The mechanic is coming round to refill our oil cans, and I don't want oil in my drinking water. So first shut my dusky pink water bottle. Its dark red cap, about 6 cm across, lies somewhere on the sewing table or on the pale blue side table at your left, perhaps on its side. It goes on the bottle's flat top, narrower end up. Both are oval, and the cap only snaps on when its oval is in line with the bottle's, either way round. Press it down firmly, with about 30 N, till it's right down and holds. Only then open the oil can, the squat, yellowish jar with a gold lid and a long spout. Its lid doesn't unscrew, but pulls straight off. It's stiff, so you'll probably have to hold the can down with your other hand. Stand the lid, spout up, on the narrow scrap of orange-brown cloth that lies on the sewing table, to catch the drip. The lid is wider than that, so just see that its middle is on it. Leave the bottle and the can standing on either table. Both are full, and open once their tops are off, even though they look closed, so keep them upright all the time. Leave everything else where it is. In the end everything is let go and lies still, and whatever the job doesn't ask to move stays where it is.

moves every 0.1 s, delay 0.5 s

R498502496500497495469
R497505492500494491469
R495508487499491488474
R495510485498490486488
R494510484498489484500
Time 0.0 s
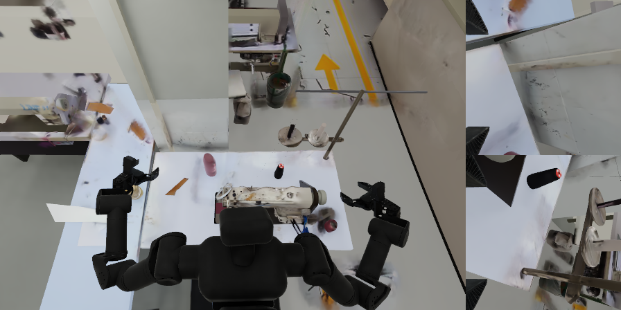C561 R646794365461557572588501547108e618766249 L404791397532555577592502461108e399767268

R494510484499489484500
R495510484499489485500
R495511483498490485500
R496511484499489485500
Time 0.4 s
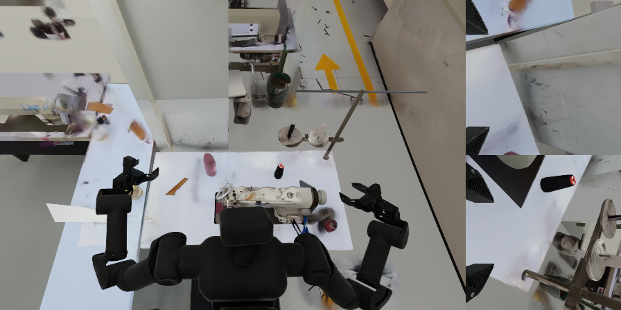C561 R645796361463562569583488555079e618765246 L404791397532555577592502461108e399767268

R495510484499489485500
R497511484499490485500
R495510484499489485500
R496511484499489485500
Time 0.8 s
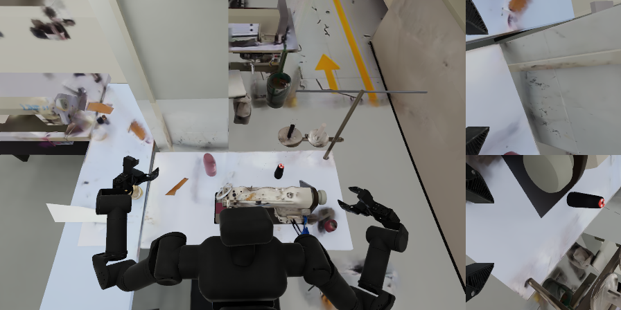C561 R643799356468571563568471567078e618762240 L404791397532555577592502461108e399767268

R496510485499488485500
R496510484499488486500
R496509484499488486500
R496509484499488486500
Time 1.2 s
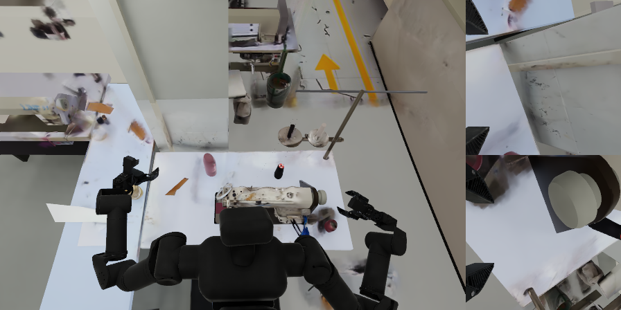C561 R641803350475578558548458577078e617759235 L404791397532555577592502461108e399767268

R496509485499488486500
R496509485499488486500
R496509485499488486500
R496508485499488486500
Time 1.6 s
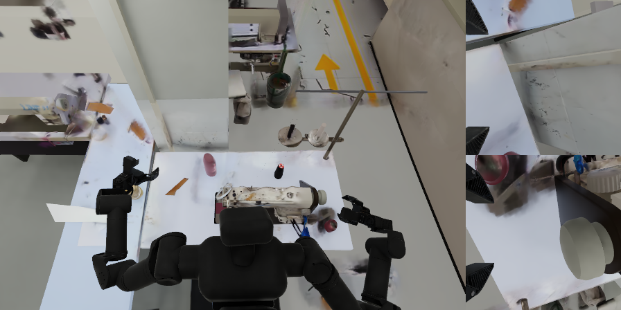C561 R640807345482582554527451583078e616756231 L404791397532555577592502461108e399767268

R496507485499488486500
R496507485499487487500
R495507485499487487500
R496506485499487487500
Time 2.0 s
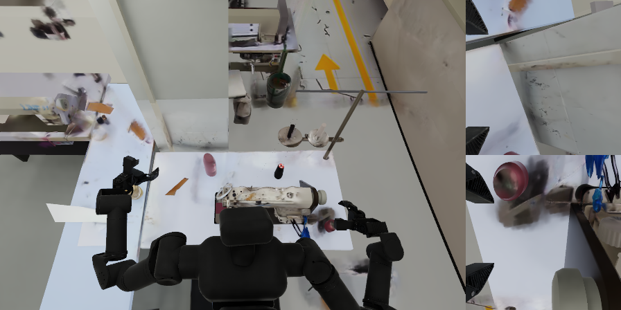C561 R639811339490585551501448586078e615753226 L404791397532555577592502461108e399767268

R495505485499487487500
R496504485499487487500
R495504485499486487500
R495504486499486487500
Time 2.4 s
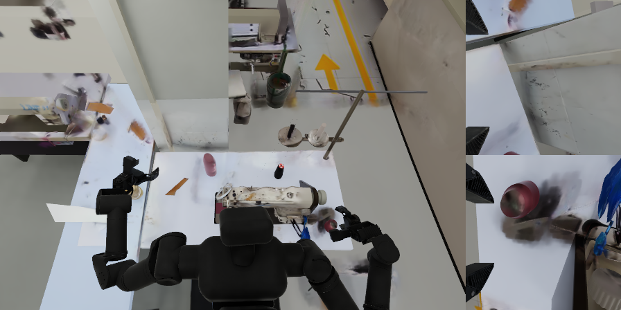C561 R637814333498587550474451584078e614750222 L404791397532555577592502461108e399767268

R495504486499487487500
R494503486500487487500
R494502486500487488500
R496501491499492493500
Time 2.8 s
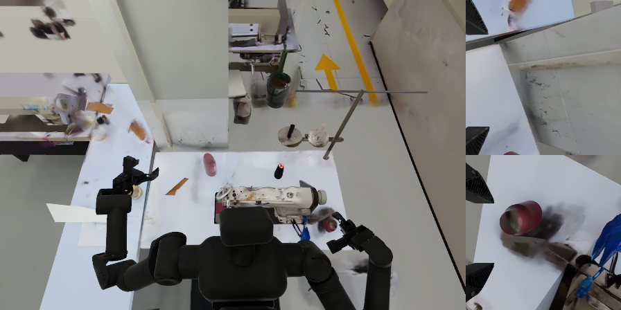C561 R636817326507586550447461575078e610748218 L404791397532555577592502461108e399767268

R497501493499493494500
R497501493499491492500
R495502491499492493500
R496502495500495496500
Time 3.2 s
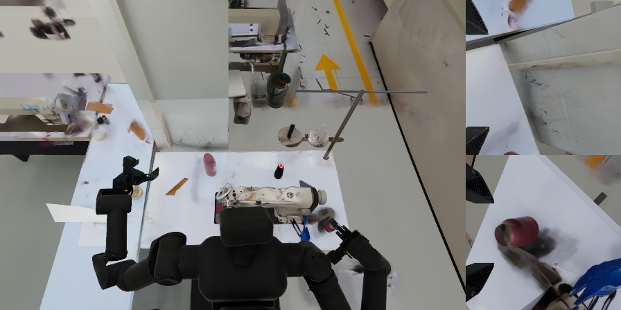C561 R634818321513584552426473562078e606746213 L404791397532555577592502461108e399767268

R497503497500496496500
R497505497499494495500
R496507497499493495500e501489496
R497506497500493495500
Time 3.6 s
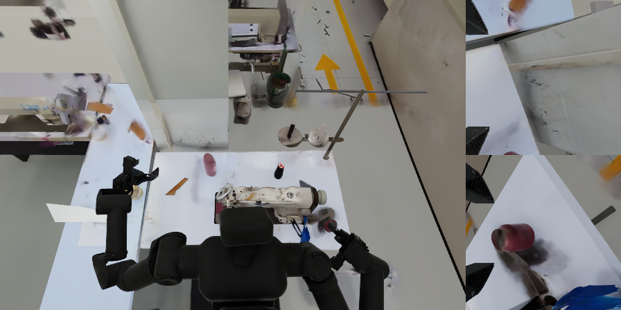C561 R633819318516583553417483553078e603744210 L404791397532555577592502461108e399767268

R496504497499496497500
R497502498
hold
hold
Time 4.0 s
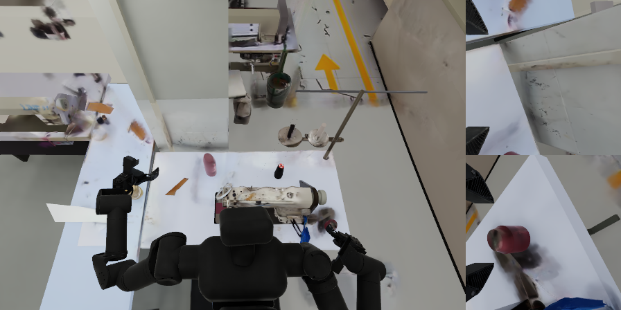C561 R633820317518582554413488547078e602743209 L404791397532555577592502461108e399767268

hold
R501512509
R503525517500499500500
R502519514
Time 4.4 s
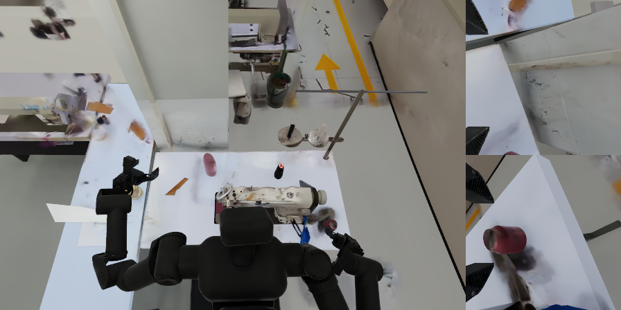C561 R632821316519582554410493542078e602740208 L404791397532555577592502461108e399767268

R500517513
R503522516
R503522516
R502518514501499500500
R501509508500499500460
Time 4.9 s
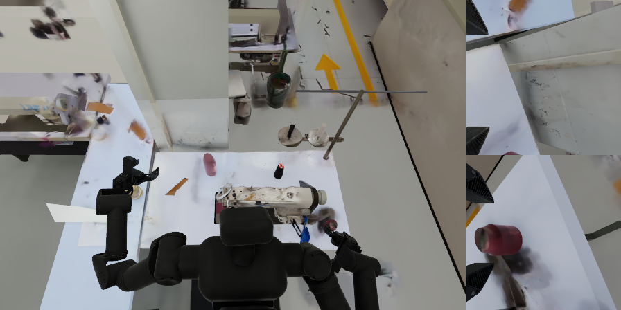C561 R633826319519582554409493542078e604743211 L404791397532555577592502461108e399767268

R500503503500500501460e505499503
R501500501500500500460
R501501498500500500460
R500501498500500500460
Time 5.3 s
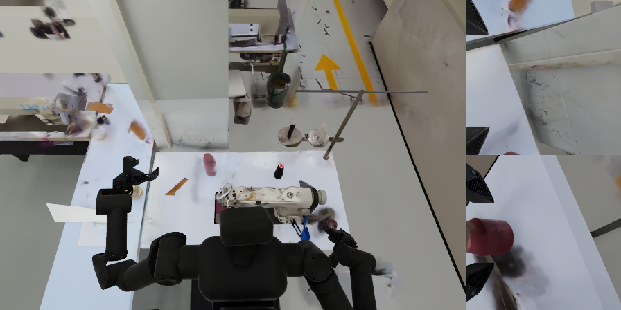C561 R634835325518582555409493541078e607749216 L404791397532555577592502461108e399767268

R500501498500500500460
R500501499499500500460
R500490497
R499479496
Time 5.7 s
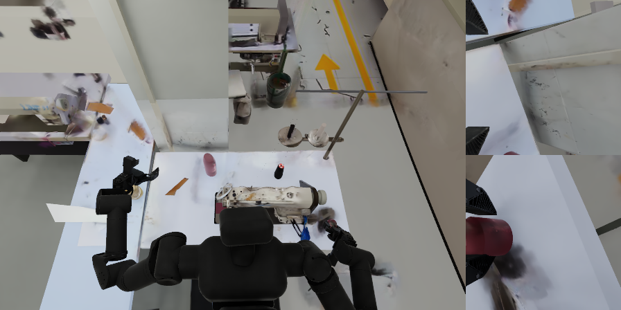C561 R634836327518581555409492540049e609750218 L404791397532555577592502461108e399767268

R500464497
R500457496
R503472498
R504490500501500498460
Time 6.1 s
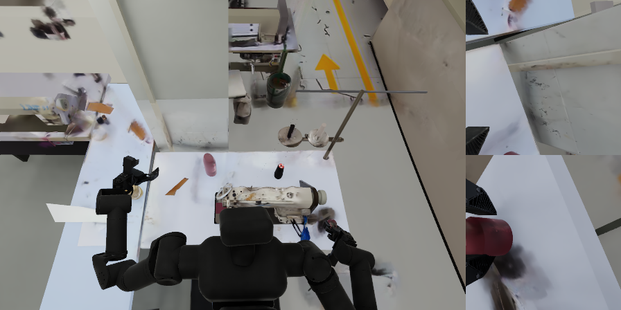C561 R634836327518582555409492541049e609750218 L404791397532555577592502461108e399767268

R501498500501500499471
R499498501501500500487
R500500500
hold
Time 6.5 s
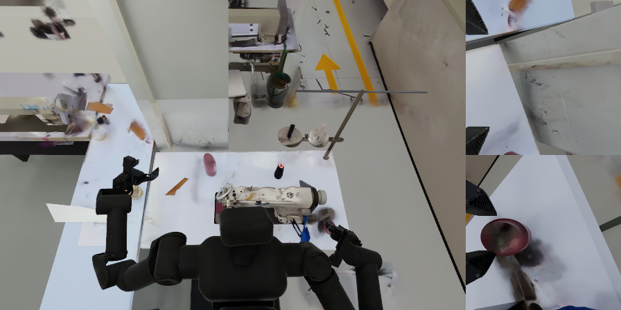C561 R633824324517582554409492540038e609745215 L404791397532555577592502461108e399767268

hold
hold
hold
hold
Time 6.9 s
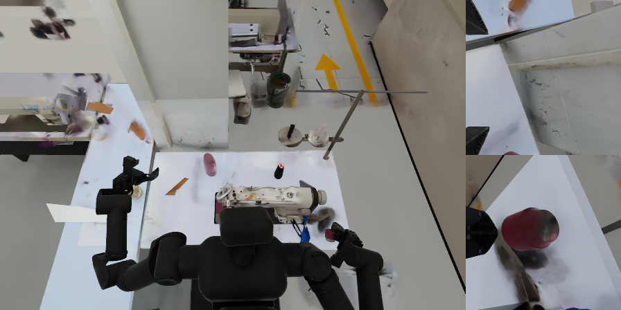C561 R633822324518582555409493540000e608744214 L404791397532555577592502461108e399767268

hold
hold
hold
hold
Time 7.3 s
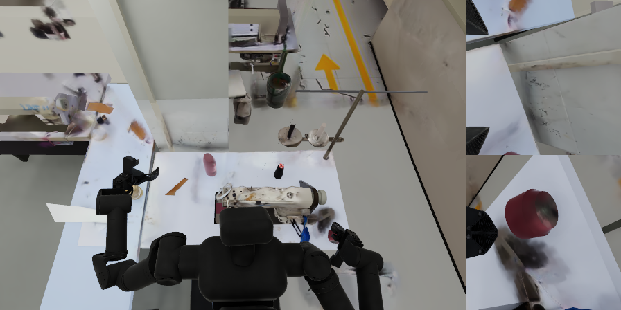C561 R633823324518582555409493540000e608744214 L404791397532555577592502461108e399767268

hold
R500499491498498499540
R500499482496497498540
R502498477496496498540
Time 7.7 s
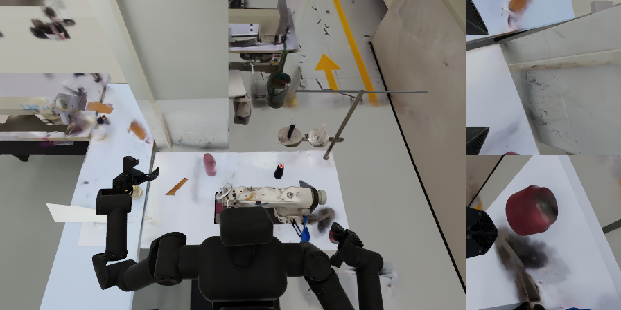C561 R633822324518582555409493540000e608744214 L404791397532555577592502461108e399767268

R502498477496496498540
R503498476496496498540
R501498477496496498540
R503502478496496498528
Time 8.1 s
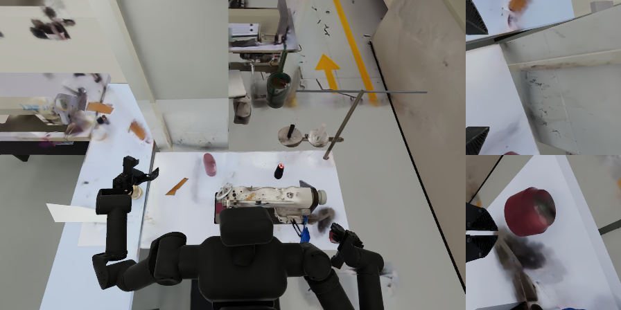C561 R633822322517582554408494539017e608742213 L404791397532555577592502461108e399767268

R503505480496496498515
R504516492497498499505
R504525505
R503526514e516513514
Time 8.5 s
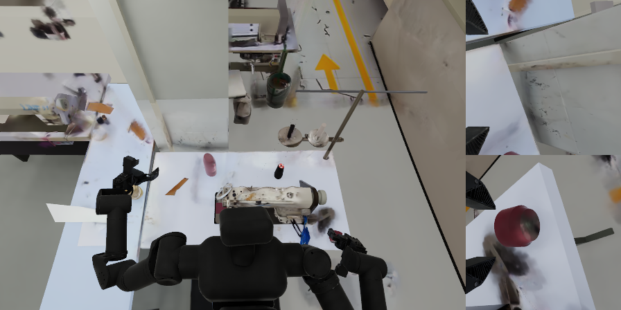C561 R634822313516585551406498534070e606736209 L404791397532555577592502461108e399767268

R503525515e516512515
R502520511
R502515509
R502507506500500499460
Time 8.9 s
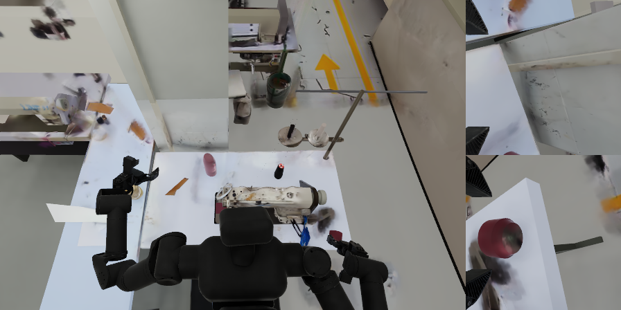C561 R636826307516587547405502530091e606732208 L404791397532555577592502461108e399767268

R501501503500500499460
R500499502500499500460
R500499502500499500460
R501500501500500500460
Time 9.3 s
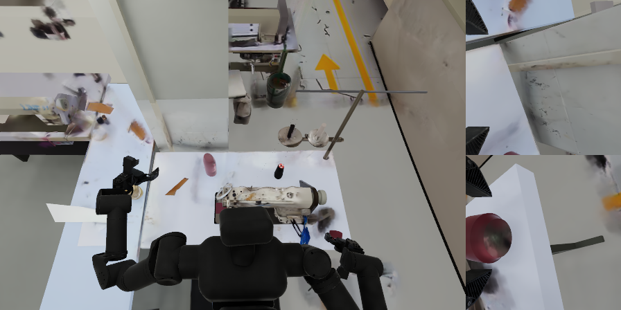C561 R637835312516587547404501530091e611737213 L404791397532555577592502461108e399767268

R501500500500500500460
R500499500500500500460
R498489502
R495480503
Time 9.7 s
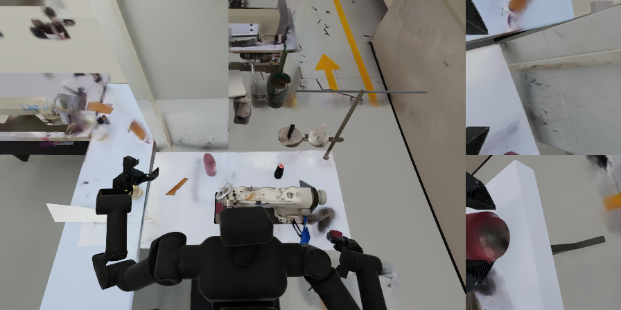C561 R637836313516587547404502529063e612738214 L404791397532555577592502461108e399767268

R494469505
R492463505
R497475504
R501491501
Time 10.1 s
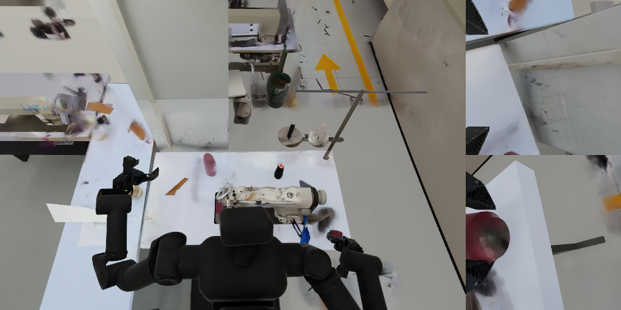C561 R637836313516587547404502529063e612738214 L404791397532555577592502461108e399767268

hold
hold
hold
hold
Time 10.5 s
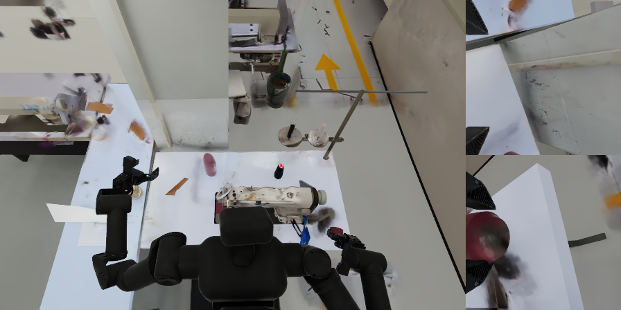C561 R634825314516587547404501529063e612735213 L404791397532555577592502461108e399767268

R489489498497498504490
R479478496494496508490
R489481500496496504490
R489482499495497504490
R479478496492497508490
R479474497492496508490
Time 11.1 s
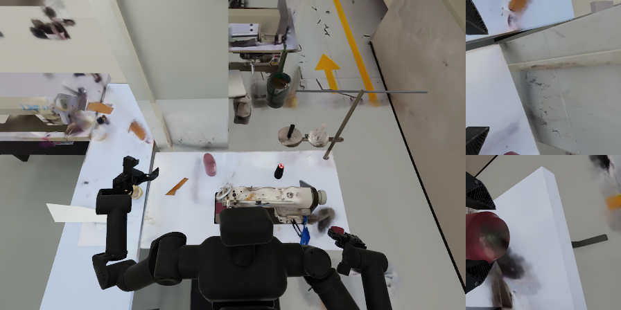C561 R634823314516587547404502529063e612734212 L404791397532555577592502461108e399767268

R478477496493496508490
R475480496492497509490
R474481496491498509490
R473485495491499508490
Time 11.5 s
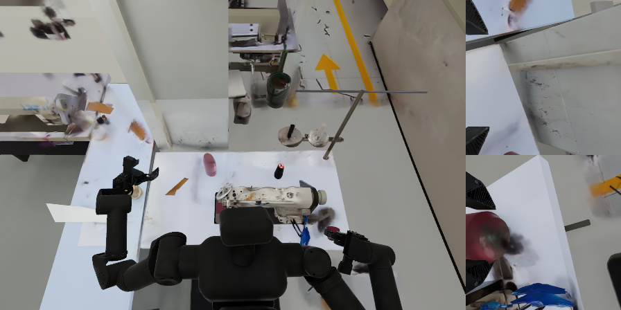C561 R624815312503592539403492525063e617729216 L404791397532555577592502461108e399767268

R470489495491501509490
R468490495491501509490
R482495496495500505490
R481498497495501505490
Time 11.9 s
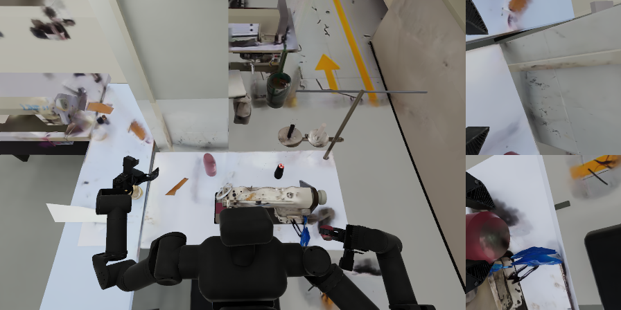C561 R615806310490595529404483522063e624722222 L404791397532555577592502461108e399767268

R470498498493504508490
R463498497491504509490
R476500496494502505490
R476502496495502505490
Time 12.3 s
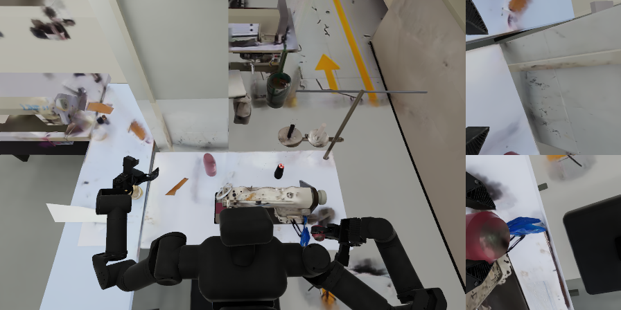C561 R602800308477596517407473525063e630714229 L404791397532555577592502461108e399767268

R469502498493505507490
R462503497492506508490
R474503497494503505490
R474504497494503505490 L504502495500503500483
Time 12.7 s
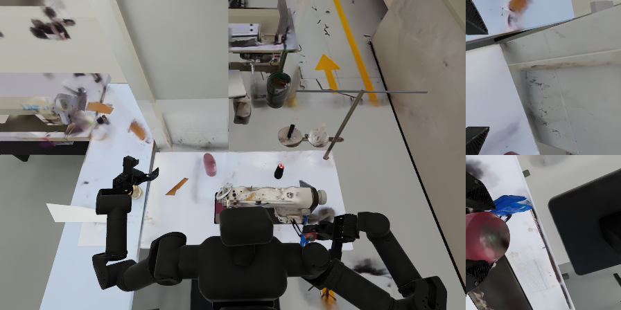C561 R591799308468594510411467532063e633711234 L404791397532555577592502461108e399767268

R469505500494506506490 L508504490499506501483
R462506497492507508490e506509513 L508507487499507502485
R474504497494505506490 L505504491500505502493
R474505499495505505490 L507506488499506501500
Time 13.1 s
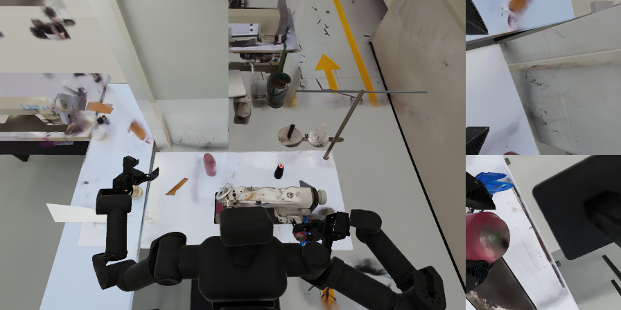C561 R578799307460592504417462541063e635710239 L404791397532555577592502461108e399767268

R468507502494507505490 L511507485499509501500
R461507499493507507490 L511509483498510502500
R472505498495504505490 L507507487499507502500
R474506498495505504490 L507507487499507502500
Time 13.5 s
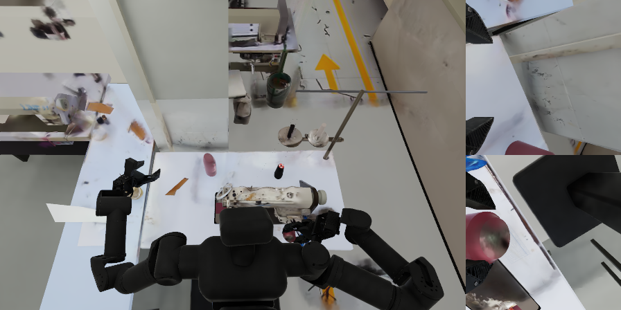C561 R566801306453588499424460552063e637712244 L407793394537556574589503454092e398765265

R468508501494507505490 L511509483499510502500
R462508498492507507490 L513510481499511502500
R473506498494505505490 L508508486498507501500
R475507498495505504490 L509508485498507501500
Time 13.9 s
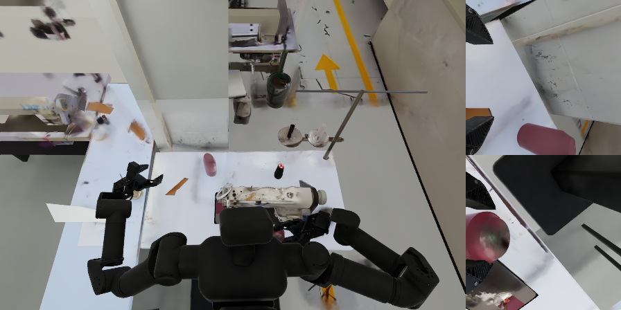C561 R555803307447585498432459561063e639715250 L412795389544557569583503444091e396764262

R469509501494508504490 L512509482499510502500
R464510500493508505490 L514511479499511502500
R474507498495504504490 L509509485499507501500
R475507498495504503490 L510510485498507501500
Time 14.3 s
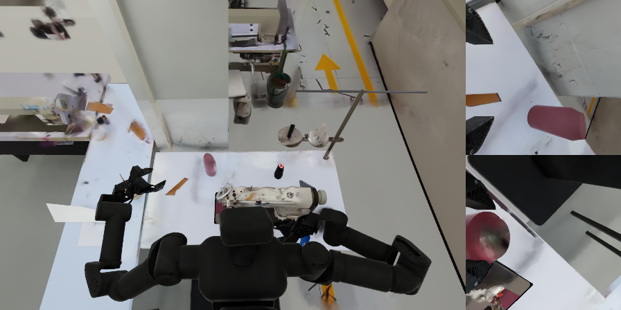C561 R542806308440580497442460571063e641718261 L417798382552559562574504433091e395761259

R469509502494508504490 L513510481498510502500
R464510500493508505490 L514512478499511502500
R475508498495505503490 L510509484499508501500
R475508501495505503490 L510510483498508501500
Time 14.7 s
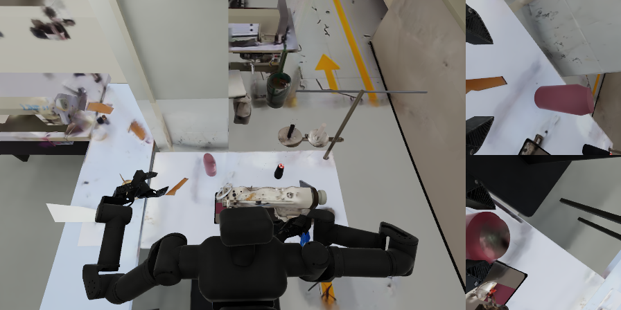C561 R530809309435576498453462580063e641722275 L421801376558561554565505424091e394759257

R469509505494508504490 L512510480499510502500
R465510505494508504490e476519544 L514512477499511502500
R475507502496505503490e482513530 L510509484498507501500
R476508503496505503490 L510509483498507501500
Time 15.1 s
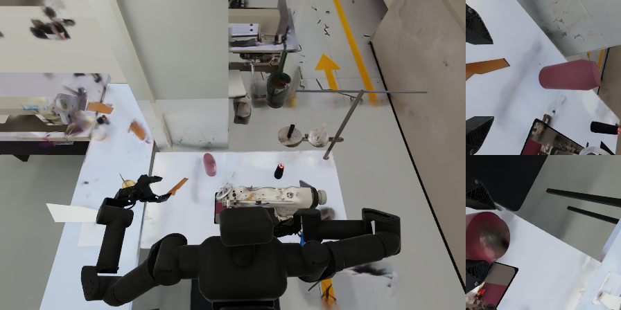C561 R518812310431572500465467587063e638727292 L427804369564562545554505416091e394758255

R471510506495508504490 L513509479499510501500
R465510506494508504490 L515511476499512501500
R475507503495506503490 L510509483499508501500
R474507504496506503490 L509509483498507501500
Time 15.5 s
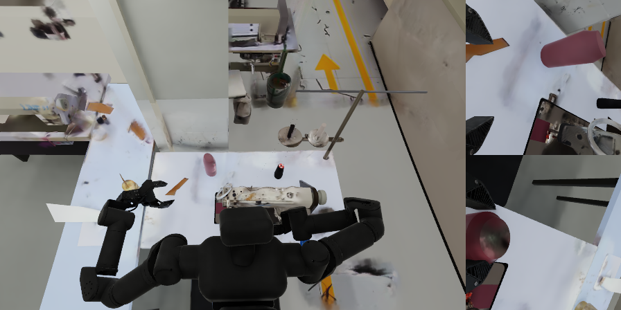C561 R506816312427568502477472593063e630734306 L431807362568564536543505410091e393756253

R470510506495508504490 L512509479499510502500
R464509507494509504490 L514510476499511502500
R475507505495507503490 L510507482499508501500
R474506505496506503490 L509507482498508501500
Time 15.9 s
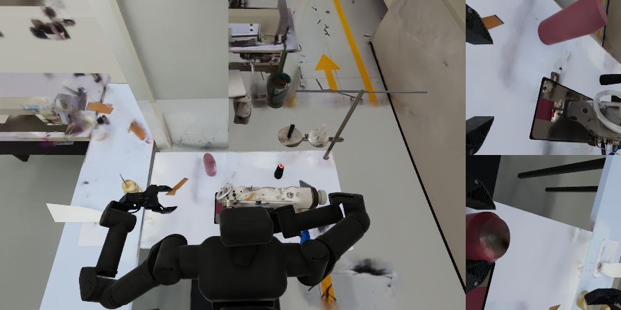C561 R495819314424565505488478597063e622742314 L437810355571565526531505405091e393755253

R471509508495508503490 L511509479499511502500
R465509508494509504490 L513510475499512502500
R477506505496506503490 L509507483499507501500
R477507505496506503490 L510507481498508501500
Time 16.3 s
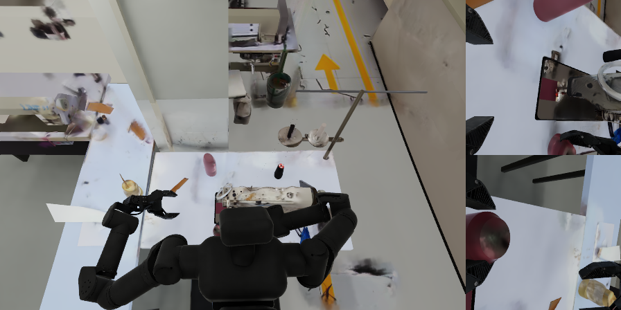C561 R483822317422561510501485599063e612751318 L441813347572567516519504402091e392754252

R472510509495509503490 L513509475499512502500
R475508506495507503490 L511508478499511501500
R485514502497503502490 L511509478498510501500
R492522503499502501490 L513510477499511502500
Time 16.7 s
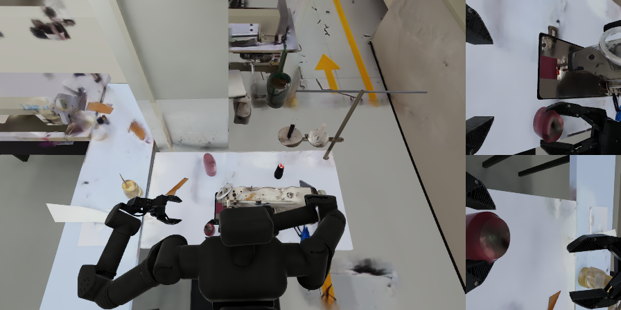C561 R473825320421559514511491599063e604759319 L445816341572569507506503400091e391753252

R496522500 L516511479499511502500
R499518497 L515512482499509501500
R500510498 L509507490500505500500
R500505498 L503502497
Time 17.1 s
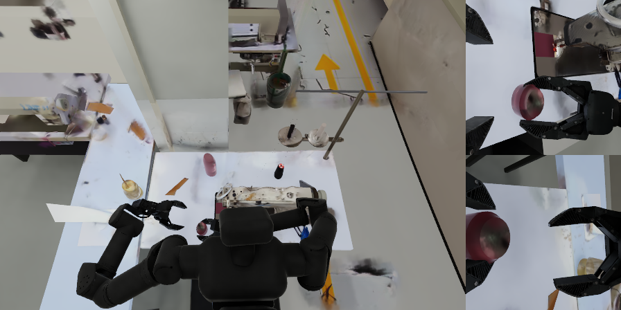C561 R463828322420556519521499598063e596766318 L450819332571570495491502400091e390751253

R500502498499500500526
R500502498499500499526
R501502499500500499523
R500500500500500500510
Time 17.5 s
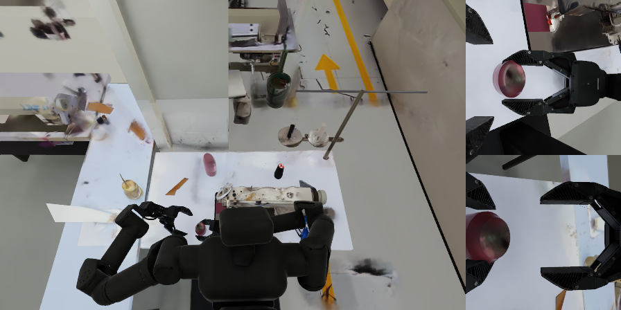C561 R461834323419556520523499597063e593769316 L455823324568572485479500402091e390751255

hold
hold
hold
hold
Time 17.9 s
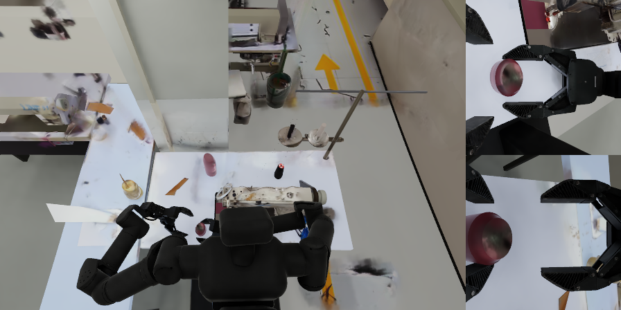C561 R461836323420557519523500597081e593770315 L456824324568571484478500403091e390751255

R508494497
R516488494
R521483493
R522484493
R518486494
R515489495
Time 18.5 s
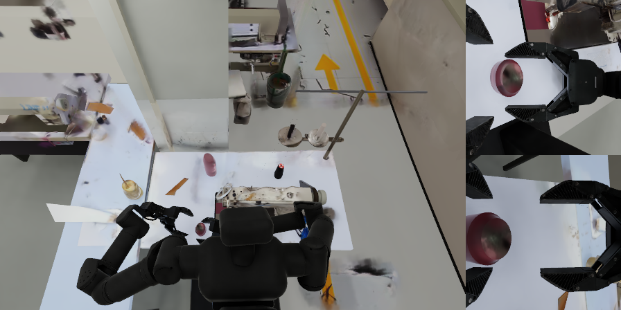C561 R461836322420556519523500597087e593770315 L456824324568571485478500403091e390751255

R512490496
R510492497
R508493497
R507495498
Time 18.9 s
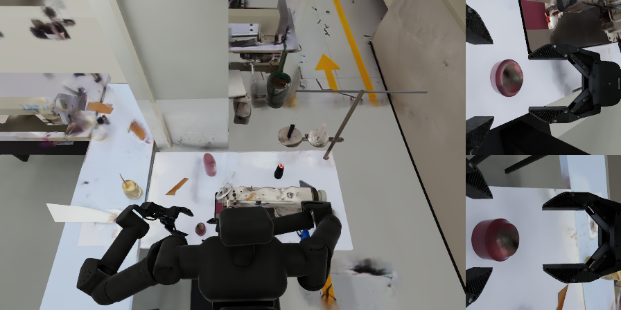C561 R470829320420557519523500597087e601765315 L456824324568571485478500403091e390751255

R506496498
R505496498
R505496498
R505496499
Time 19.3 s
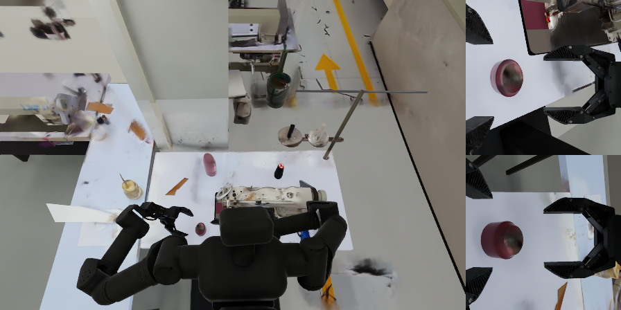C561 R474826318420557519523500597087e606763314 L456824324568571485478500403091e390751255

R504497499
R502498500
hold
hold
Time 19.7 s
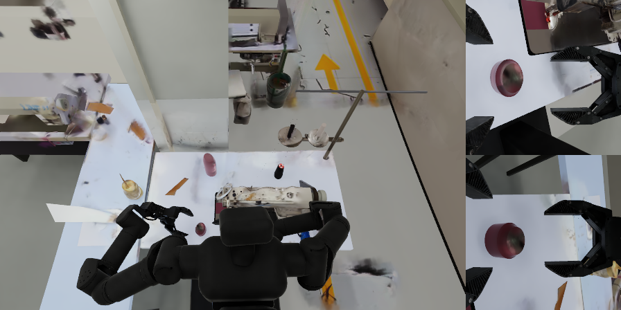C561 R476824317420557519523500597087e609761313 L456824324568571485478500403091e390751255

hold
L511510498
L522520496
L518514495
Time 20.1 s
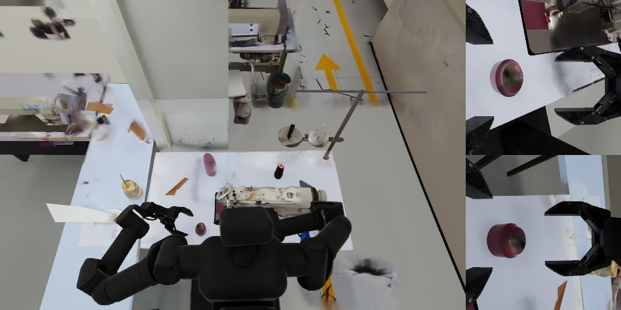C561 R478823317420557519523500597087e610760313 L456824324568571485478500403091e390751255

L516512496
L519517497
L521517495
L517513496
L509507499500500500460
L503502500500500500460
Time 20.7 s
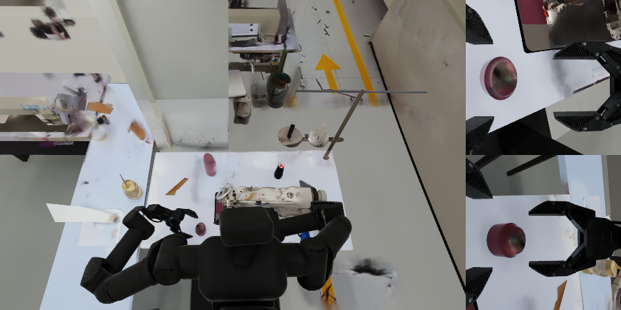C561 R478823317420557519523500597087e610760313 L462830323568572485477500403091e391755257

L501500501500499500460
L501500500500499500460
L500500499500500500460
L500500499499500500460
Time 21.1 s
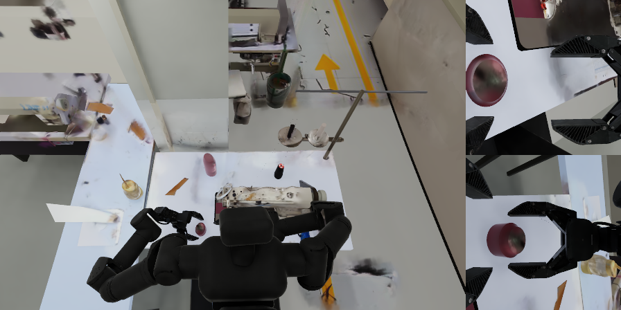C561 R478823317420557519523500597087e610760313 L468836321568572484477500403088e394759257

L500500499499500500460
L498491503
L496482506
L494471510
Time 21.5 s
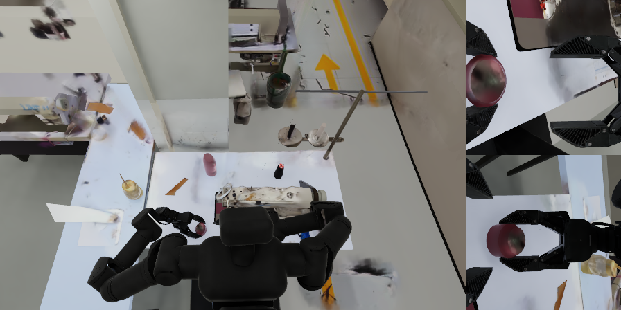C561 R478823317420557519523500597087e610760313 L469836322568572485477501403063e394759257

L493466512
L495478508
L498493503
hold
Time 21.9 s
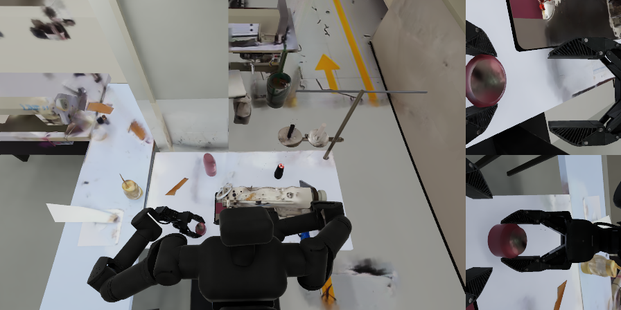C561 R478823317420557519523500597087e610760313 L468834322568571484478500403063e394758258

hold
hold
hold
L503493512500497500490
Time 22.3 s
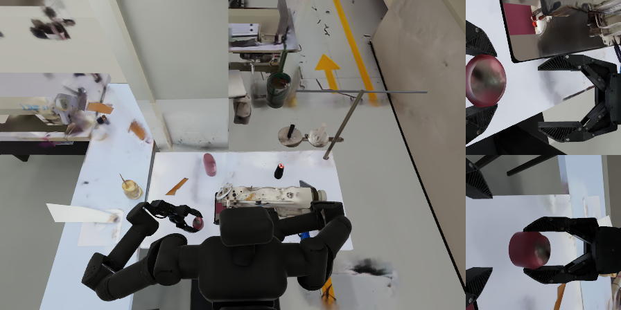C561 R478823317420557519523500597087e610760313 L466824326568572485478500403063e391755259

L505486525501494500490
L506481533502494500490
L507481534501494499490
L507481532501494499490
L508477537502492500490
L509473544502491500490
L510469548502490499490
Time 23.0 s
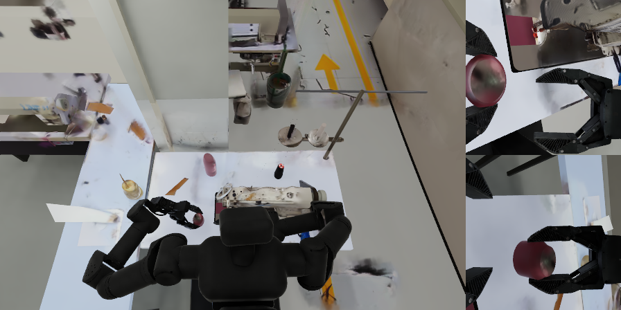C561 R478823317420557519523500597087e610760313 L466822330568572487482500402063e391756260

L509467547502489499490
L509466546502489499490
L510466547502489499490
L510466547502488499490
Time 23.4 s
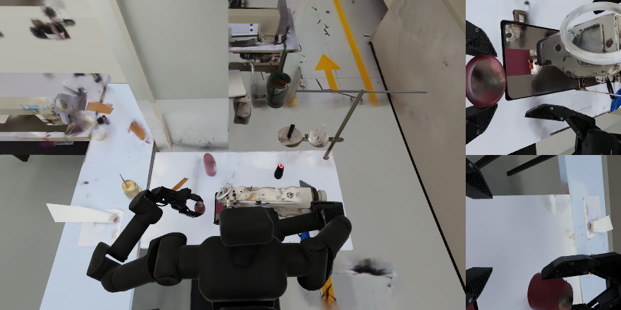C561 R478823317420557519523500597087e610760313 L468814343569572494492500400063e392759267

L509466547501488499490
L508471542501489499490
L507476538501490500490
L507480533500490500490
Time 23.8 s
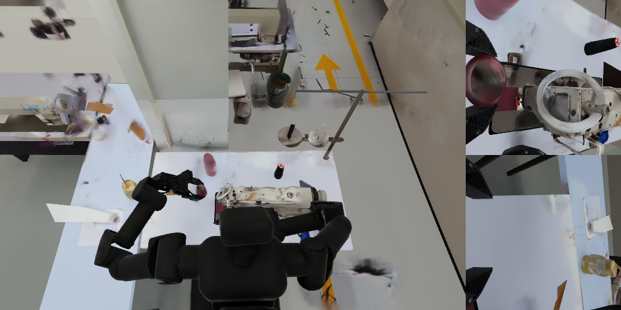C561 R478823317420557519523500597087e610760313 L471803362569572506509501400063e395762279

L507481534500490500490
L507484534501490500490
L507486531501491500490
L506490521500494500490
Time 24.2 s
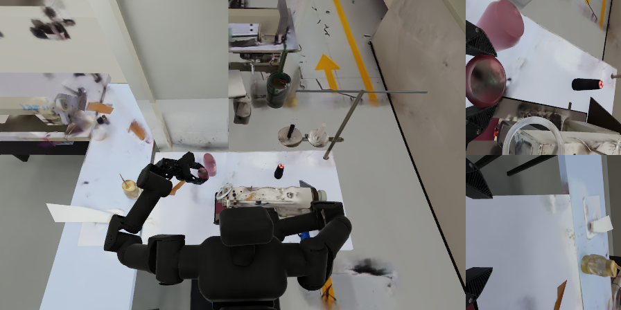C561 R478823317420557519523500597087e610760313 L473791380568571518526500403063e400763294

L505496518500495501490
L504501517500495501490
L504502514499496500490
L503501512500496500490
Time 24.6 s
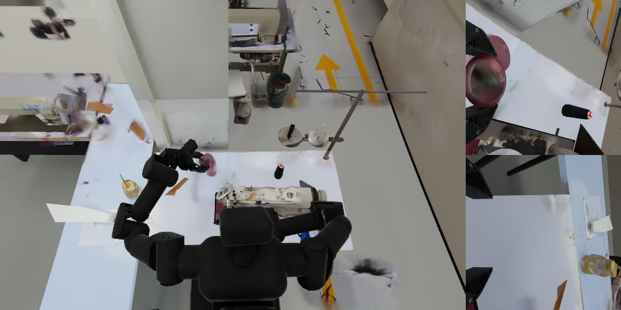C561 R478823317420557519523500597087e610760313 L475784394563572529542500409063e406763306

L502500511500497500490
L503501508500498500490
L502501509500498501490
L502501508500498501490
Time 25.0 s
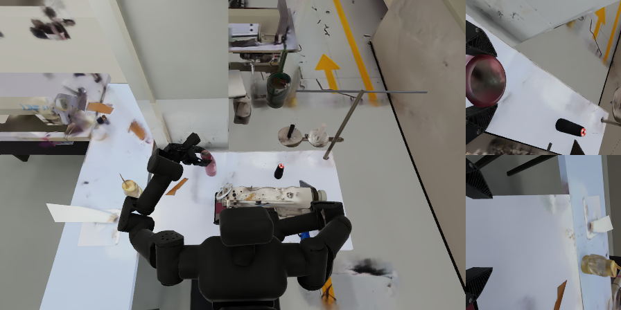C561 R478823317420557519523500597087e610760313 L476783401561572533548499412063e410762312

L502500508500497500490
L502500506
L501499503
L500498502
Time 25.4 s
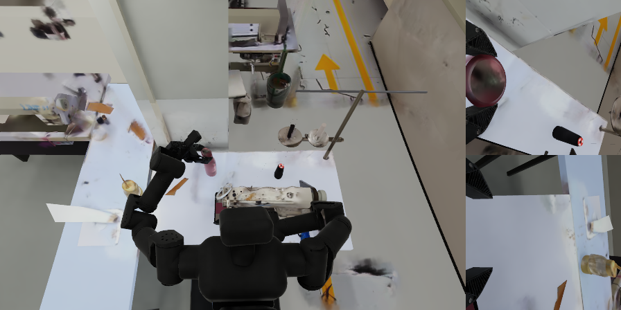C561 R478823317420557519523500597087e610760313 L477784405559573535552499415063e413762315

L500499502
hold
hold
hold
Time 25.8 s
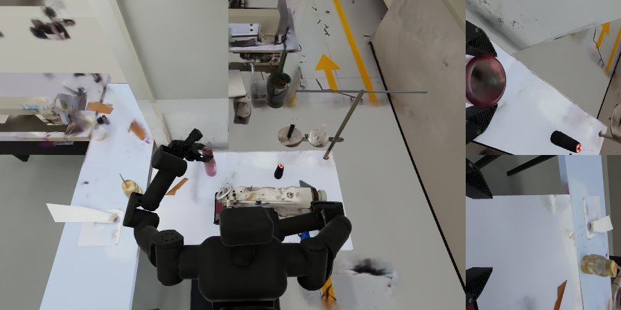C561 R478823317420557519523500597087e610760313 L478785407558573536554498416063e414762316

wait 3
L501505500
L501511500
L501516499499501501490
L500517499
L499514498
L499513497
L498512498
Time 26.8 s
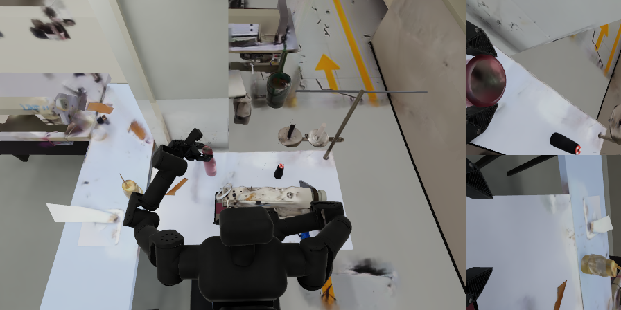C561 R478823317420557519523500597087e610760313 L478785408558573537554500416063e415762316

L498513497497499500490
L497518495496499500490
L496523494495499501490
L495525492494499501490
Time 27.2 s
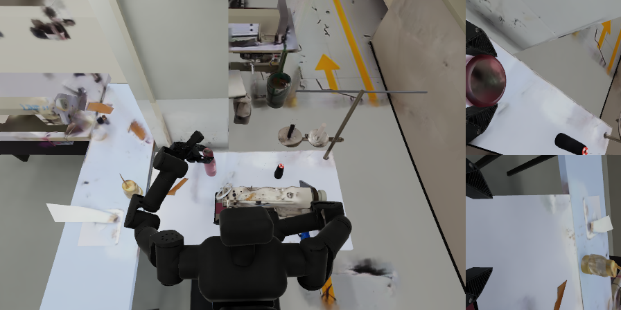C561 R478823317420557519523500597087e610760313 L478790408558573536553500415063e415764315

L495527491494498501490
L496524491495499501490
L497521491495499501490
L496520491495499502490
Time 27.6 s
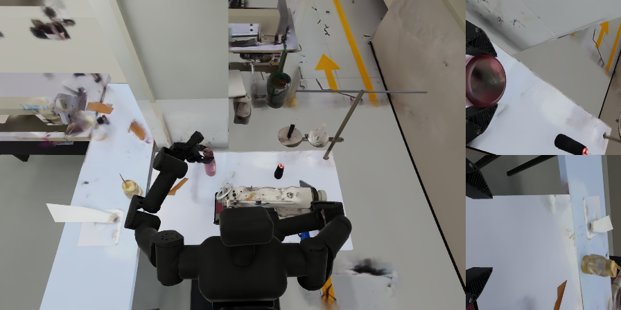C561 R478823317420557519523500597087e610760313 L478791409558573537553500415063e415765314

L496520491495499502490
L497511493496499501490
L498503495497499501490
L499499496499500501490
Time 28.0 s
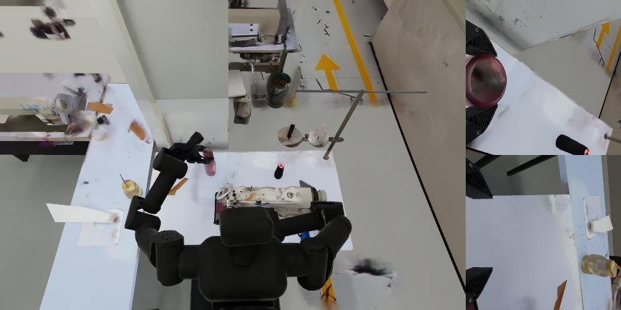C561 R478823317420557519523500597087e610760313 L478792409558573536553500415063e415765314

L501494498
L500493499
L500491500
L499493500
L500495500
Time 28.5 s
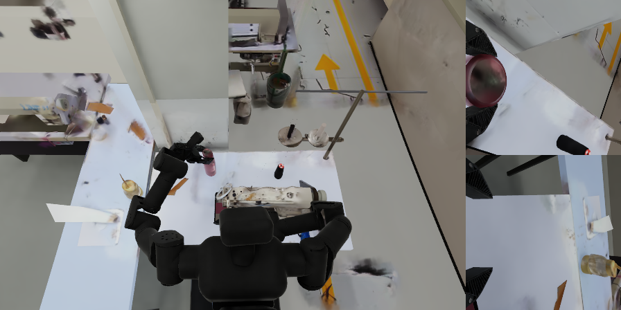C561 R478823317420557519523500597087e610760313 L478792408557573536554499416063e415765314

L500497500
L500497500
L500498500
L500498500
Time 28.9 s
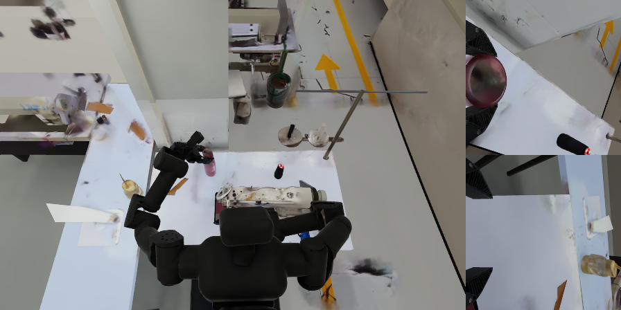C561 R478823317420557519523500597087e610760313 L478791408557574535554499416063e415764315

L500498500
L500498500
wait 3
L499503500502500499490
L500507500502500498490
L500510499
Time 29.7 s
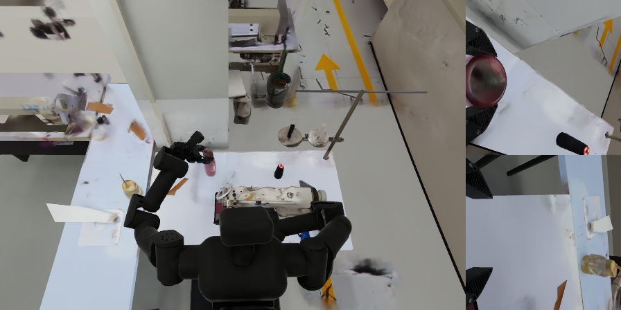C561 R478823317420557519523500597087e610760313 L478790408557574535553499415063e415764315

L501509499
L501505499501500500538
L501503499501500500538
L501503499500500500534
L500505499499500500517
L500505498499500500505
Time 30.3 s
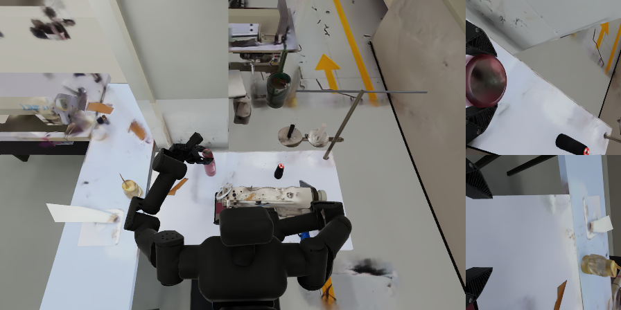C561 R478823317420557519523500597087e610760313 L478792408558572537553500415063e415765313

L500505498
L501504498
L501502499
L488496493500499499508
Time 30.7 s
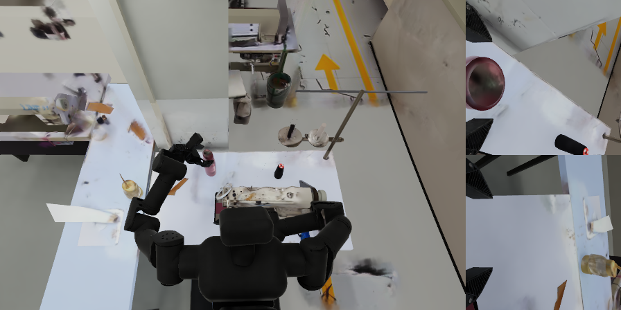C561 R478823317420557519523500597087e610760313 L478792408559572538553501415097e415766312

L476490486501497498508
L477491489501497499507
L478499487501497498500
L474503483501496497500
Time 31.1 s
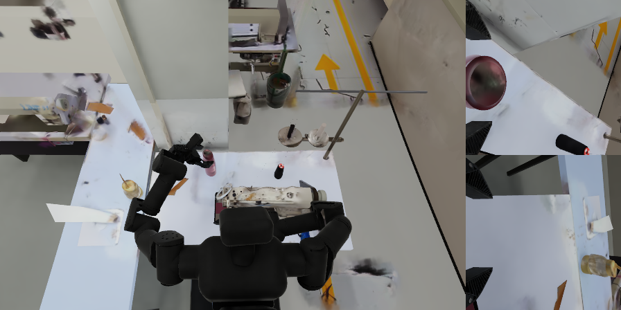C561 R478823317420557519523500597087e610760313 L478792408559572537553501415100e414766312

L467506480502494497500
L478504486501496498500
L478508485501495497500
L474508483502494497500
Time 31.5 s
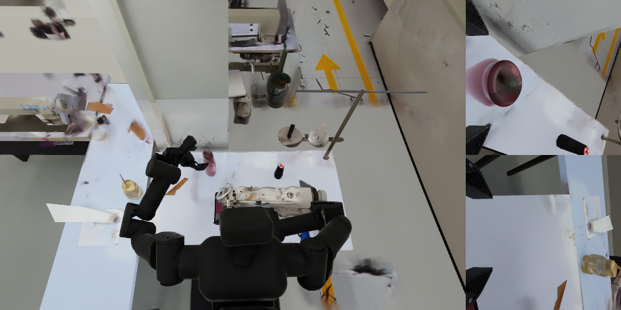C561 R478823317420557519523500597087e610760313 L472790404559570540555501417107e411767307

L469512479502493496500
L479508485501495497500
L478510485501495498500
L474509483502494497500
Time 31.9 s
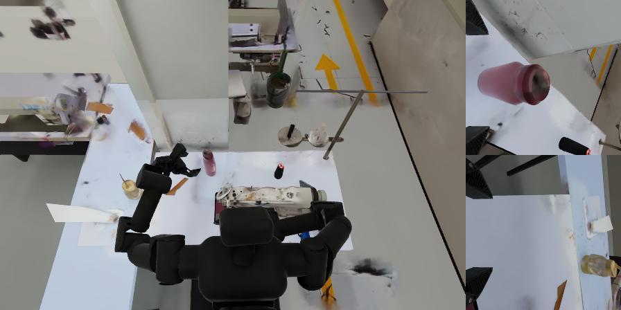C561 R478823317420557519523500597087e610760313 L462791398559567545560500420108e407770295

L470513479502492497500
L479510485501494498500
L478510485501495498500
L473509484503494498500
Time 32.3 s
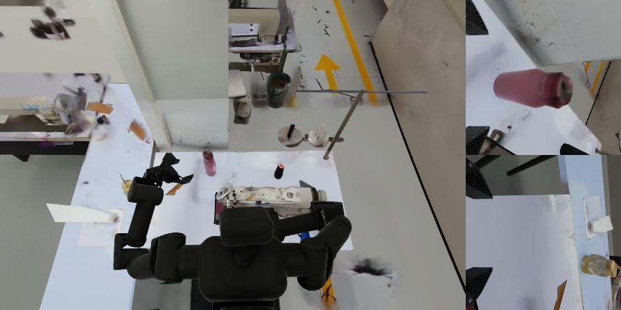C561 R478823317420557519523500597087e610760313 L451794391558563552567500426108e407774279

L469513480502492497500
L478510485501494498500
L477509486501494498500
L473509485502494498500
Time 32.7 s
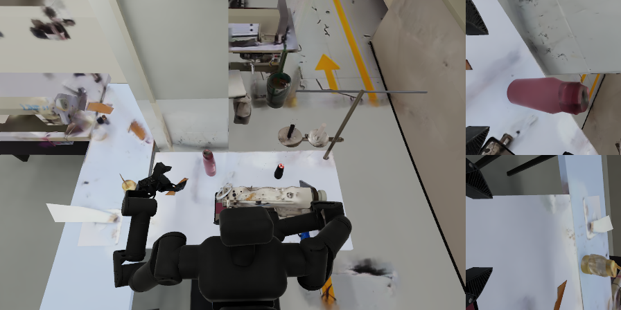C561 R478823317420557519523500597087e610760313 L442798384555559559573500432108e410777266

L468512481501492498500
L477509486501494498500
L477508487501495498500
L472509486502494498500
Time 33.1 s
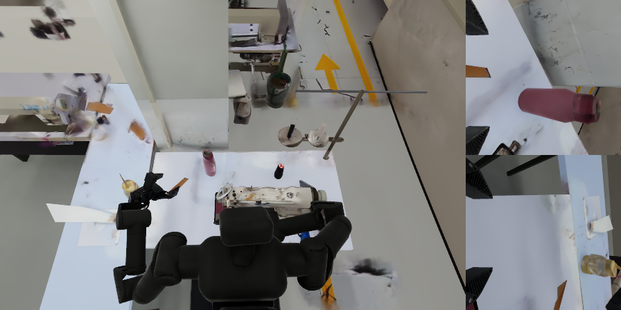C561 R478823317420557519523500597087e610760313 L432801378551555566579500438108e414778255

L467511484502492499500
L477508488501494499500
L476507489501495499500
L471508489502494499500
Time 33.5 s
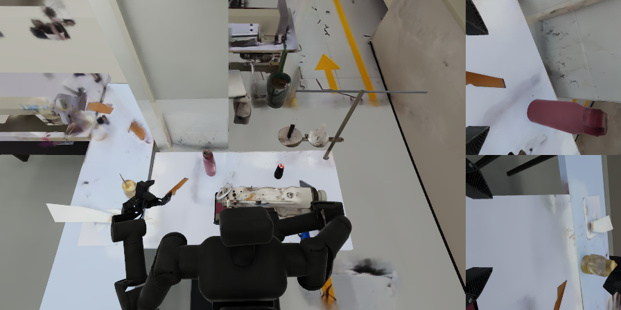C561 R478823317420557519523500597087e610760313 L421805372547552571584500445108e419778246

L465511486502493498500
L476507490502495498500e497494492
L474507492501495499500e493493494
L469508491501496500500
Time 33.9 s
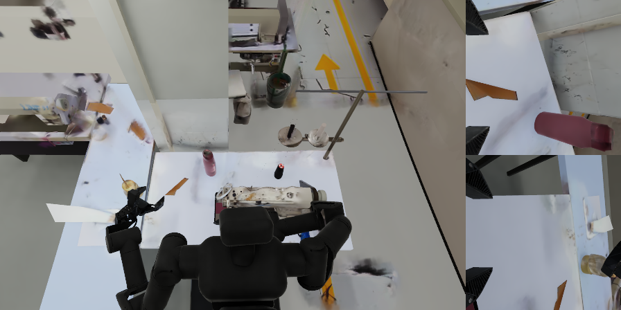C561 R478823317420557519523500597087e610760313 L411808367541550576588500453108e423778241

L464509491502494499500
L474506495502496499500
L475505498502496499500
L469505499502496500500e489497506
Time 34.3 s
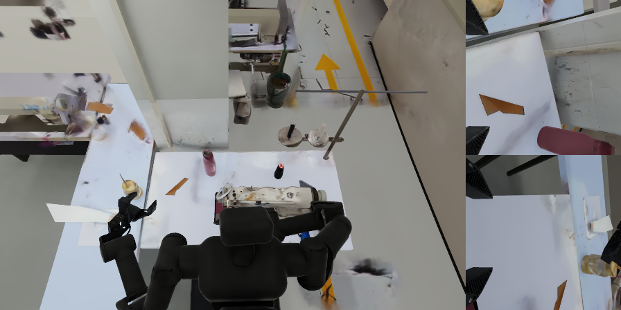C561 R478823317420557519523500597087e610760313 L400811362536546581592500460108e424777239

L465506499502496500500e487497508
L473505499501497500500
L479504503
L482503507502499500500
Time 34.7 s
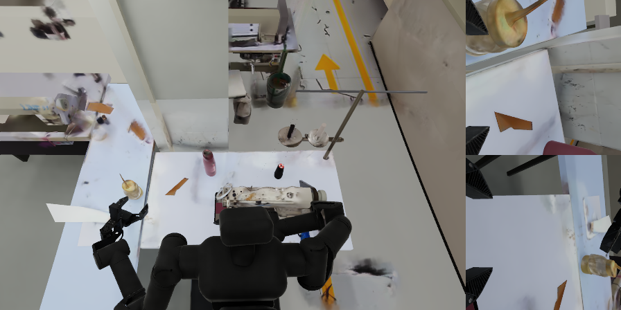C561 R478823317420557519523500597087e610760313 L389815359531545584594500465108e423776238

L484503507
L488503506501499499500
L490502506
L493501505
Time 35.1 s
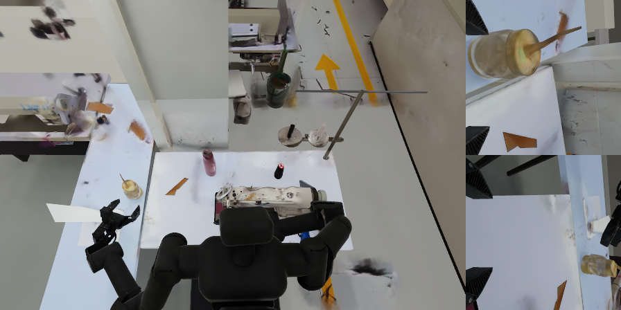C561 R478823317420557519523500597087e610760313 L377818358527543586595500470108e419776241

L494501504501500500500
L494501504
L494501504
L494501505501499500500
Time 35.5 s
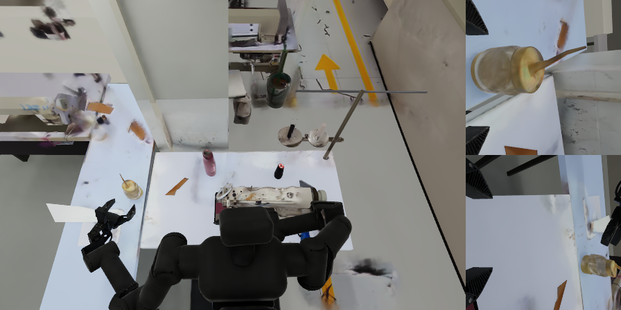C561 R478823317420557519523500597087e610760313 L371820359526542587596500472108e416776246

L497500504
L500500502
hold
hold
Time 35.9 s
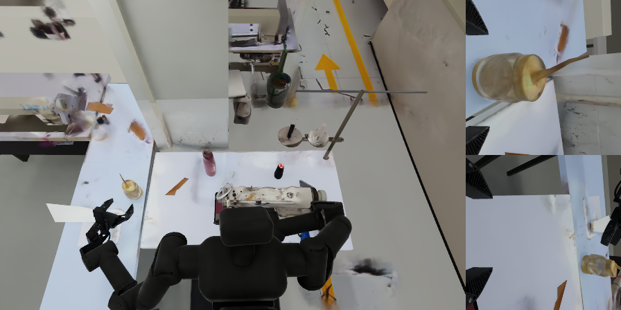C561 R478823317420557519523500597087e610760313 L368821360525541588596500472108e415776248

hold
hold
L505505513
L509511525
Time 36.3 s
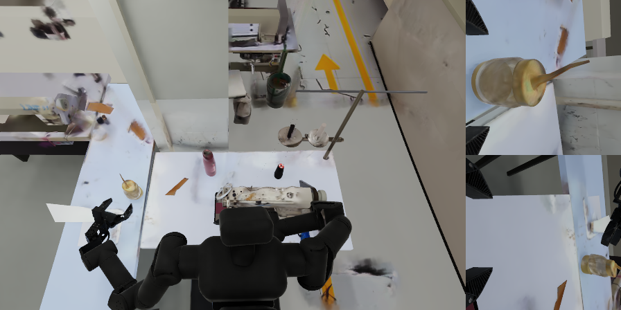C561 R478823317420557519523500597087e610760313 L366821361524541588596500473108e414776249

L512513532
L512513533
L508507521
L506505517
L505508519
L507508520
L506505517
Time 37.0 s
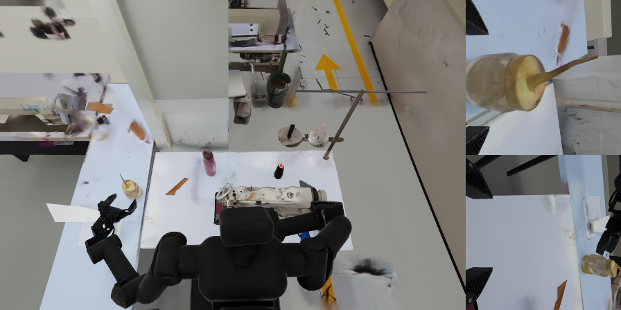C561 R478823317420557519523500597087e610760313 L369826370524541588596500474108e414778255

L502502509500501500460
L500499504500501500460
L499499501500500501460
L500499500500500501460
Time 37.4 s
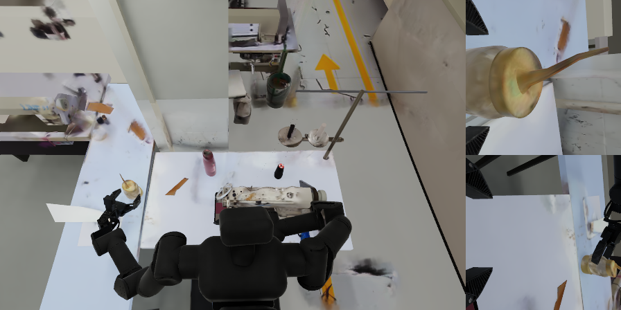C561 R478823317420557519523500597087e610760313 L372829378524541588596500473108e414779262

L500499500500500500460
L500499500500500500460
L501492499
L502484498
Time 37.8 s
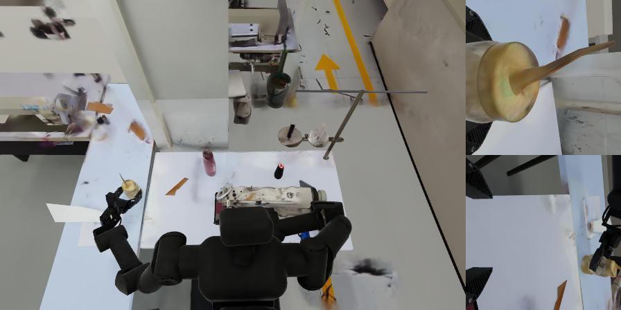C561 R478823317420557519523500597087e610760313 L373831381525541588596500473088e414780265

L502478498
L502477498
L501485499
L499493500
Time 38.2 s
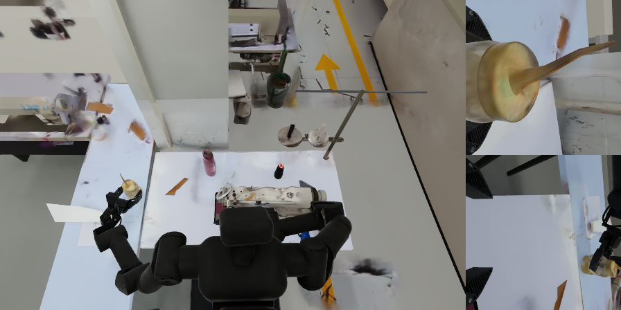C561 R478823317420557519523500597087e610760313 L373830381525541588596500473088e414780264

hold
hold
hold
hold
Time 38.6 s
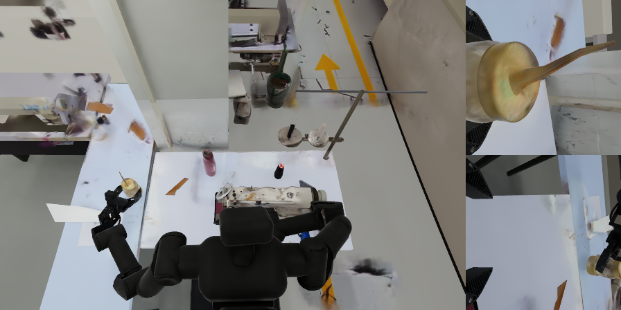C561 R478823317420557519523500597087e610760313 L375824380525541588596500473088e414779261

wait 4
L514499494500503500490
L527499487500505500490
L534500483500507499490
L534500483499507499490
L530499486500506500490
L532500485500506500490
L535501484500507500490
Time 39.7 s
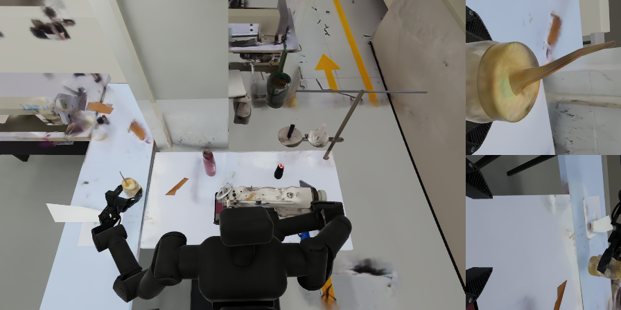C561 R478823317420557519523500597087e610760313 L378822379527541587596501470088e415779258

L534500484499507500490
L533500484499508500490
L534500484500508500490
L533501484500507500490
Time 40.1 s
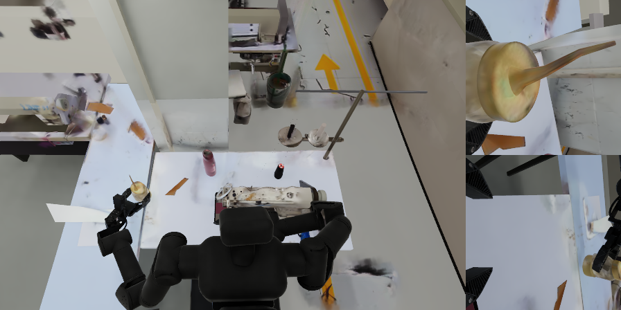C561 R478823317420557519523500597087e610760313 L391821373534540585593500463088e419779251

L534501483499507500490e500491482
L534500483500508500490e497489482
L533501483500508500490
L533501483499508500490
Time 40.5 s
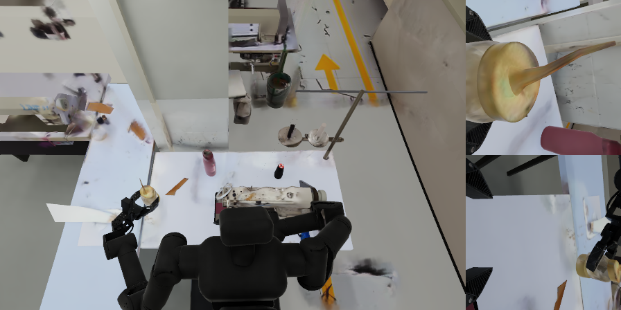C561 R478823317420557519523500597087e610760313 L402821368541541581589500455088e422779245

L534500481499508500490
L532500482500508500490
L532502481500508500490e497489486
L533502480500507500490e495487485
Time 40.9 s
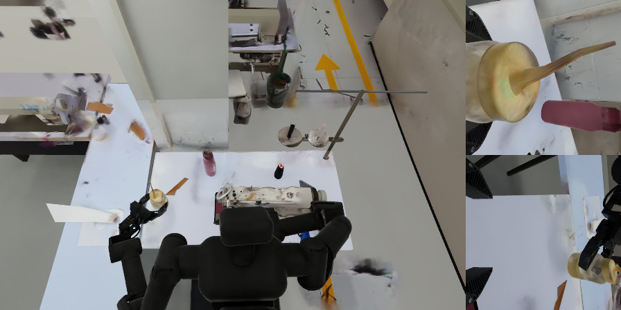C561 R478823317420557519523500597087e610760313 L415820362549540577584500446088e423776238

L532502480499507500490
L532502479499508500490
L532502479500508500490
L530503480500507499490
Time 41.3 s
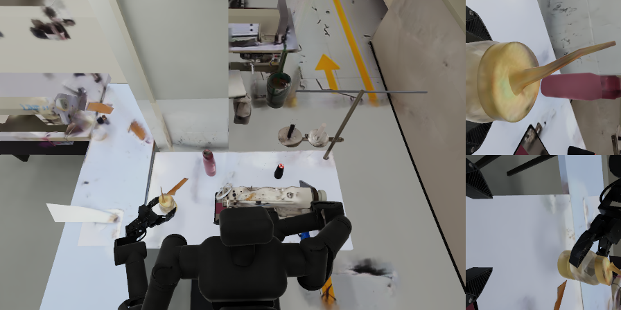C561 R478823317420557519523500597087e610760313 L429820355558540571578500437088e425773232

L529505480499506499490e497490490
L530506479499506500490e495488490
L521505484499505500490
L513509490500503500490
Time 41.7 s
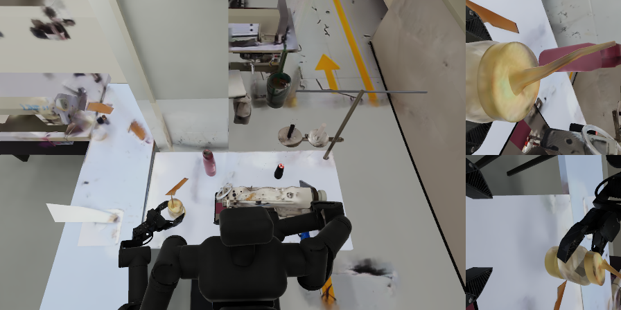C561 R478823317420557519523500597087e610760313 L440820349563541566572500431088e424769228

L511515492500503500490
L509516494
L504513499
L502507501e495500503
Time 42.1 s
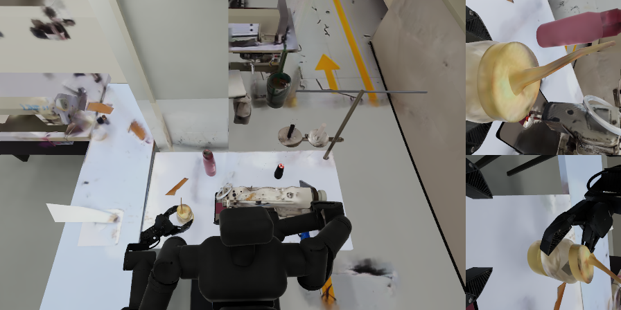C561 R478823317420557519523500597087e610760313 L452821341569541560565500424088e424766224

L502503500e495498502
L502500499500501500521
L502501498500500500521
L502501499500500500518
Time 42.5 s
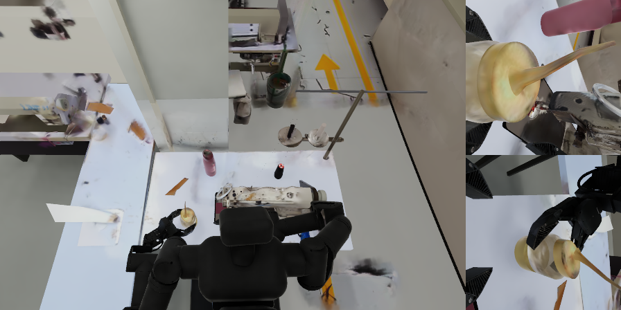C561 R478823317420557519523500597087e610760313 L455826338571541557563499423088e425766223

L502502498500500500510
L501502498
L501502499
hold
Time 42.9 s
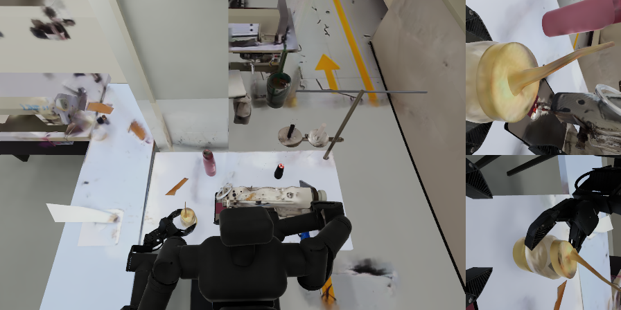C561 R478823317420557519523500597087e610760313 L455827338571541558563500423089e424766224

hold
L499491499499502502500
L499482498499503504500
L498476498499504505500
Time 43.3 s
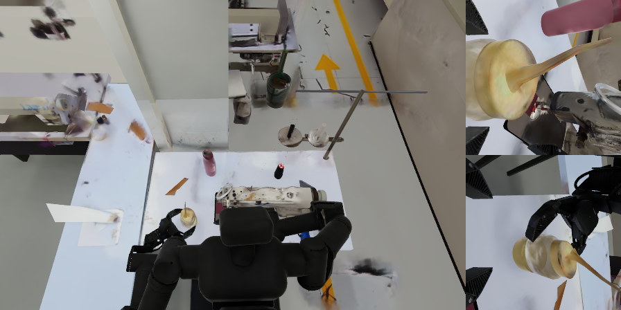C561 R478823317420557519523500597087e610760313 L456827338571540558563500423108e424766224

L498476497498504505500
L498474498499505506500
L498474498499505506500
L499484499500503503500
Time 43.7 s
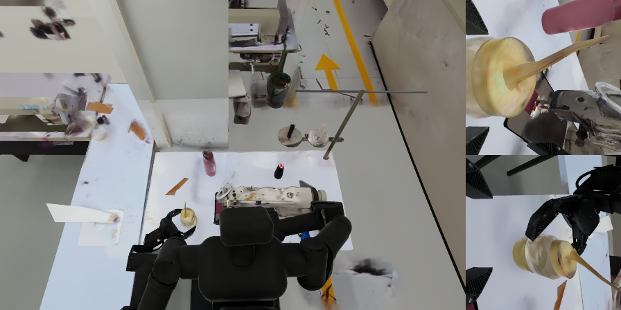C561 R478823317420557519523500597087e610760313 L456827338571542557563499422108e423766224

L499494500
hold
hold
hold
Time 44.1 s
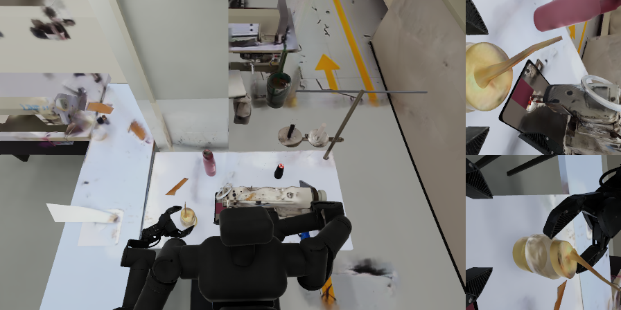C561 R478823317420557519523500597087e610760313 L456816337571549551558502418108e419760222

R488500506502502505521 L499499500500500500495
R477500513504504510521 L499500500500500500495
R472503516504506512516
R471504519503506512507
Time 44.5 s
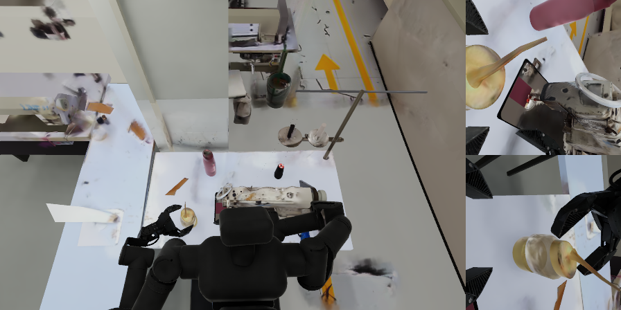C561 R478823317420557519523500597087e610760312 L455814337571550550556503417108e417758222

R476504516502505510500 L500500501
R481503514504506512500 L499500501500499500500
R484502513505508515500
R478509511502505509500
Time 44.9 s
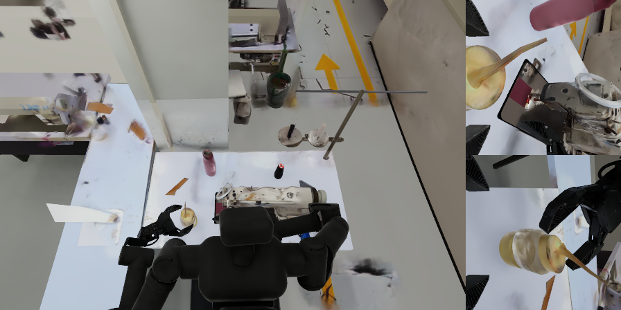C561 R472822321415547525527498596104e607764311 L455814337571550550556503417105e417758222

R471511512500502504500
R474504512 L499500501
R476506511
R473507512 L499500501
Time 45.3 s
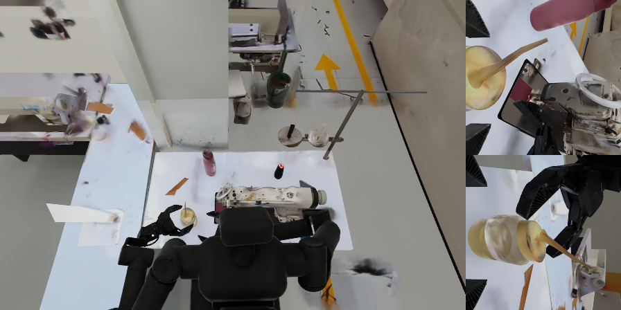C561 R462822329411529535536499593109e599772308 L455814337571550550556503417104e417758222

R474504511 L499500501500499500500
R479505508 L498500501
R489503504500500500460 L499500500500499500460
R496500501500500500460 L500500500500500500460
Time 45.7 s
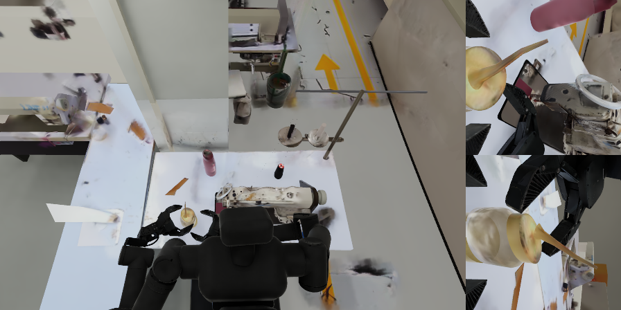C561 R452825333410523538539500592109e589778306 L455814337570550550557503418104e417758222

R500500500500500500460 L500500500500500500460
R500500500500500500460 L500501500500500501460
R500500500500500500460 L500501499500500500460
R500500500500500500460 L500501499500500500460
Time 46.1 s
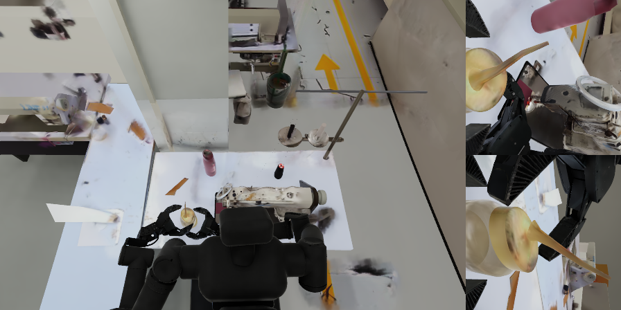C561 R443827337410523538539500592106e580780307 L454814337570550551557503418101e417759221

L500501499500500500460
R503507500499501499490
R506513501499501497490
R507515501499501497490 L501497501
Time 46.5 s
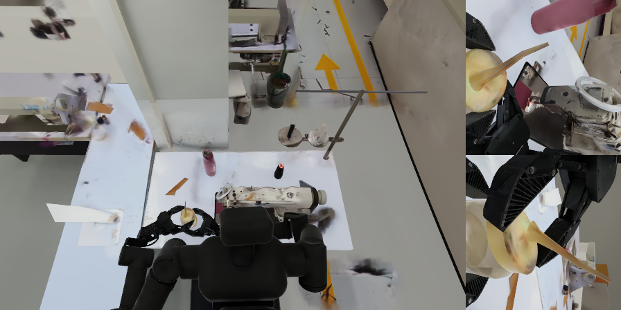C561 R443827337410523538539500592088e579780307 L454813337570550551558503418077e418759221

R507517501499501496490 L502494502501500500490
R507516501499501496490 L503491502
R507516501499501496490 L504488503
R506514501499501497490 L503483502
R506512501 L503479502
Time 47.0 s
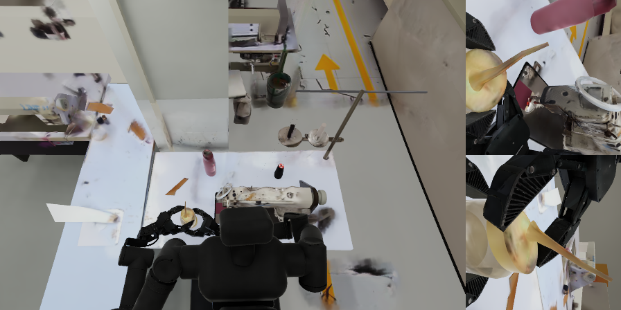C561 R443827337410523538539500592088e579780306 L454813337570550551558504418077e418758221

R506512501500501497490 L503480502
R504508501500500498490 L503477502502501499490
R498496498500499501490 L499479500
R498497498 L498486500
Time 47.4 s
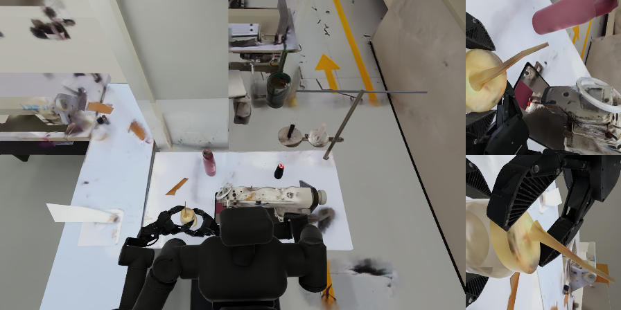C561 R443828337410523538539500592087e579780306 L454813337569552551558503419077e417758221

R498497499e500502496 L499494500
R499498500e500502496
R499497500
R499497500
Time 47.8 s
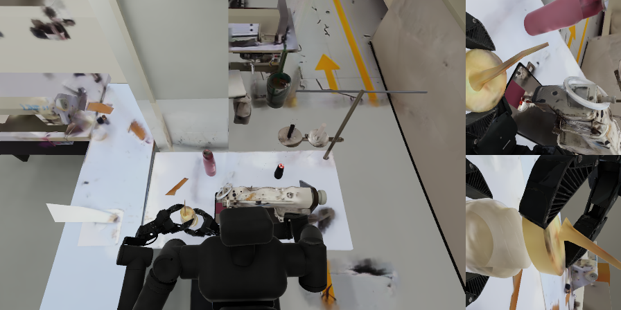C561 R444829337411524538539500592087e579781306 L455806337570550551558504418077e417756220

R499497501
R499498501
hold
hold
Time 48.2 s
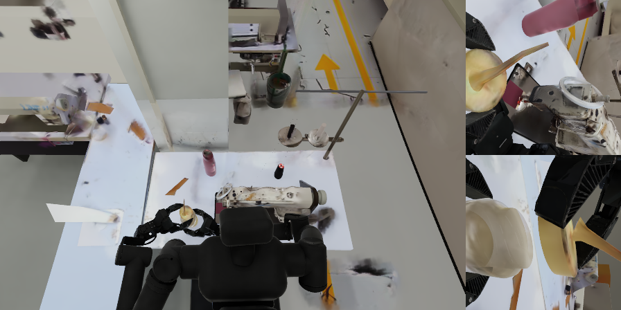C561 R444829337411524538539500592086e579781305 L454804337569550551558504418077e417755219

hold
hold
hold
hold
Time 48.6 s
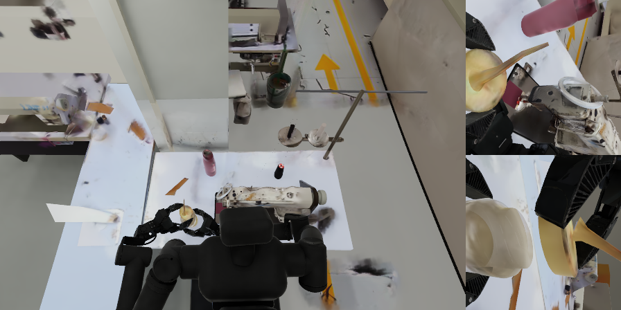C561 R443829337411524538539500592086e579781305 L454803337569550552558504418077e417756219

R500499500500500500522 L495500515499499500490
R499497499500500500522 L490499529
R499497499500500500520 L493497524
R500501500500500500511 L493500524500499501490
R501502501 L490504530
R501503500 L488503536500499501490
R509500496 L488508535499498501490
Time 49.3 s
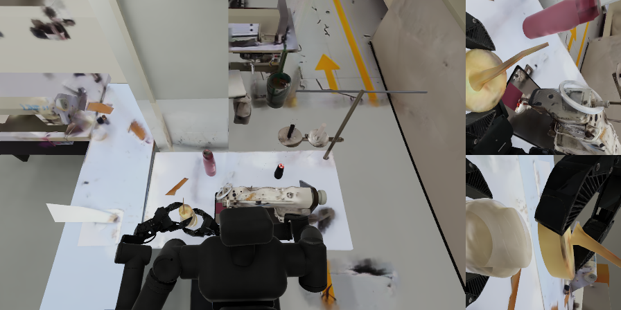C561 R443828337410523538539500592092e579781305 L453803340569551552559503419077e415757222

R517498493 L488512533499498501490
R521497491 L488514533499498501490
R514499494 L493509521
R511496495 L494512519499498501490
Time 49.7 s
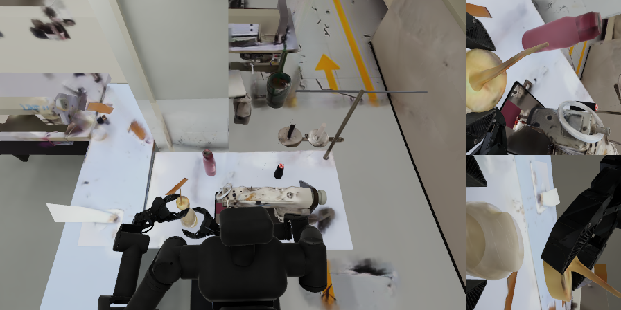C561 R443827337410522538539500592109e580781305 L448804351568552552560503420077e410762232

R513491495 L491520523499498501490
R515488494 L489523527498497501490
R510493496 L492515519
R509491496 L493516518499498502490
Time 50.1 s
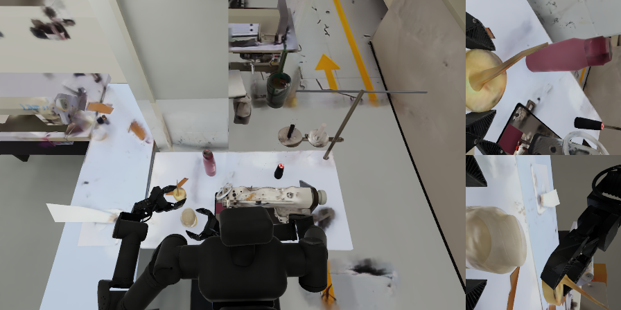C561 R448825334410522538539500592109e585780305 L443808363566553553562502422077e405766244

R510486495 L490522522498498503490
R511483495 L489524525498497503490
R511479496 L489524525498497503490
R511475496 L490527523498497502490
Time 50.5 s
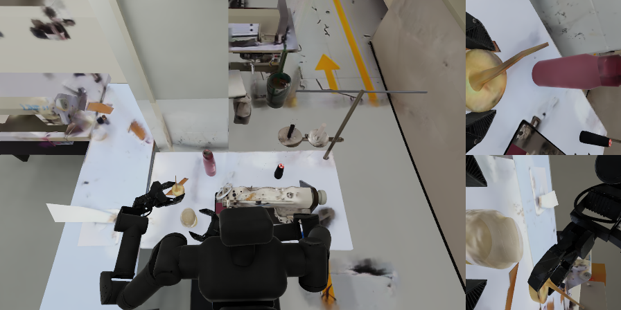C561 R452821333410522538539500592109e591778305 L439816372563555554565500424077e404769252

R508481497 L493519517
R504492500 L498518509
R502501501 L500521504
R501502501 L500521501
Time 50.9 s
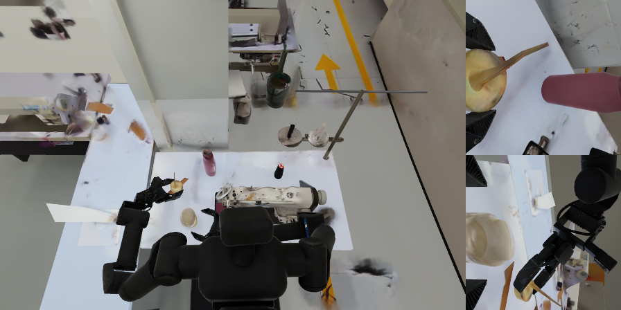C561 R456814331410522538539500592109e595775306 L435824380559559555568500427077e404771260

R501502501 L500516501
R501502501 L500508501
R501502500 L501503501
L500503499499500501526
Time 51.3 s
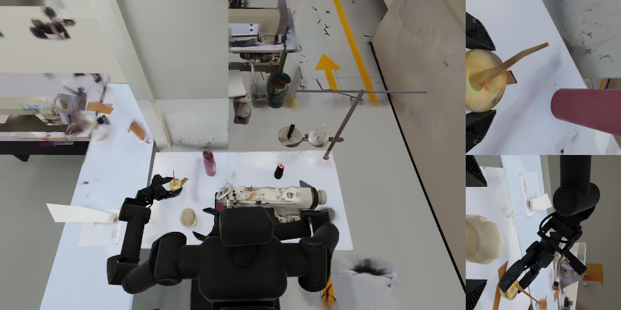C561 R458808330410522538539500592109e599773307 L432832385557560556570500428077e405773266

L500503499499500501526
L500502499500500501523
L500501500500500501511
hold
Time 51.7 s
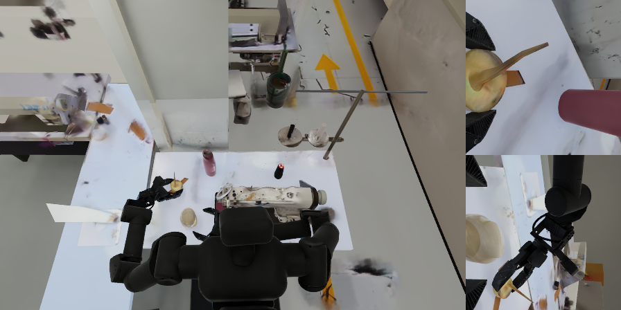C561 R458808330410523538539500592109e599773307 L432837385557560556570500428077e407775268

hold
hold
hold
L496490496
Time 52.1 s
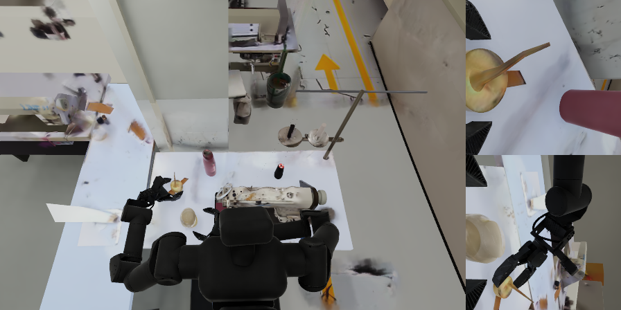C561 R458808330410523538539500592109e599773307 L432838386557560556570500428101e407775268

L492479493
L488469491
L488468490
L488471490
L490477491
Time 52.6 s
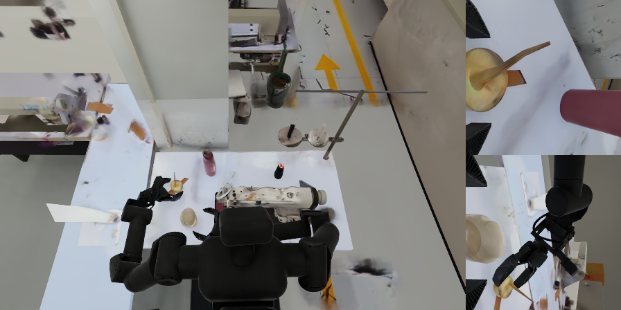C561 R458808330410523538539500592109e599773307 L432838385557561555570500428103e406774267

L492481493
L494485495
L494487496
L495490496
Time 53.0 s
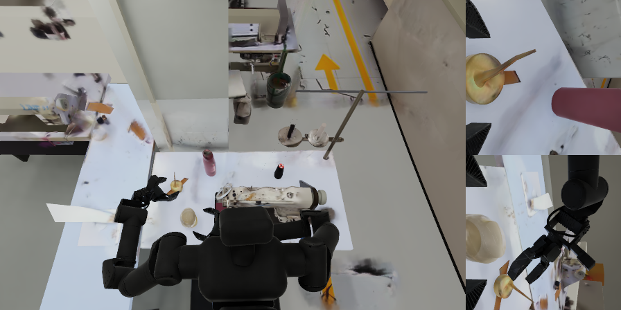C561 R458808330410523538539500592109e599773307 L429826381557561555570500428103e403770262

L496492497
L497493498
L497493498
L497492498
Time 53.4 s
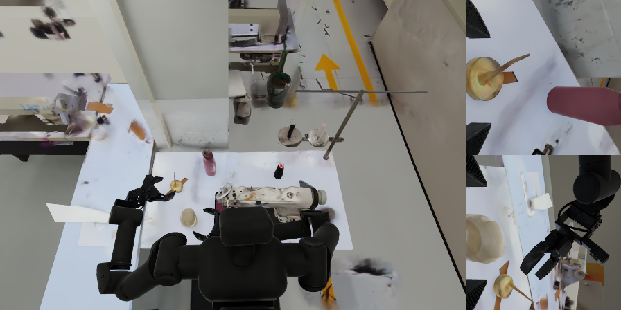C561 R458808330410523538539500592109e599773307 L426819379557561555570500428103e401768259

L497493498
L498495498
L499498499
hold
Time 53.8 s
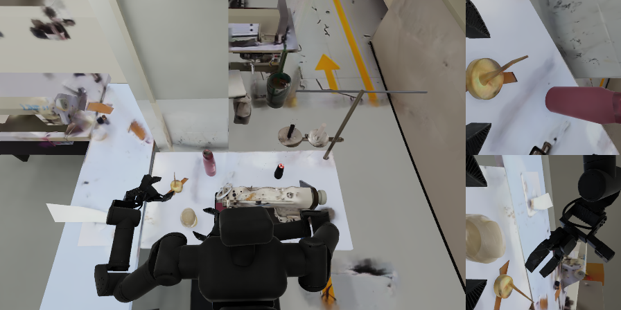C561 R458808330410523538539500592109e599773307 L425816378557561555570500428103e400767258

hold
hold
hold
hold
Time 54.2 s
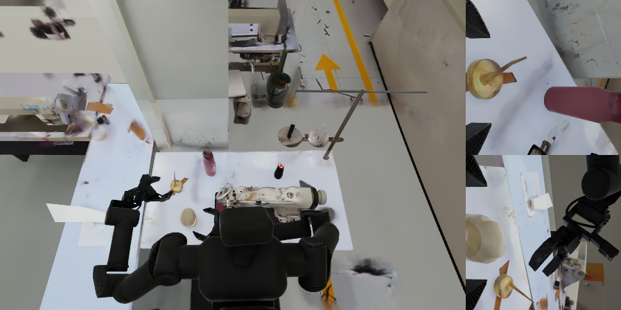C561 R458808330410523538539500592109e599773307 L424814377557561555570501428103e399766257

hold
hold
hold
hold
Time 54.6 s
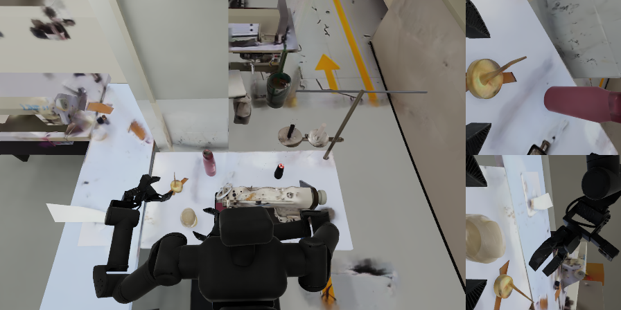C561 R458808330410523538539500592109e599773307 L424814377557561555570500428103e399766257

hold
hold
hold
hold
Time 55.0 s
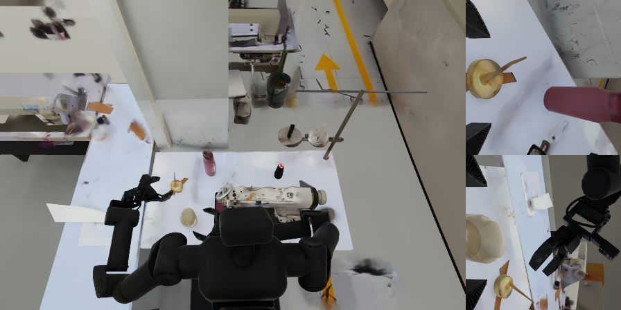C561 R458808330410523538539500592109e599773307 L424814377557561555570500428103e399766257

done
